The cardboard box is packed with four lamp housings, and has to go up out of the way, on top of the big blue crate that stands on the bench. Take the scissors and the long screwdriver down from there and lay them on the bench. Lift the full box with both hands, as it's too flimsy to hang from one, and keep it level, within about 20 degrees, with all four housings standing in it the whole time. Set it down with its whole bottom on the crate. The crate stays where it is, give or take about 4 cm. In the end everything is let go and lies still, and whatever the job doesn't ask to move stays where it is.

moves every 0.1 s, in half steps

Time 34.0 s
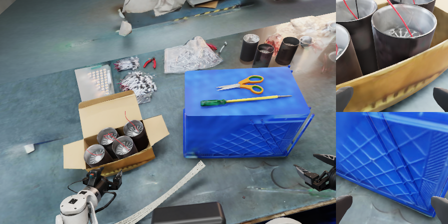C552 R596670323464556575590500543083e588673216 L415704335514559580598501482082e437690216

R499496507500500500495 L509492501500506500500
R497490512503502501495 L516482502500512500500
R496488517 L519476503500514500500
R495488515503502501500e511482491 L517476504503512501500
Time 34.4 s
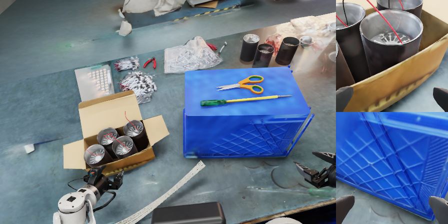C552 R595668325465555576591500542079e589673217 L419701335521559578597501474082e433690217

R495488515504502500495e514478487 L517478504503512501493
R496494510502502499495 L519478505500512500493
R495490515 L519476505500512500500
R495488515502502499500 L519476503503512501500
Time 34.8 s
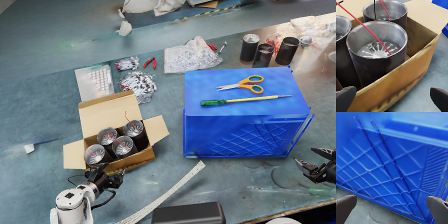C552 R595666328466553577592500540074e591671217 L422697336527559576594501466076e428689218

R495488515503502501494 L519478503503512501500
R494488516503502501494 L519478505500512500500
R494488518e510492504 L520476507500512500500
R494488516503502501500e511490500 L519478505500512500500
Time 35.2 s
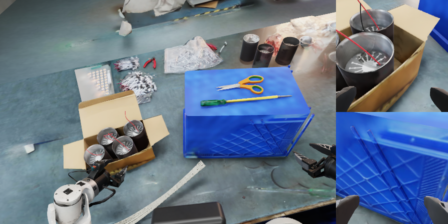C552 R594663331467552579592500538069e592671219 L426692337534559574591501458076e423688221

R497492512502502499495 L521480504500512500492
R495490513502502499495 L522480506501512502492
R494488516 L522480506501512502500
R494488516503502501500 L522480506500512500500
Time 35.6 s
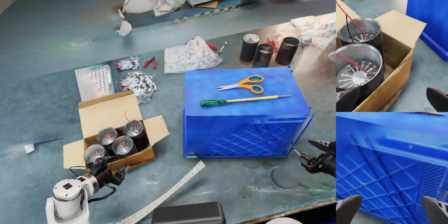C552 R594661334469551580593499537065e594671221 L431688338539559571587502450069e418687224

R495488515503502501495 L522480506500510500500
R494488516503502501495e511488500 L521480508500510500500
R494488516e513484499 L523480508500512500500
R495494513500502500500 L520482507500510500500
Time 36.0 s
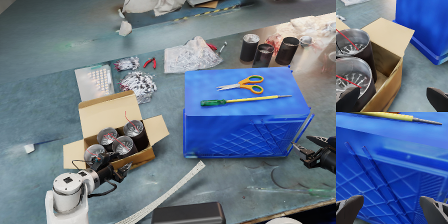C552 R593659337470549582594499535060e596670222 L435684339544559567583502444069e413686228

R495490515503502501495 L520484507498510501493
R494488516503502501495 L521484508499510503493
R494488516e514486503 L522482510501510502500
R493488514502502499500e514482498 L521482508500510500500
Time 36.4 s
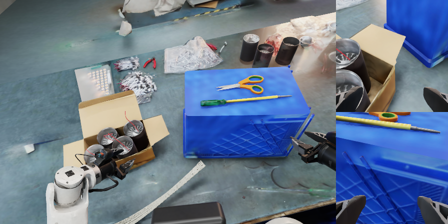C552 R592657340471548583594500533056e598669224 L439681341548560564578503438063e408684233

R497494512502502499494 L521484508498510501500
R495490515503502501494 L521484508498510501500
R496488517 L519484509499508503500
R495490515500502500500e519476498 L517486510499506503500
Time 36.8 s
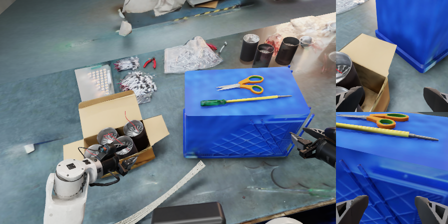C552 R591655343472546584595500532050e600668226 L444677343553560561574504432063e400678237

R497492514500504500495e518474497 L518490507497506503493e444444511
R497494512499504498495 L519490509496508502493
R495490515 L520486511499510503500
R494490516500502500500 L517486510499508503500
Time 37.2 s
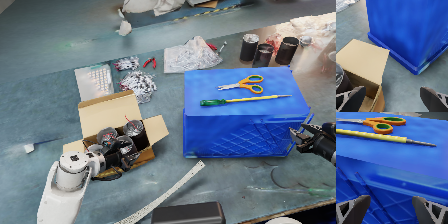C552 R590653346474546585596500529046e603664226 L448674344555561556569503428056e392670241

R495492515501504502495 L517486510498506501500e473466524
R495494515500502500495 L518486512499506503500
R494492516500502500500e517478504 L518484512499508503500
R495492515e516474502 L518484512499508503500
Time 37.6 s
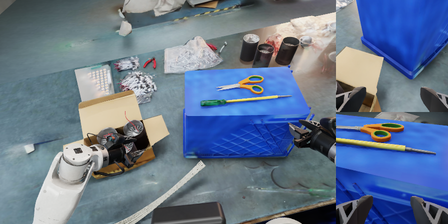C552 R589651349475546586596501527042e605662228 L452671346558563553565503424056e388664246

R499496513497504499494 L518486512501506502494
R498494516500504500494 L520486511500508500494
R494490518e517476508 L520486511498508501500e483462531
R495492515500502500500e520464502 L518486512499506503500e482458529
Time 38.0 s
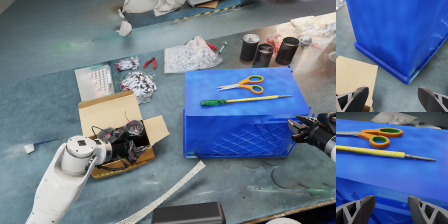C552 R588649352477545586597501526036e608658230 L457669348560563549561503421051e385659252

R500496515497504499495 L516486513500506504500
R498494516497504499495 L521484513499508503500
R496494517 L519484514498508501500
R496494517498502501500e517466508 L518486512498506501500e495474530
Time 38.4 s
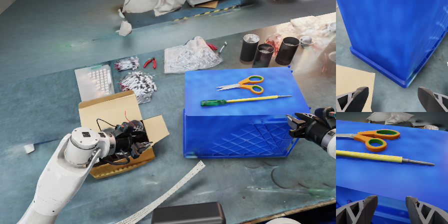C552 R588648356479547586597501523032e611654233 L462665350562565544556503417051e384654260

R496496517498504501495e518460506 L520486511498506501500e495472528
R498498516497504499495 L519484514501506502500
R496496517497504499500 L520484516501506502500
R499496518 L521486513499506503500
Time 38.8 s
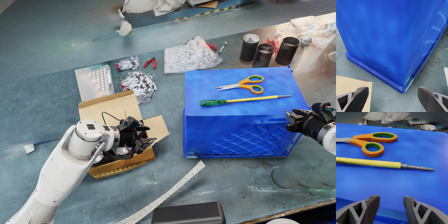C552 R587647359482548586598501520027e614649235 L466663353563566541552504415051e384650266

R496496517496502502500 L520486511499506503500
R497496519e512474519 L519486514499506503500
R497496519497504499500e512472519 L521486513498506501500
R499500518496504500500 L520486511498506501500
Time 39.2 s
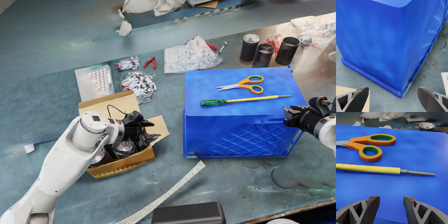C552 R587646363483550585598503518027e616644239 L470660355564567538548504412051e385645273

R496498517496502500500 L522488510498506501500
R499498518496504500500 L523488512499506503500
R497498519 L523486512499508503500
R497498519497502499500 L520486511498506501500
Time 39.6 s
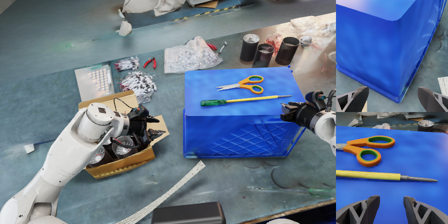C552 R586646366485552584599503516027e618641244 L475657357565568533543503410051e387641279

R497500519496504500500 L519488514498506501500
R497498519496504500500 L521488513499506503500
R497498519496504500500 L521488515501506502500
R497498519 L521488513500506500500
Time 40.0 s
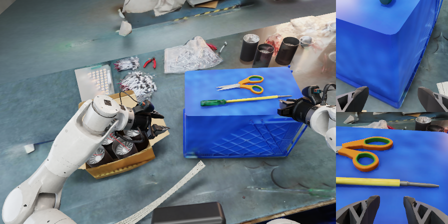C552 R585646370487555583599504513027e619637249 L480655359566569530539503408051e389638285

R497498519496502500500 L521488513498506501500e509468522
R499500518494504501500 L521488513499506503500e509462522
R497498519493504499500 L520488516500504504500
R496500517495504498500 L523488512499506503500
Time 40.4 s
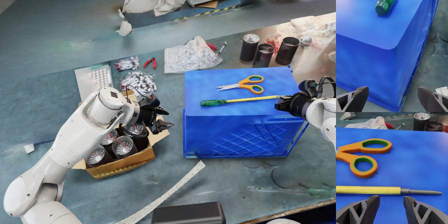C552 R585645374489558581599504510027e620633254 L485653362566571526534503406051e392633290

R499500518496502500500 L521490513
R499502518494502501500 L521490515500504500500e512468519
R499500518493504499500 L523490512498506501500e515460520
R496500517493504499500 L517488515499506503500
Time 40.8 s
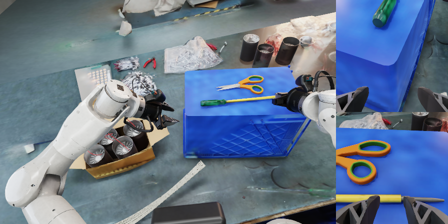C552 R584645377491561579600504508027e620629259 L489651364566571523530502405051e396628294

R497500519494504501500 L521490513499506503500
R500502520493504499500 L523492514499506503500
R500502520493504499500 L525492513499506503500
R496500517493502499500 L521492515501504502500e517466515
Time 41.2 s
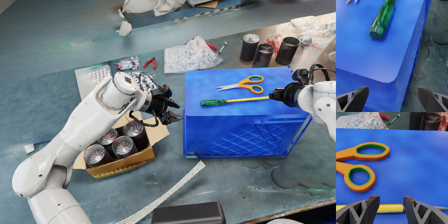C552 R583645380493564576600504506027e620625264 L494649366566573519526502404051e400625298

R498500516493504499500 L521492513500504500500e518462512
R499500518493504499500 L520492516499504503500
R498502520493504499500 L523492514499506503500
R499502518493504499500 L523492514501506502500
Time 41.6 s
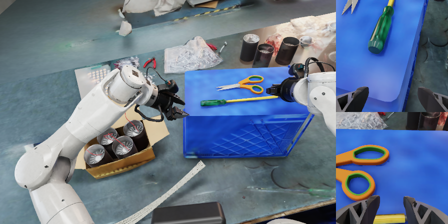C552 R583645384495568573600504503027e618621270 L499648368566573516522501403051e404619302

R498500516493504499500 L521494515501504502500
R499500518491504499500 L523496514498504501500e525472513
R497502519491504499500e487464525 L523494514498506501500e527468512
R499502518493504499500e487464521 L520494516501504502500
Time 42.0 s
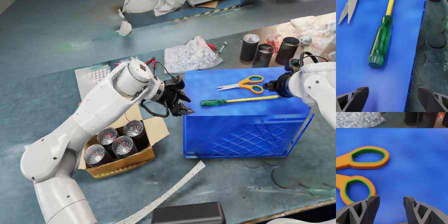C552 R582645387497573569600504500027e616616275 L504647370566574513518501402051e410614305

R501494517493504499500 L521496513501504502500
R499496518493504499500 L523496512499506503500
R500498520493504499500 L523494514499506503500
R499502518493504499500 L521496515
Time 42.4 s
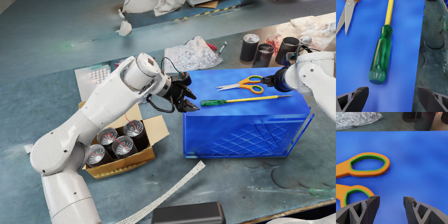C552 R581644392499576565600503497027e613610280 L510646373566575509514500401051e416612308

R502502510495504498500 L513498510
R501502508495504498500 L512498508501502502500e517480504
R498500512495502498500 L515498509501504502500e524476505
R498500512495502498500 L515496509501504502500
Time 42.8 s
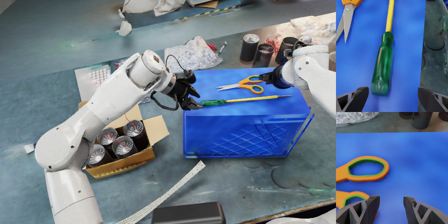C552 R581644394502578562600502495027e611606284 L513646374565576508512501401051e421609310

R500502511494504501500 L513498510
R500502511496504500500e483472511 L513498510500502500500
R499500509495502498500e484472509 L512498508500504500500
R502496506 L507498506
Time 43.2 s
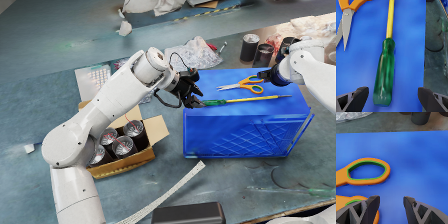C552 R580644395503581559600502493027e608602286 L516645376565576506509500400051e425608311

R503498507 L507498506
R501500506497502499500 L507498506501502502500
R498502505 L509498505
R499500507497502499500 L507498506
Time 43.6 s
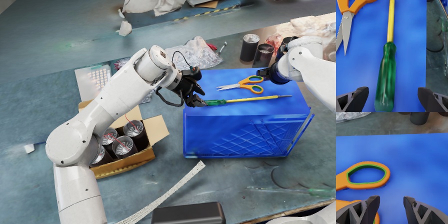C552 R580644397503581558600501492027e606601288 L518645376565576506508500400051e427608312

R501502506e485478506 L506498504
R500502504497502499500e486476504 L506498504498502501500e513488501
R503498503 L506500504e513488501
R502496504497502499500 L502498506
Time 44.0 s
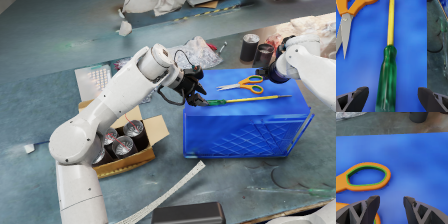C552 R580644398504582557600501491027e604598289 L519645377565576505507500400051e429606312

R502498504 L503498503
R502500504 L505498502
R502502504 L505498502500502500500
R500502504497502499500e486482504 L503498503
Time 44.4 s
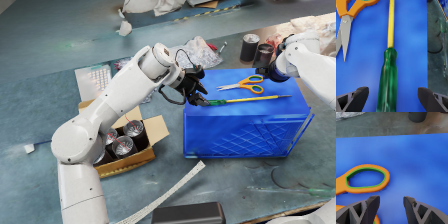C552 R580644398505583556600501491027e603597290 L520645377565576504507499400051e431606312

R499500503e484480504 L504498505
R502496504 L504498505
R502498504 L503500503501502502500
R500500504498500501500 L503500503
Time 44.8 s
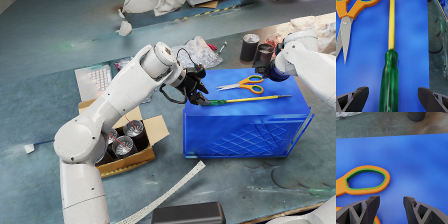C552 R580644399505583555599500490027e601594290 L521645378564577504506499400051e432606313

R500500504 L505498502
Re488486503
Re492488501
hold
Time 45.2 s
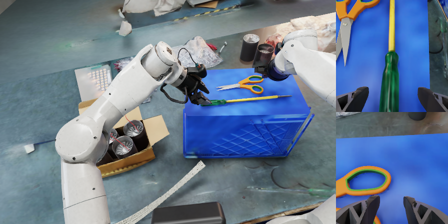C552 R580644399505584554600501490027e600593291 L521645378564577504506500400051e433606313

hold
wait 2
R499506509 L507506501
R499514518 L517514504
R496520521497502499500 L521518504
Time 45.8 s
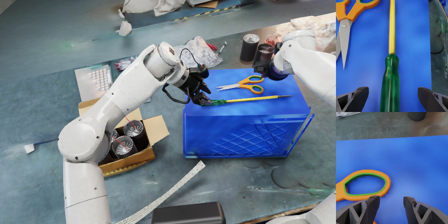C552 R580646401506584554599500489027e599593293 L524646378564577504506500400051e435606313

R496520521 L519518503
R496518521 L519518503
R498520520 L520518502
R496520517e485492511 L518518501
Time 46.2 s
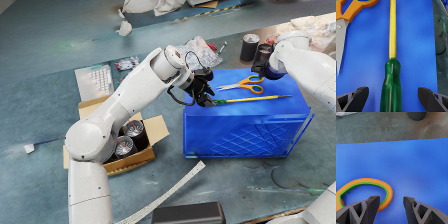C552 R579650406506584554599500489027e596594296 L527650379564577504506500400051e438608314

R497522514e486492508 L514518503
R503514507 L510514502
R502516506 L507514501
R498518505 L506516499
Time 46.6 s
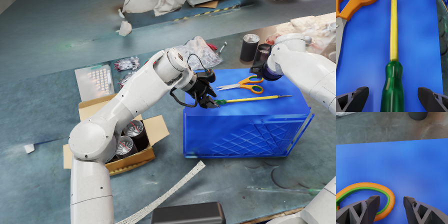C552 R579653407506584554599500489027e594593298 L529653379564577504506500400051e439610315

R500520504 L506518499
R499512503 L506510498
R500506500500500500473 L504504498500500500460
R498502501500500500473e495490498 L502502499500500500460
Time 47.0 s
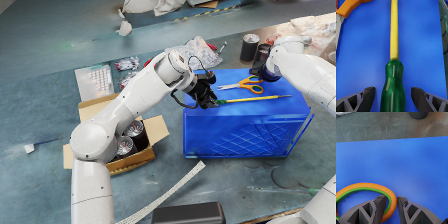C552 R579654408506584554599500489014e594594298 L530654379564577504506500400030e439610315

R500502500500500500487e495490498 L502502499500500500463
R499502498500500500489 L501502497500500500478
R499504498500500500489 L501502497500500500478
R499504498500500500489 L501502497499500498478
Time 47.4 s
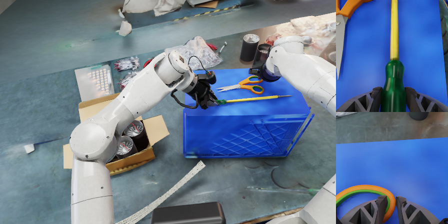C552 R579654408506584554599500488012e594593298 L530654379564577504506501400023e439610315

R501494497 L501492497
R501484497 L501482497
R502478499 L502474499
R500474500500500500492 L503470501
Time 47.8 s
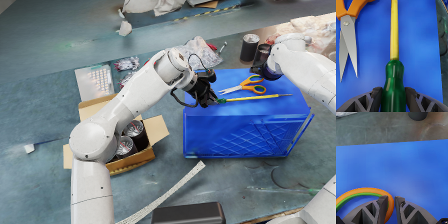C552 R579651408506584554599500488010e593592298 L529651379564577504506500400023e439609315

R498472501500500500492 L503472501
R496472502500498500492 L503472501
R496482502e488484498 L502480499
R499492503e490488498 L502490499
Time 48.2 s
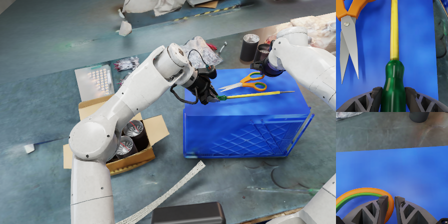C552 R579648408506584554599500489010e592590298 L530648379564577504506500400023e440607315

L502496499
L502496499
L502496499
L502496499
L502496499
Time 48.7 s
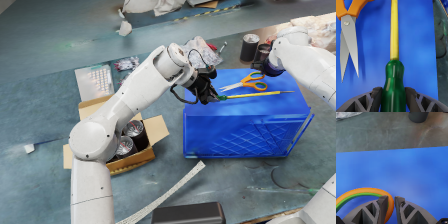C552 R579647408506584554599500489010e591589298 L530648379564577504506500400023e440607315

L502496499
hold
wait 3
R498498496 L491498493
R497496493 L480496484
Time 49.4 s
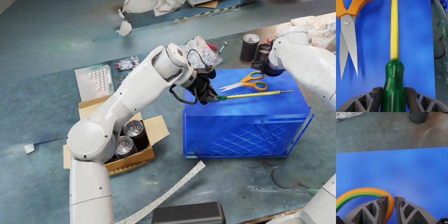C552 R579647408506584554599500489010e591589297 L528647378564576504507500400023e438607314

R496496491 L479496481500502500490
R499498492 L482498477
R499498492 L482498479500504500490
R498498490500498500492 L482498479
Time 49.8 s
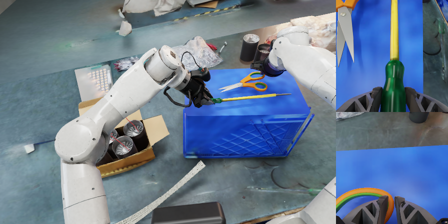C552 R578646406506584554599500490010e592588296 L524646375565576503505499400023e432607313

R500498489e497484488 L482498477
R500496489499498503492e493482490 L480498478
R499494487 L482498479500504500490
R497496488 L483498481
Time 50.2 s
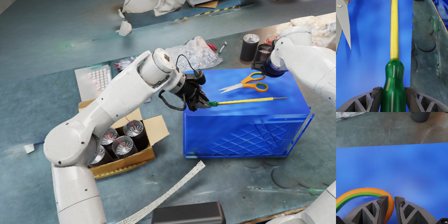C552 R578645404504584554600501491009e592586294 L520646371565576502504499400023e426607311

R496496486 L482500479
R498496486498498501492 L481502480
R496494484 L480500478
R495494483498496501492 L480500478500502500490
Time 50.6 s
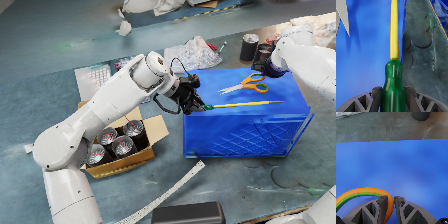C552 R577643401503585553600501492009e593585292 L515646367565576502503499400023e420607309

R495496483 L483500481
R496498480e498484481 L483502481
R494498476499498503492e500482478 L481504480502502499490
R496496476498496501492 L478504479
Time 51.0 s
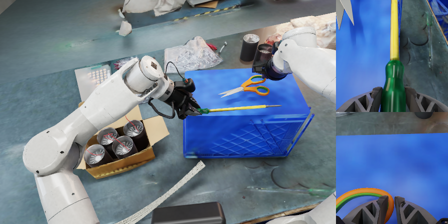C552 R576643397502585553600502494009e593582288 L511646363565576501503499400023e415607306

R494496476 L480504478
R494498476498496501492 L483504481499502498490
R494498475 L483506481
R493498473499496503492 L481508482e478494483
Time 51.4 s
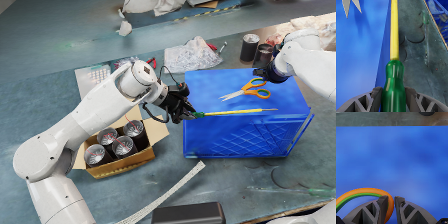C552 R575642393500585552600502496009e595582284 L507647360566575501502499400023e409608303

R490498472 L481510480e477494482
R492498471498496501492e502486473 L477512482
R492498471498494501492e498484475 L480510483
R495498472 L480512484
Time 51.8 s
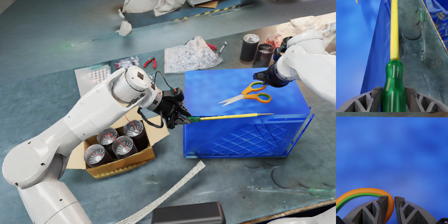C552 R573641387498586552600503500009e597580280 L502648356566575500502499400023e405608299

R492502471500496500492 L480514484
R492502471 L479516485
R492502471499496503492 L480516483
R491502473 L480516484
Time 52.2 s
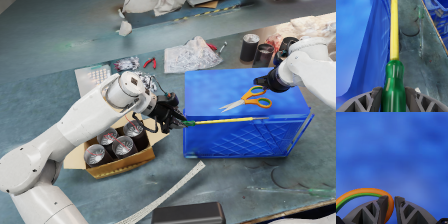C552 R572641381496586552600504502009e599580275 L498650353566575501502499400023e401609296

R493502473498496501492e498488475 L481518486502500499490
R492502471500494500492e495484474 L479520485
R495502472 L479520485
R492504471498496501492 L480520484
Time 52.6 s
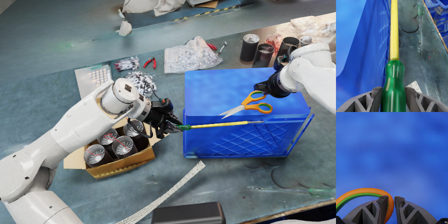C552 R570641377494586551600504505009e599578271 L494653351567575502503500400023e397611293

R493504473 L481518486498498501490
R493504473498496501492 L481520486
R490506472 L481522486
R489508470498496501492e497490473 L479524487500498500490
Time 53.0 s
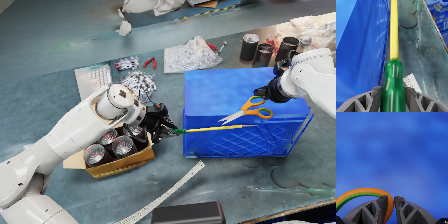C552 R568642370492586550600505508009e601579266 L489656348567575502504500400023e393613289

R489506470499494503492e495488472 L479522487
R495504474 L481520486
R494508475500496500492 L482520488500498500490
R491510473 L482522488
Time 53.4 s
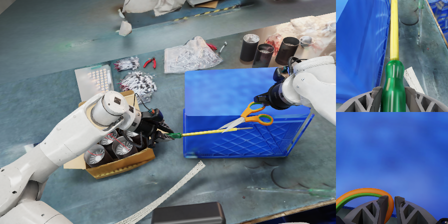C552 R567643365490586550599505511009e601578261 L485659346567574504506500400023e390615285

R490512472498496501492e499496477 L482524488499498503490
R490510472498496501492e494492476 L481524486
R494510475500496500492 L482522488500498500490
R492512475500496500492 L482522488500496500490
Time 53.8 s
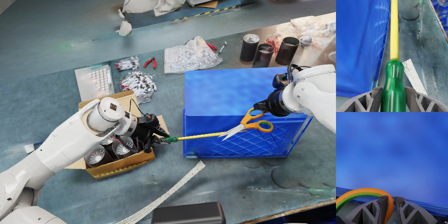C552 R565645360489586549599505514009e601578257 L481663345566575505508500400023e387617281

R489516474498496501492 L480524489
R490518476498494501492e495494483 L480524489498498501490
R492518477e492492482 L482524488
R494516476498498501492 L484522487500498500490
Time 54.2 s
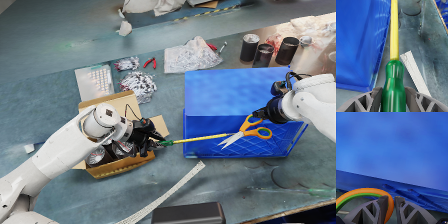C552 R564648356487586548598506516009e600577254 L477666343566575507510500401023e385618277

R491518478498496501492 L482522488
R490522481 L482524488500498500490
R490526481498496501492e494494492 L482524488498496501490
R490524482498496501492e492492492 L482524488
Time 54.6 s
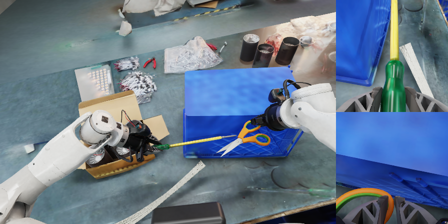C552 R562652352485587547598507519009e601578252 L473671341566575508513500401023e383621273

R493522483498496501492 L483522490499498503490
R491524484 L482524488498496501490
R490528487498496501492 L482524488e491520478
R493530488 L482526488500498500490
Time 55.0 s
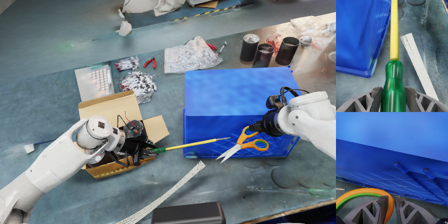C552 R561657349484587547597507521009e601578251 L469675340565575510516499401023e381623269

R491530489e496496506 L485522489500496500490
R493530488498498501492e496494506 L485520491
R493530488496496500492 L485522489500498500490
R492530491 L482524488500498500490
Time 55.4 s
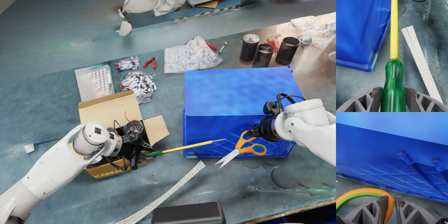C552 R559662348483587546597507523009e601578252 L465678338565575512518500402023e380625264

R490532491 L482524488498496501490
R492532491498496501492 L483524490
R493530490 L485524489501498502490
R492530492 L485524489500496500490
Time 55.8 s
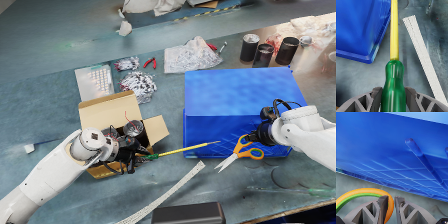C552 R558667347482587545597507524009e603580255 L461682337564575514521500402023e379626260

R492532492 L484522487
R492534492496498500492 L482524488498498501490
R492534492 L484524487498496501490
R491530495 L486522488
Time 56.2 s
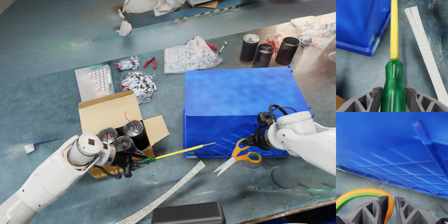C552 R557673346482588544597508525009e604581258 L457686335564575516524500403023e378627256

R491530493 L485524489500498500490
R491530493498498501492 L483524490
R491530493 L482524488498496501490
R493532494 L482524488
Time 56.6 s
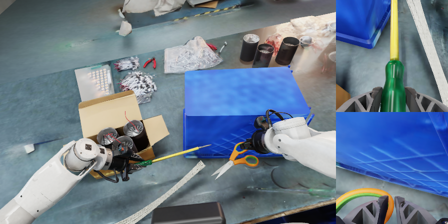C552 R556679345482588544596508525009e605583261 L453690334563576517526500404023e378628253

R493530494498498501492 L485524489500498500490
R491530493 L485522489500498500490
R491530493 L483524490498496501490
R491530493498498501492 L483524490
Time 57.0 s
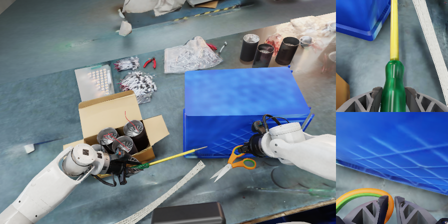C552 R555685345481588543596508526009e606585265 L450695332563576518528500404023e377628249

R491530493 L482524488500496500490
R493530494 L483522490
R492530492 L486524488
R491530493 L485524489500498500490
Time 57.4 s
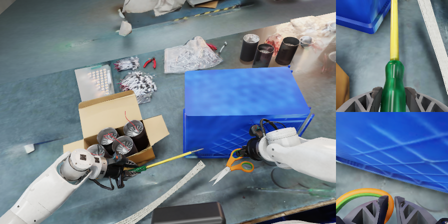C552 R554690344481588543596508526009e607588268 L446699331562575520530500405023e377629247

R491530493498498501492 L480524489
R491530493 L482524488498496501490
R491528495 L483524490
R493528494 L483524490
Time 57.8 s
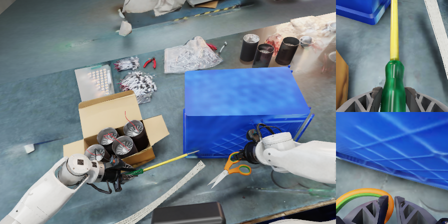C552 R552696343480588542596508527009e608591272 L442703329562576521533500405023e377629244

R492530492 L482524488500498500490
R491530493 L481524486
R490530491 L482524488498498501490
R492528492 L485522489
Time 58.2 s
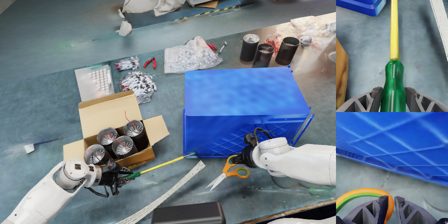C552 R551701343480588542596508527009e609594276 L438707327561576522534500406023e378629242

R492528492 L485522489500498500490
R492528492499502498492e507528517 L482524488
R492530491e507528517 L481526486498498501490
R487530490 L482524488
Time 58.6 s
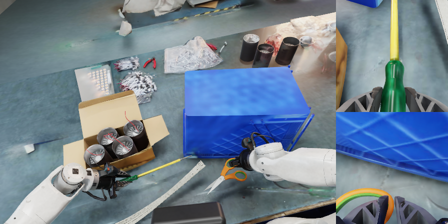C552 R550707342482589543596507526009e610598279 L435711326561576523535500406023e378629240

R489528489 L485522489500498500490
R492526491500500500492 L484524487
R493528490 L483524485498498501490
R493530488502502499492 L481524486
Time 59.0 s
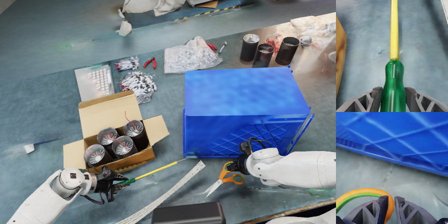C552 R548712340482588544596507526009e609601283 L431715324560576524537500407023e378629239

R491530489 L482524488
R490528487 L484524487500498500490
R491526489 L484522487
R493526490501502497492 L483524485
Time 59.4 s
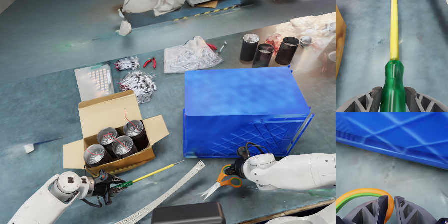C552 R547717339483588545597506525009e608605287 L427719322560576525538500407023e378629238

R493528488 L481524486498498501490
R489530485500500500492 L481524486
R491528489502500499492 L484522487
R493528490 L485524489
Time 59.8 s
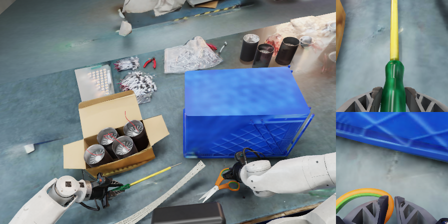C552 R545723337484587546597505525009e606608292 L424723320560576525539500408023e378629238

R493526490499502498492 L486524488500498500490
R496524491e497524514 L488522488
R494522492e498524512 L488520488
R497522493502502499492 L489518489
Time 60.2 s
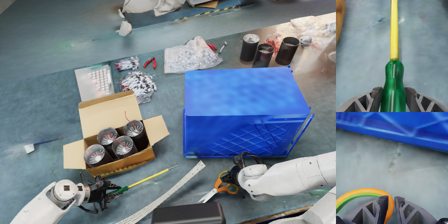C552 R544727336485587547597504524009e605612296 L421726319559576526540500408023e378629238

R498520494 L492518491
R497516493 L494516492
R498512496 L498514494
R499512498 L500516496
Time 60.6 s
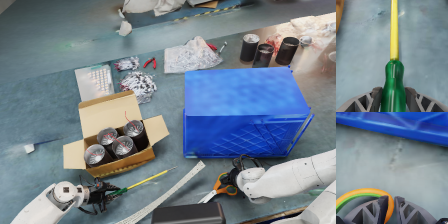C552 R544730335485587547597504524009e604614298 L419729318559576526540500408023e378630239

R499512498 L502516495
R497512499 L502514495
R497512499 L502512495
R499510498 L502512495
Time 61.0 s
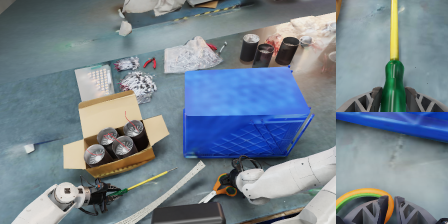C552 R544733335485587547597504523009e603615300 L419731318559576526540500408023e378630241

R499508498 L502512495
R499508498 L503510497
R497506499 L503510497
R497506499 L502510495
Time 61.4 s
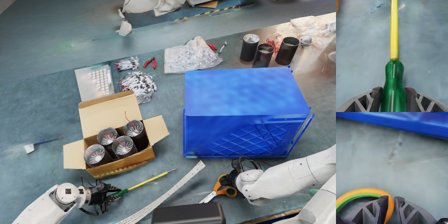C552 R544734335485587547597503523009e602616301 L419733318559576526540500408023e378630242

R497506499 L502508495
R498506496e487496514 L502508495498500501490
R497506499e485494515 L503508497
R501506497 L502510495
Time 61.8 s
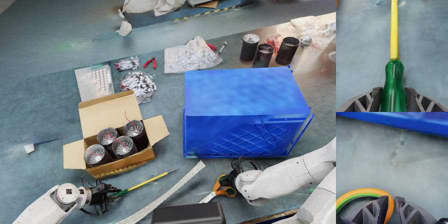C552 R544735335485587548597504524009e600616303 L419734318559577526540500408023e378630242

R501506497 L502508495
R500508496 L502508495
R499508498 L503508497
R497506499 L503508497
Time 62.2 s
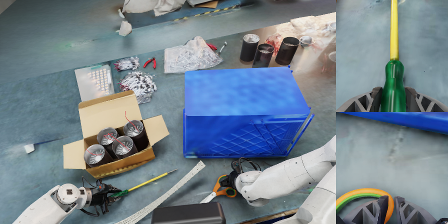C552 R544736335486587547597503523009e600616303 L419735318559577526540500408023e378630243

R497506499e486496513 L502508495
R499504498e486494513 L502506495
L502504495
L503504497
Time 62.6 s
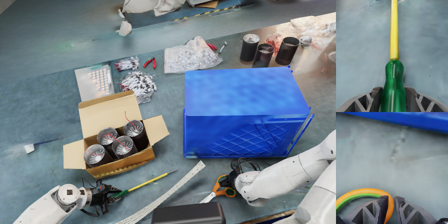C552 R543737335485587548597504524009e598616305 L419736317559577525540500408023e378630243

L503504497
hold
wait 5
R501500497500500500514 L500500500500500500524
R499500498500500500514 L500500500500500500524
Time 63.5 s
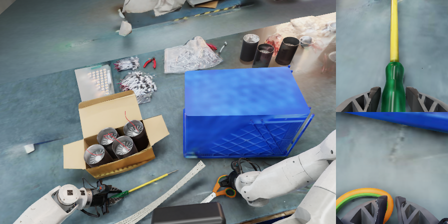C552 R544737335485587547597504523016e598616305 L419736317559577525540500408034e378631244

R500500500500500500511 L500500500500500500519
R496498502
R494498502
R494498502
R494498502
R496484502 L497492499
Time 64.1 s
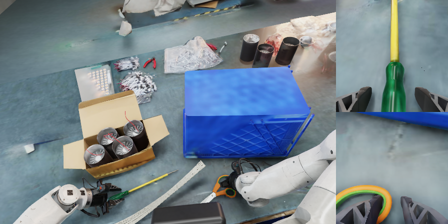C552 R544737334486587547597503523022e598615305 L419736317559577525540500408045e378630243

R497474499 L495486498
R498468496 L493480499
R498470496 L496480500
R495470504501498497500 L494480501503500501500
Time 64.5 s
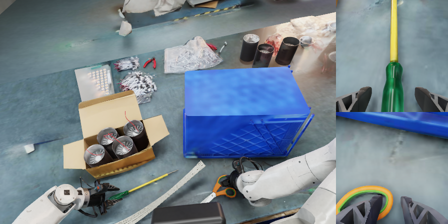C552 R544732333485587547597503523022e600612302 L418733316559577525540499408045e378630241

R493470509500496496500 L493480499
R488468514502494495500 L493480499503500501500
R489470515502494495500 L493482499
R487472514502494495505 L491482499508500503500
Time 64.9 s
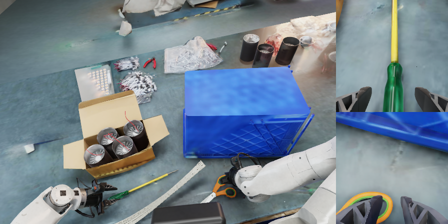C552 R544726335489588546596498526023e599607302 L416729316558577527540502408045e378629236

R485472517501494493505 L487484501510500504500
R485472517499492494500 L489482500510500504500
R486470519502492495500 L488482503510500504500
R486470519502492495500 L488484503512500503500
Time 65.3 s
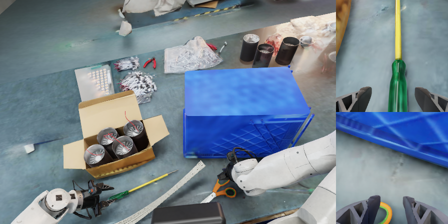C552 R542721338491589545595493531026e596603302 L414726316556576533540510409045e379628231

R485472517501492493500 L487484501512500503500
R486470519503494492500 L487484501510500504500
R486472519502494495500e495488498 L486484504511500506500
R485472515502492495506e498488496 L486486504513498505500
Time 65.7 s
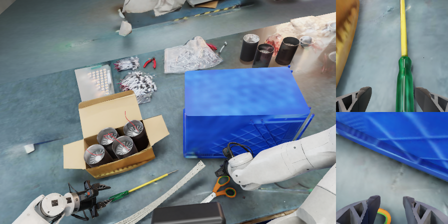C552 R540717341494589545593488535028e594600303 L411723316553575539540519410045e380628226

R487470516504494494506 L486486502513498505500
R485470517504492494500 L486488502513500505500
R485472515501492493500 L486488504512500503500
R487472514501492493500 L486490502510500504500
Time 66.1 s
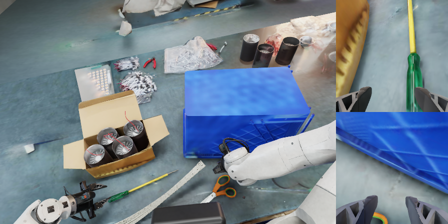C552 R538712343497589545590483539032e592596303 L407721316550573546540528413045e382627222

R485470517504492494500 L485492500511500506500
R485470515506494493500 L486490502511498506500
R487470514504494494500 L486490502511498506500e504488490
R483470511503492492506 L486492502513500505500e503488492
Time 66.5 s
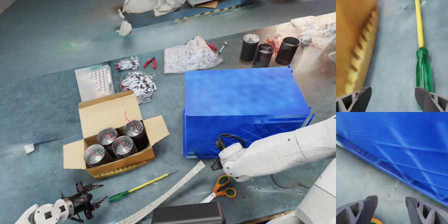C552 R536706345500588547588477543033e589593303 L404719317547570553539538416045e383626219

R484470513506492493506 L485494500511500506500
R482470514506490493500 L483494501510500504500
R483472511503492492500 L485494500510500504500
R481472510504492494500 L481494502511498506500
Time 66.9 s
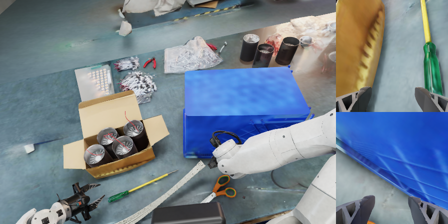C552 R534701347503587549584471547037e585589303 L401718317544567559537546419045e384625217

R481472510506492493500e487490501 L483494501511498506500
R482472508506492493500 L484494503511498506500
R479474507506490493500 L484494503511498506500
R477474508508490492507 L482494503511500506500
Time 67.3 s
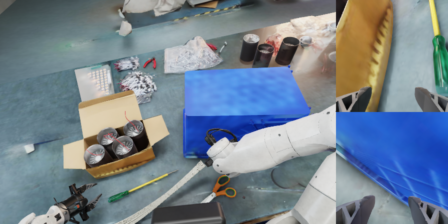C552 R531696349505585552579465550039e582587303 L398716318541564565536554424045e385625215

R475476506508490492507 L481494502511500506500
R474478505505490491500 L481494502511498506500
R476478504505490491500 L481496502511498506500
R472478505508490492500 L482496503511498506505
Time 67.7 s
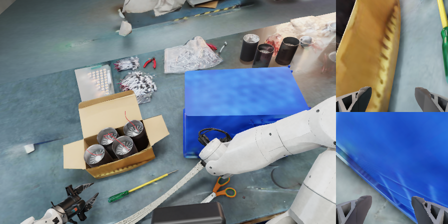C552 R526692350507583556573458553044e576584305 L394715319538560571534562429046e386626214

R471482504508488494500 L481494502511498506505
R468484503508488494500 L481494502511498506500
R472484501508490492500 L481496502510498504500
R470488500509488492506 L482496503510500504500
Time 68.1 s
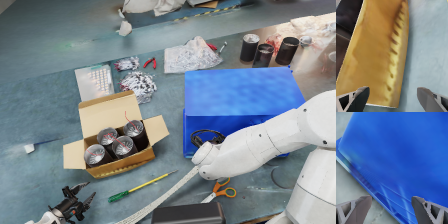C552 R521689350507579561567451556045e570582306 L391714319535555576532569435049e386626213

R468492501509488492506 L481494502511498506500
R465494500508488492500 L481494502512498508500
R468492501508488494500 L483496501511498506500e497498503
R468496501508488494500 L482496503511498506500e496498506
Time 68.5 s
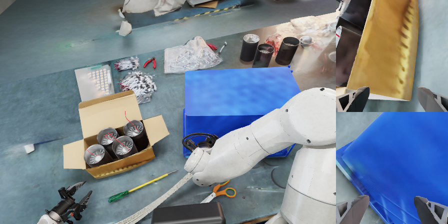C552 R515688350507574566559443557049e562581308 L387712320532549581530576442049e386627212

R467500499508486494500 L483498501509500507500
R465500500508486494500 L481496502509500507500
R467498499508488492500 L483494505511500506500
R466500501508488494500 L483496505510498504500
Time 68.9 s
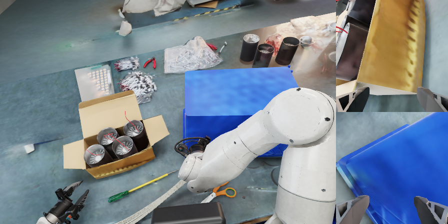C552 R509688350505570571551437559049e554582310 L384711321530544585526582449049e386628213

R466502501508488494500 L482496503511498506500
R468504501508488494500 L482496503511498506500
R468504501510488493500 L482496503511498506500
R468506501508488494500 L483496505511500506500
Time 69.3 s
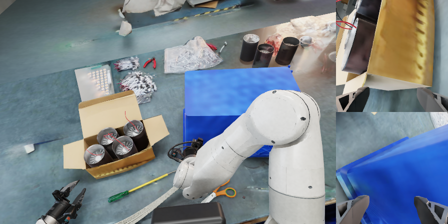C552 R504689351502565576542431558049e546584311 L380710322527537589523587456049e386630213

R466506501508488494500 L481496506511500506500
R467504505508488494500 L480494504509498507500
R467506503508488494500 L482496503509498507500
R470506506508488494500 L481496506511498506500
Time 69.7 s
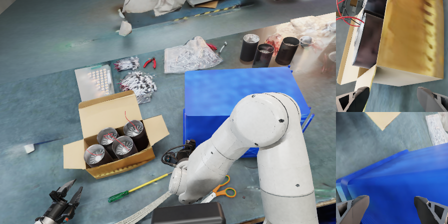C552 R497690352499560580534425557049e539586312 L377709323525531592520591464049e385631215

R470508506508488494500 L479498507511498506500
R473508509508488494500 L479496507511498506500
R473508507508488494500e457506492 L480496504509498507500e491500519
R473508509508490494500e457506492 L481498506509498507500e490500522
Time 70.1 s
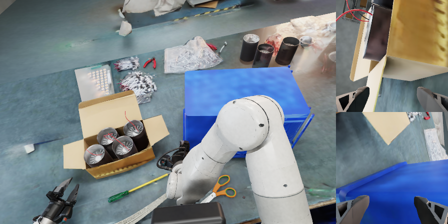C552 R492692353495555583526420554049e531588312 L373707324522524594517595472049e384633218

R472508512508488494500 L483502505509500507500
R472508512508488494500 L481498506509500507500
R476508510508490494500 L479496507509498507500
R474510511508490494500 L482498508509498507500
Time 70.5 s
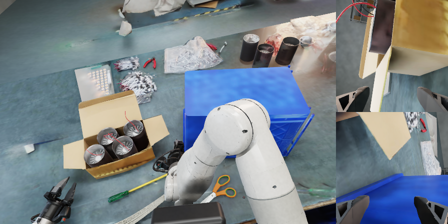C552 R487693356490550586519416551049e525591312 L370707326521518596513597479049e382634222

R475510513510488493500 L482500510508498508500
R475510513510488493500e490530513 L482498510508498508500
R477510512508490494500e499532518 L482498508509498505500
R477514512507490497500 L482500510509500505500
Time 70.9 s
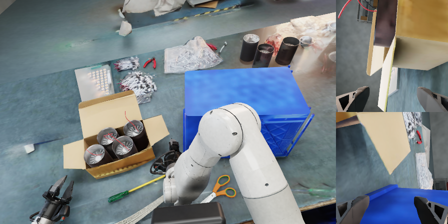C552 R482695359485544588511412546049e522596313 L366706327519513597509598485049e380635228

R476512515509490496500 L481500510507498506500
R478512514508490494500 L481500510507498506500
R477510512508490494500e504530516 L484500509507498506500e489494555
R486508508505494496500e517526519 L490500507504500505500e492492538
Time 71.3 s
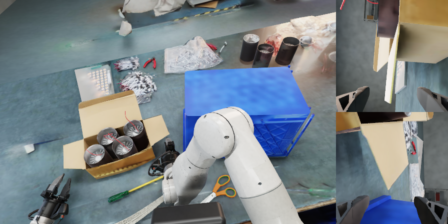C552 R477697361481539590504409541049e520601315 L363706329518508598506599491049e379635235

R487510505502496499500 L493502505503500503500
R482506508506492498500 L489500509
R484508509507492495500 L489498511506498504500
R486510508505492496500e507524512 L489498509506498504500
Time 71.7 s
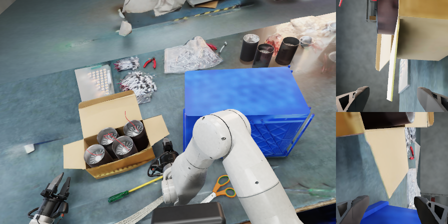C552 R474699363477536590499407537049e520605316 L361706331517506598504600494049e379638235

R486508508504492498500e513524514 L490500507
R490508507504496498500 L491498508503500503500
R492504506 L493502505
R489504505504496498500 L493502503
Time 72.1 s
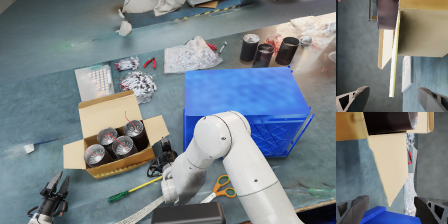C552 R473700365475534591497406535049e520608317 L360706332517504598503600496049e380642233

R489504505504494498500e508516508 L495500504501498502500
R491506504504494498500e510516509 L495502504503498503500
R493504505 L495502504
R493504503502498499500 L493502503
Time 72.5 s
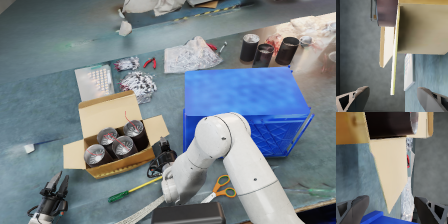C552 R471701366473533591495406532049e521610318 L359706333516502599502600498049e381644232

R493504503503496497500 L495500504
R494504501 L497502503
R494502502e509510505 L499502503501500502500
R492502501502496499500e509512507 L498502501
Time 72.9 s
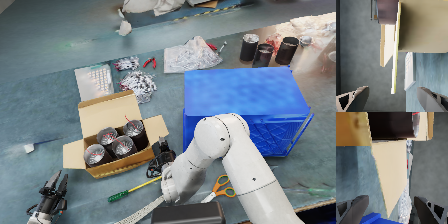C552 R470701366472532591493405531049e521611318 L358706334516502599501600498049e381645232

R494502502 L496502502
R494502502 L497502503
R495502504502498499500 L497502503503500501500
R494504502 L498502501
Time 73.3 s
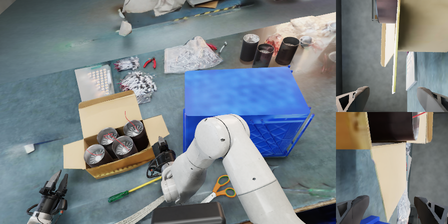C552 R469702367471531591492405530049e521612319 L358706334516501599501600499049e382647232

R494504501502498499500 L496502502
R494502501502496499500 L497500503
R494502502 L497502503
R494504502502498499500 L498502501501498502500
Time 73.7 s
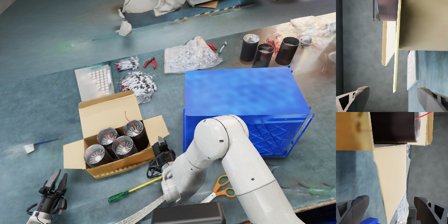C552 R468702367469530591491404528049e521613319 L357706335516500599500600500049e382648232

R494502501e509510505 L498502501
Re511508506
hold
hold
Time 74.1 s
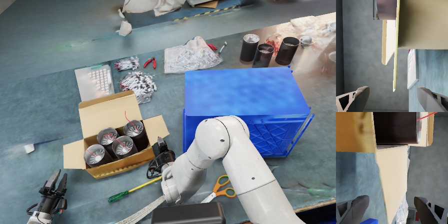C552 R468703367469529590491404528049e521615319 L357706335515500599500600500049e382648232

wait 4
R497502508 L503502512
R495504515 L503500523
R494508518 L503498527
R494508518 L505500526
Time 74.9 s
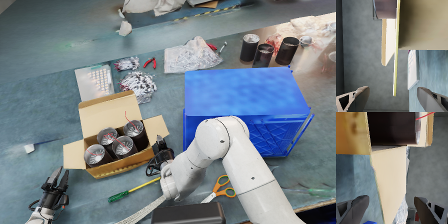C552 R467703370469529591491404528049e521615319 L358706339515500599500600500049e383651233

R494508518 L505502528
R494508518 L505500528
R494508518 L503498527
R492508517e506512504 L505500526
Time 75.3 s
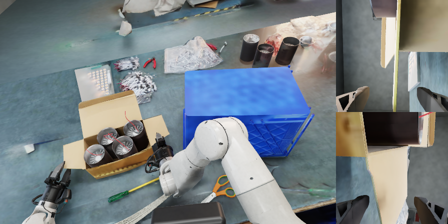C552 R465704374469529591491404527049e521617319 L359706345515500599500600500049e384654235

R494508518e509512505 L505500526
R496510517 L505500526
R494508518 L503500527
R494508518 L503500527
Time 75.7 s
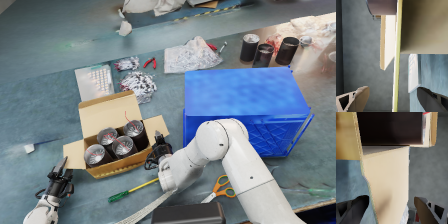C552 R464706378469529591491404528049e522619320 L359706351515500599500600500049e385657237

R493506518 L503500527
R494508518 L505500526e511524511
R496506510 L503500516e509518505
R498504501499500498460 L498496505502500499460
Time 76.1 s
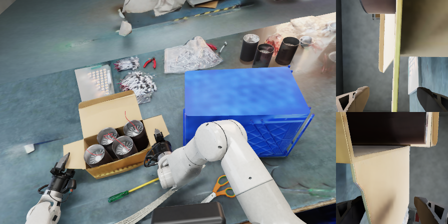C552 R463707381469529591491404527043e521620320 L360706355515500599500600500043e386660239

R499502498499498498460 L497498499500500500460
R499502498500498500465 L499500498500500500464
R498496501500500500484 L500500500500500500483
R498496501500500500486
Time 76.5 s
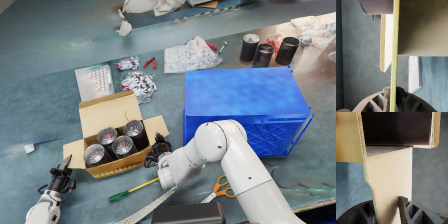C552 R463707380469530590490405528016e521620320 L360706355515500599500600500004e386660239

R498496501500500500486
R498496501501500502486
R498486501505500502490 L500490500
R498478501508500503490 L500480500
R499472503510500504490 L501470502
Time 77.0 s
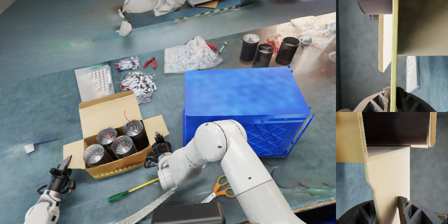C552 R463706380469528591491404526014e521620320 L360706355515502599499600498003e385659238

R500468504512500503487e509502505 L499464503
R498466505513500505488e510500504 L500456504506500499498
R498468505511500506490 L499454507506500499498
R500468504510500504491 L499456507
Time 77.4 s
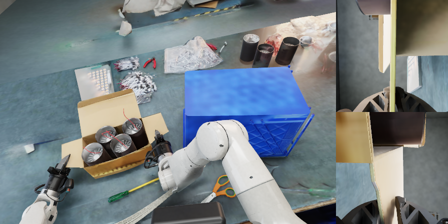C552 R463701380468519593493402518010e522620320 L360702354515503599499600497003e383654236

R500466504512500503491 L500454504506500499498
R498464505513500505492 L498452505506500499498
R498466505513500505493 L499454507506500499498
R500478504508500503494 L499464507506500499498
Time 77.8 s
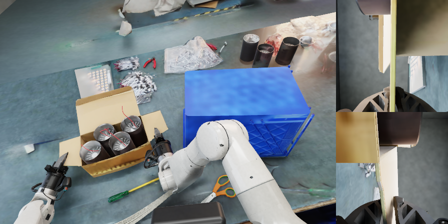C552 R463696380467512594496401511007e522620320 L360697354515503599499600497003e382649236

R499488503 L501474506506500499498e501502497
R499492503 L500478504506500499498e503506497
R500490504 L498478505506500499498
R500490504 L499478507506500499498
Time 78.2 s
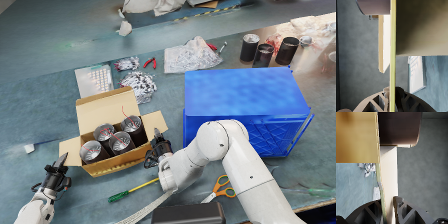C552 R463696380467512594496401511006e522620320 L360697354515504599499600497003e382649235

R500490504 L499478507506500499498
R500490504 L499476507506500499498
R497490503 L499476507506500499498
R499492503 L498478505506500499498
R499494503 L498478505506500499498
R499494503 L498478505506500499498
R499494503 L498478505506500499498
R499494503 L498478505506500499498
R499496503 L498480505506500499498
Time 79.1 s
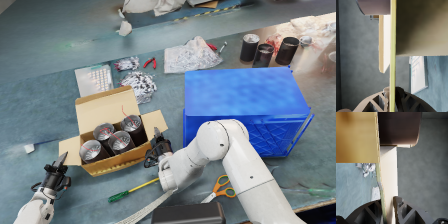C552 R463695380467511594496401510006e522620320 L360696354515502599499600498003e382649235

L500486504
L499490503
L499492503
L499492503
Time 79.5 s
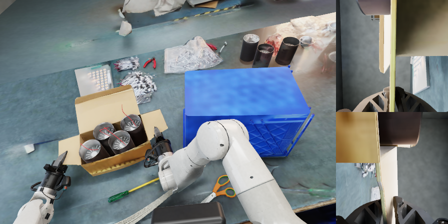C552 R463694381467511594496401510006e522620320 L360695355516502599499600498003e382650235

L499492503
L501494502
L501494502
L500494500
L500494500
L501494502
L499494503
L499494503
L501494502
L500496500
L500496500
L499496503
L499494503
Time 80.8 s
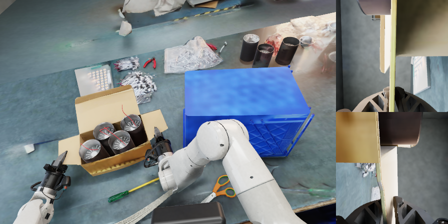C552 R463695381467511594496401510006e522620320 L360695355516501599499600499003e382649235

R502488499 L502484504
R504476500501502502495 L503472507501502497498
R504468500 L503464512
R504468500503504501495 L504466509
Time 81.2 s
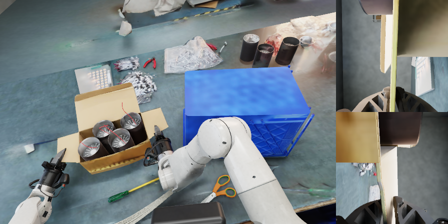C552 R464691380468510594497401510006e523617320 L361690356517501599500600499004e381646235

R506468499 L504470509500502500497
R504470500 L504472509
R504468500 L503472507
R504470500503502501495 L503472507500502500497
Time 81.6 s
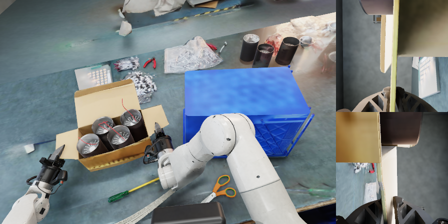C552 R465686380470510595497400509006e525613320 L362685357518501598500600499004e380641236

R504470500 L504472509
R506468499503502501496 L504472509
R506466499 L504472509502502499497
R503468501503502501496 L501474506
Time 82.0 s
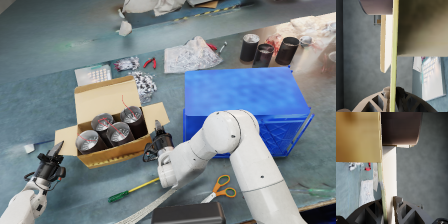C552 R467680380471509595497400508006e526608320 L363679359520501598500600499004e380640235

R504468500 L501472508
R506468499503502501496 L503470507500502500497
R504466500 L503470507
R505466502503502501496 L503470507
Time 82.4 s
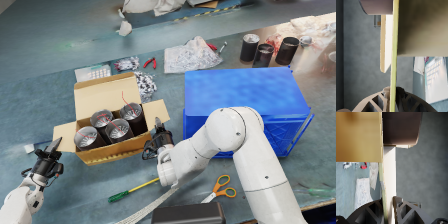C552 R468674380472508596498400508005e528604319 L364674361521501598499600499004e380640233

R507466501 L506472508502502499497
R504470500503502501496 L503474507
R504470500 L503472507
R507468501503504501496 L506468508502502499497
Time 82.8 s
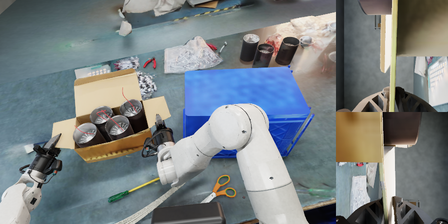C552 R469669380474507596498400507005e530600318 L365669362523501597499600499004e380640232

R506466499 L506468508
R506466499 L506468508
R507466501503502501497 L506468508499502498497
R504470500 L503472507e498490501
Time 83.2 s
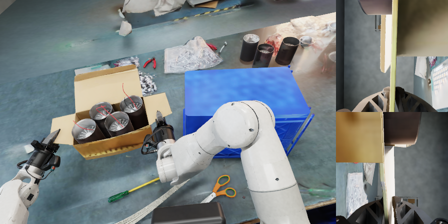C552 R471663380476506597498400506004e532596317 L366663364524501597499600499004e380640232

R504470500503502501497 L503472507
R509468501e498472486 L506470508502502499497
R508468499503502501497e497470482 L506470508
R509466501 L506468508
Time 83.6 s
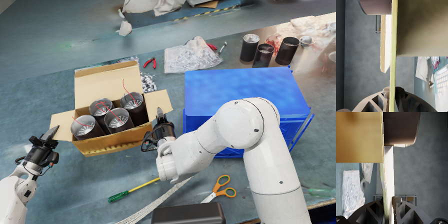C552 R473658380477505597499400505004e532592314 L368658366525501597499600499004e380639232

R509468501504502500497 L508466508502502499497
R506470499 L506468508
R509470501 L506470508
R511470500503502501498e497470477 L508468509502502499497
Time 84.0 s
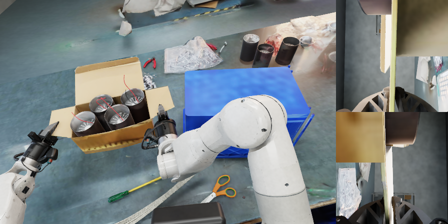C552 R475653380478504598499400504004e534588312 L369654367527501596500600499004e380639232

R511468500e492468475 L508464509
R511468500504502498498 L508466509502502499497
R511468500502504499498 L510466509
R509472501 L508468509
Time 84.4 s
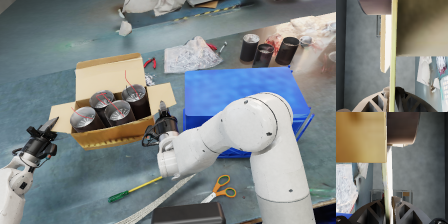C552 R477648380481503598499400503003e534582308 L371648369528501596499600499004e380638233

R511470500503502501498 L508468509502502499497e498488505
R513470499e496474476 L510468509
R513470499503502501498e492470471 L512470508502502499497
R513470501 L512472508
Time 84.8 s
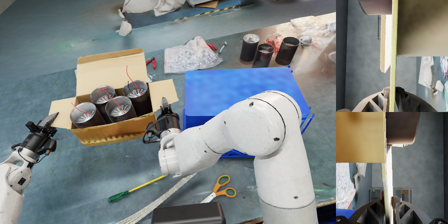C552 R480643380482503598499400503003e534578304 L374643370530501595499600499004e379637234

R513470501504502500498 L513470510500502500497
R513472501 L510470509
R513470501 L512470508502502499497
R515470500503502501498e502476473 L512472508
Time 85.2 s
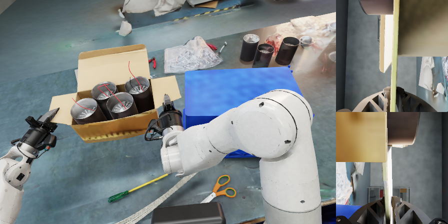C552 R482638380483502599500400502003e537575302 L377638372532501595499600499003e379636235

R515468500e498474470 L515472509502502499498
R516468502502504499498 L515470509
R516470502 L515470509500502500498
R515472500 L512472508
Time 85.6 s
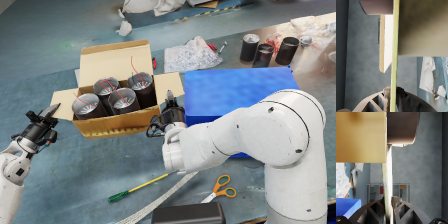C552 R486634380485502599500400502003e538571297 L380634374533501594499600499003e379635236

R515472500503502501498 L514474507502502499498
R518472501 L517474508
R518472501 L517472508500502500498
R518470501503502501498e510482476 L517472508
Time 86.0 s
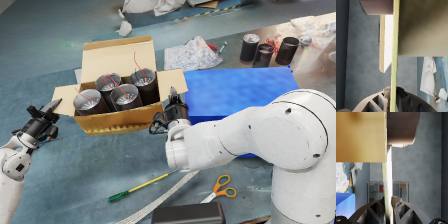C552 R489629380486502599500400502003e541568294 L383629376534501594499600499003e378634238

R518470501e507484475 L517472508502502499498
R518472501504502498498 L517476508
R518474501 L517476508
R520476500503502501498 L518476507500502500498
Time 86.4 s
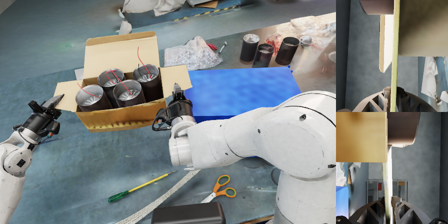C552 R493625380488501599500400501003e543565290 L387625377536501593499600499003e378633239

R522474500 L521476508
R522474501502502499498 L521478508502502499498
R522474501 L520478507
R518476501503502501498 L516478506500502500498
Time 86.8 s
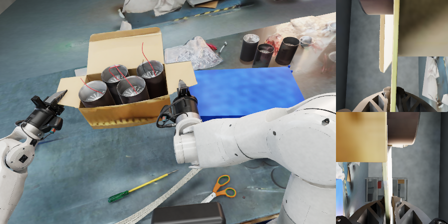C552 R497622380489501599499400501003e547563287 L391622379537501593499600499003e378631241

R520478502 L518478507
R523478503503502501498 L523480508
R527478502 L525482507502502499498
R525480502502502499498 L525482507
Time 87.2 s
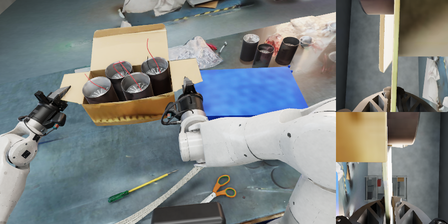C552 R502619380490501600500400501003e551562285 L396619381538501592499600499003e378630242

R525480502 L525482507
R522480501e529498492 L522482506499502498498
R524482501501502502498e530500494 L522484506
R525484502 L523484508
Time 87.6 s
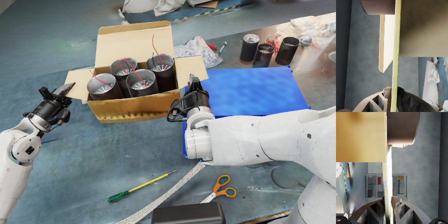C552 R507617381492501600500400501003e556561283 L401617382539501592500600499003e377628244

R528484504 L525486507502502499498
R527484502502502499498 L525486507
R527486502 L525486507
R525488502 L524488505
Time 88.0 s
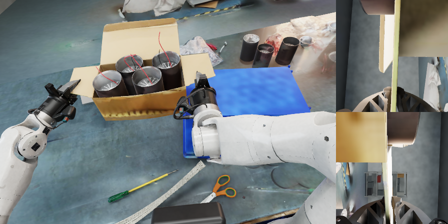C552 R512615381493501600499400501003e560561280 L406615383540501591500600499003e377627246

R525488502 L524488505
R527488502503502501498 L525488507502502499498
R527488502 L525486507
R528488504 L525490507
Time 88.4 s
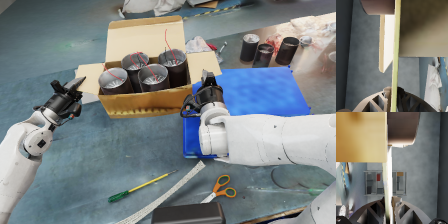C552 R518613382494501600500400501003e564561278 L412614385541501591500600499003e377625248

R529490503 L527492506
R527490502501502502498e525504494 L525492507
R525492502e526506495 L523494508500502500498
R525494502 L525496507
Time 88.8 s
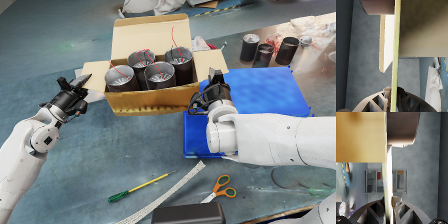C552 R523613382494501600500400501003e568561276 L417612386542501591499600500003e378623250

R527494502502502499498 L527496506
R529492501 L527498506
R527492502 L527498506e501504513
R525492502 L522498506500502500498e501506513
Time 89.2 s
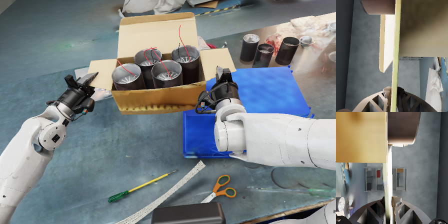C552 R529612383496501600500400501003e572562274 L423612388543501590500600500003e378622253

R525494502 L522496506
R527494502500502500498 L525498507
R529494503 L527498506
R528492504e525510494 L527496506
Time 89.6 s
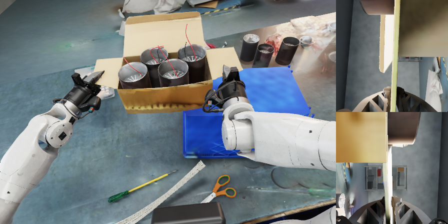C552 R534612383496502600500400502003e575562271 L429612389543501590499600499003e378621255

R528494504e528510495 L525496507502502499498
R524494501503502501498 L523496508
R524496501 L523496508
R527496502 L525498507
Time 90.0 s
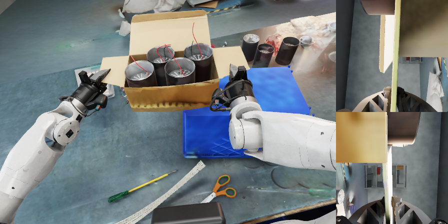C552 R540612384497501600500400501003e579564270 L434612390545501590500600500003e379620258

R528496504 L527498506
R527496502 L525498507
R527494502 L525498507500500500497
R522494501502502499498 L520498507
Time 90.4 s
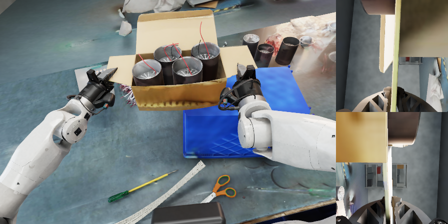C552 R546612384498501600500400501003e581564268 L440612392545501589500600499003e380618262

R523494503 L520498507
R525494502e522510491 L525498507502500499497
R528494504e524512490 L527498506
R528494504 L525496507500502500497
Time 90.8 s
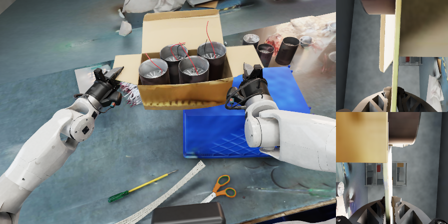C552 R551612385499501600499400501003e584566266 L445612393545501589500600499003e381617265

R528494504 L525496507
R525494502503502501498 L522496506e505506517
R526494504 L522496506e505508517
R528494504 L525498507
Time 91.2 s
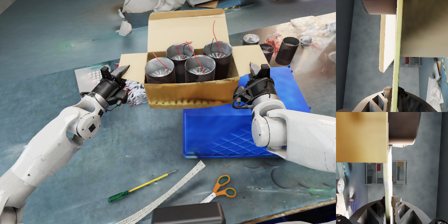C552 R556613385499501600500400501003e586566265 L451612394546501589500600499003e382617269

R529494503 L527498506
R528492504 L525498507503502501497
R528492504 L525498507
R526492504503502501498 L523496508
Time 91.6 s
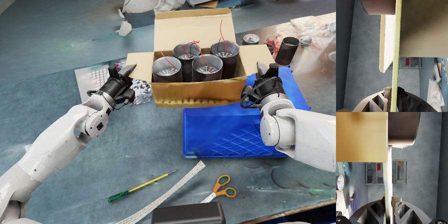C552 R561613386499501600500400501003e587567263 L456613395547501588500600499003e383616272

R526494504e517510493 L523498508
R526494504e518512492 L525498507
R528494504 L525498507
R528494504 L525496507
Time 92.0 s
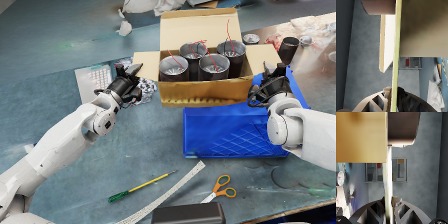C552 R568614386501501600500400501003e590569262 L462613397547501588500600499003e385615276

R528494504502502499498 L525498507502502499497
R523494503 L520498507
R525494502 L522496506
R529494503 L527496506
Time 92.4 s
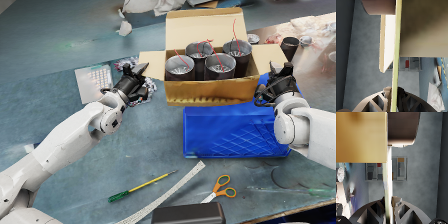C552 R573614387501501600500400501003e591569261 L468614398548501588500600499003e387614280

R529494503 L527496508
R528496504 L525496509e510510519
R526496504e516512496 L523496508e510510519
R523498503502502499498e516512496 L520498507501500502497
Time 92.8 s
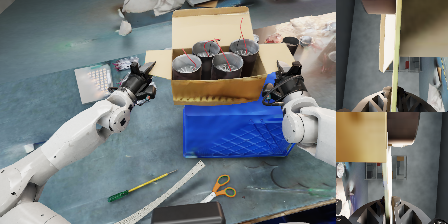C552 R579615387502501600500400501003e593570260 L474615399549501587500600499003e389615284

R523496503 L521498508
R525494502 L523498508
R526496504 L525500507502502499497
R526496504 L524500510
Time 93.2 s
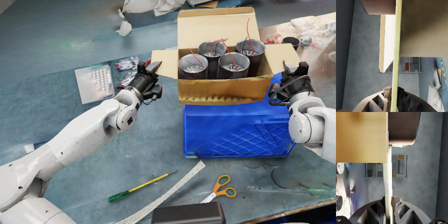C552 R583616388503501600500400501003e594571259 L478616400549501587500600499003e392614288

R528496504 L525498509
R525496502503502501498 L523496508
R523496503 L520496507
R526496504 L523498508
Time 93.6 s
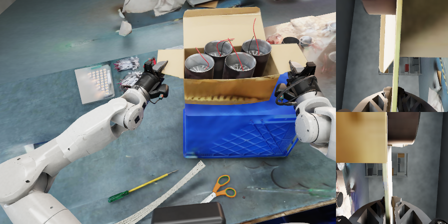C552 R590617388504501600500400501003e595572259 L485617402550501587500600499003e395614292

R526496504 L523498508
R521496504 L520500507503500501497e511512517
R519498503 L517500508e510514513
R517498504500502500498e511510495 L514500507
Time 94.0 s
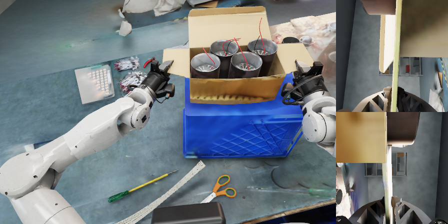C552 R594617389504501600500400501003e596573259 L489618403550501586500600499003e398615295

R516498502e511510495 L514498507
R510492502 L509494505
R505498502 L502500504502500499497
R501504502 L499506503
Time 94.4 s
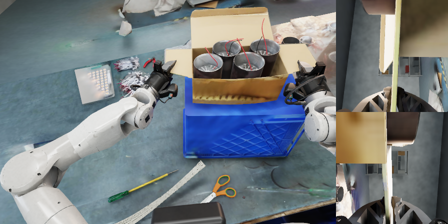C552 R596618389505501600500400501003e598575259 L491619403550501586500600499003e399616296

R501508502 L499508503
R501506502 L499506503
R502506499 L499506503
R502504499 L499504503
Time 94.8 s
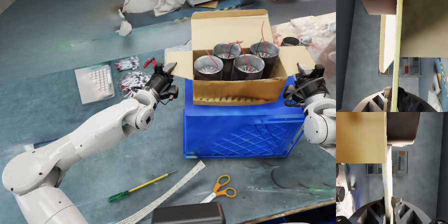C552 R597620389505501600500400501003e598575260 L492621403551501586501600499003e399617297

R501504502 L499504503
R501504502 L497504503
R501502502 L497502503
R500500500 L499500503
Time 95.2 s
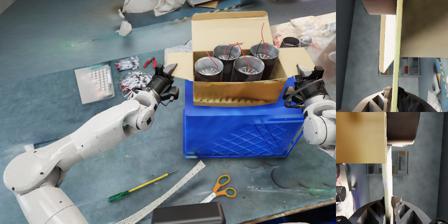C552 R597622389505501600501400501003e599576261 L492622403551501586501600499003e399617297

R500500500 L499502503
R500500500 L497502503
R498502501 L497502503
R499502503 L497502503
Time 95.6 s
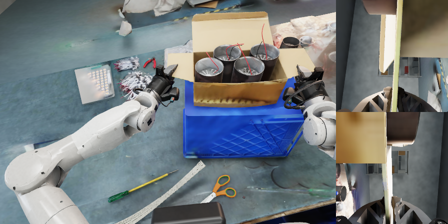C552 R597623389505501600500400501003e599576261 L493623403551501586501600499003e400618297

R499502503 L497502503
R498500501 L497500503
R498500501 L497502503
R500502500 L497504503
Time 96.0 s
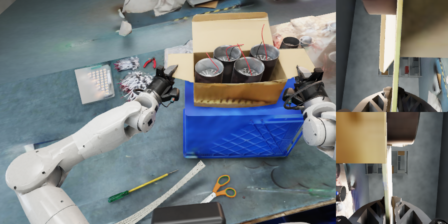C552 R598623389505501600500400501003e600577262 L493624403551500586501600499004e400618298

R500506500 L497506503
R500506500 L499506503
R500506500 L498504501
R500506500 L496504502
R500506500 L496504502
R500506500 L496504502
R500506500 L496506502
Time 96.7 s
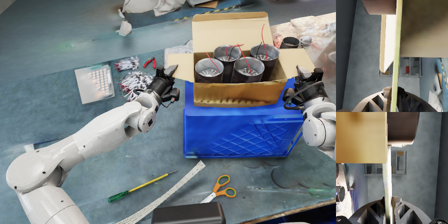C552 R598623389505500600500400500003e600577262 L493624403551500586501600500004e400618298

R500506500 L496504502
R500506500 L499504503
R500506500 L499504503
R500506500 L498504501
R500506500 L498504501
R500506500 L496504502
R500506500 L496504502
R500506500 L496504502
R500506500500500500538 L499504503499500503537
R500506500500500500538 L499504503499500503537
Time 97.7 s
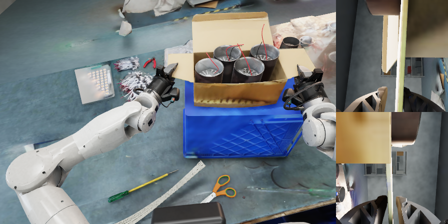C552 R598624389504500600500400500022e600577262 L493622403551498586501600501023e400618298

R500502500500500500528 L496510502496500502527
R500500500500500500509 L496518502496500502508
L496518502
L497520503
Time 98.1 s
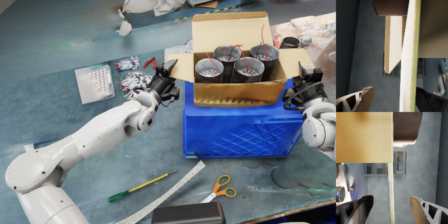C552 R598624389504500600500400500040e600577262 L493621403551497586501600502040e400618298

L497522503
L497520503
L496520502
L496520502
L496520502
L499520503
L499520503
L498518501
L498516501
L498516501
L496516502
L496516502
L499516503
L499516503
L498516501
L498516501
L499516503
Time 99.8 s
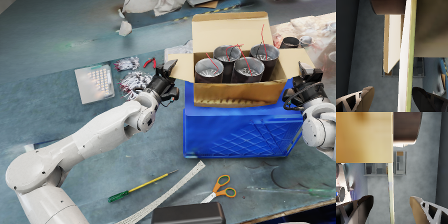C552 R598624389504500600500400500040e600577262 L493622403551498586501600502040e399618297

R502500488500500500514 L488516498496500502514
R505500476500500500514 L477516497496500502514
R505500472499500498521 L472516495497498503521
R508500473499500498514 L475514493497500503514
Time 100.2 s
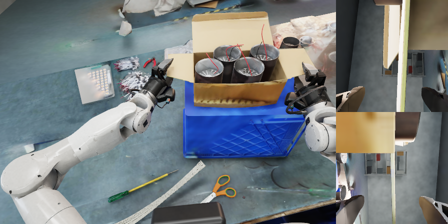C552 R598624385504500600500400500063e599576259 L489622403551498586501600502062e397619295

R508500473500500500516 L475514493496500502516
R506498473500500500510 L474514496496498502510
R503498481500500500506 L485514495496500502506
R504498483500500500506 L486512497496500502506
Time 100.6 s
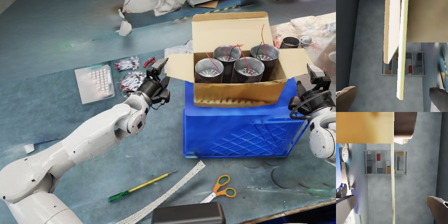C552 R599624381504500600500400500076e598575255 L484622402551498586501600502076e394619292

R505500481500500500505 L483514496496500502505
R506500482 L483514496
R504500483 L485514495
R504498483 L486512497
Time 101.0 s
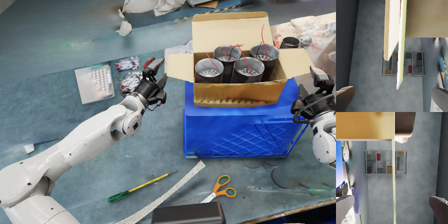C552 R600624377504500600500400500080e597574253 L481622401551498586501600502079e393619290

R503498486 L486514497
R503498488 L486514497
R503498488e500502485 L488512498
R504496490e499502483 L491508499
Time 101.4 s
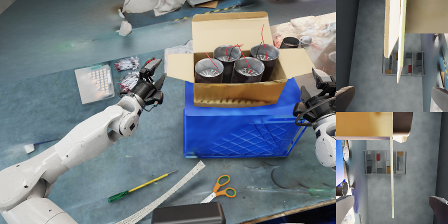C552 R601624375504500600499400500080e596573250 L479622400551498586501600502079e391619288

R502496490 L493508499
R501498491 L493508499
R501498493 L493510499
R501496493 L493510499
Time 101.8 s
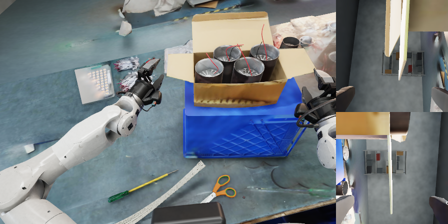C552 R601623373504500600500400500080e596573249 L477621400551498586501600502079e391619287

R502498495 L495510498
R501488497 L497500499
R501478497 L500490500
R501480497 L498492501e500506500
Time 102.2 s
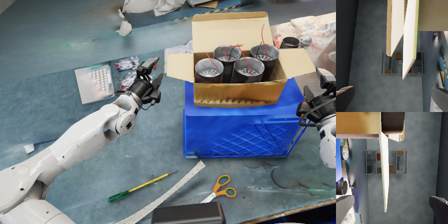C552 R601621373504500600500400500080e594572247 L477619399551498586501600502079e390618287

R500492500 Le498510501
L496516502
L499514503
L499512503
L498512501
L498512501
L497512503
L497512503
L498512501
L498512501
L498512501
L498512501
L499512503
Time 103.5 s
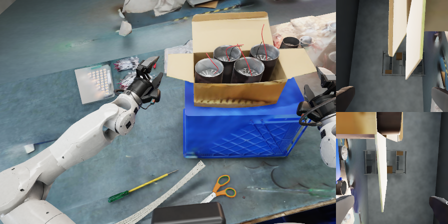C552 R601620373504500600500400500080e594572247 L477618399551498586501600502079e390619287

L499512503
L498510501
L498510501
L498510501
L499510503
L499510503
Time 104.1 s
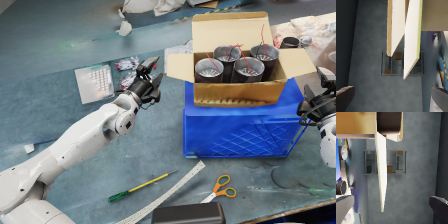C552 R601620373504500600500400500080e594572247 L477619400551499586501600501079e390619287

L500506500
L500506500
L498506501
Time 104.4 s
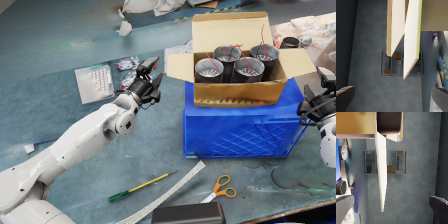C552 R601620373504500600500400500080e594572247 L477619400551499586501600501079e390619287

done
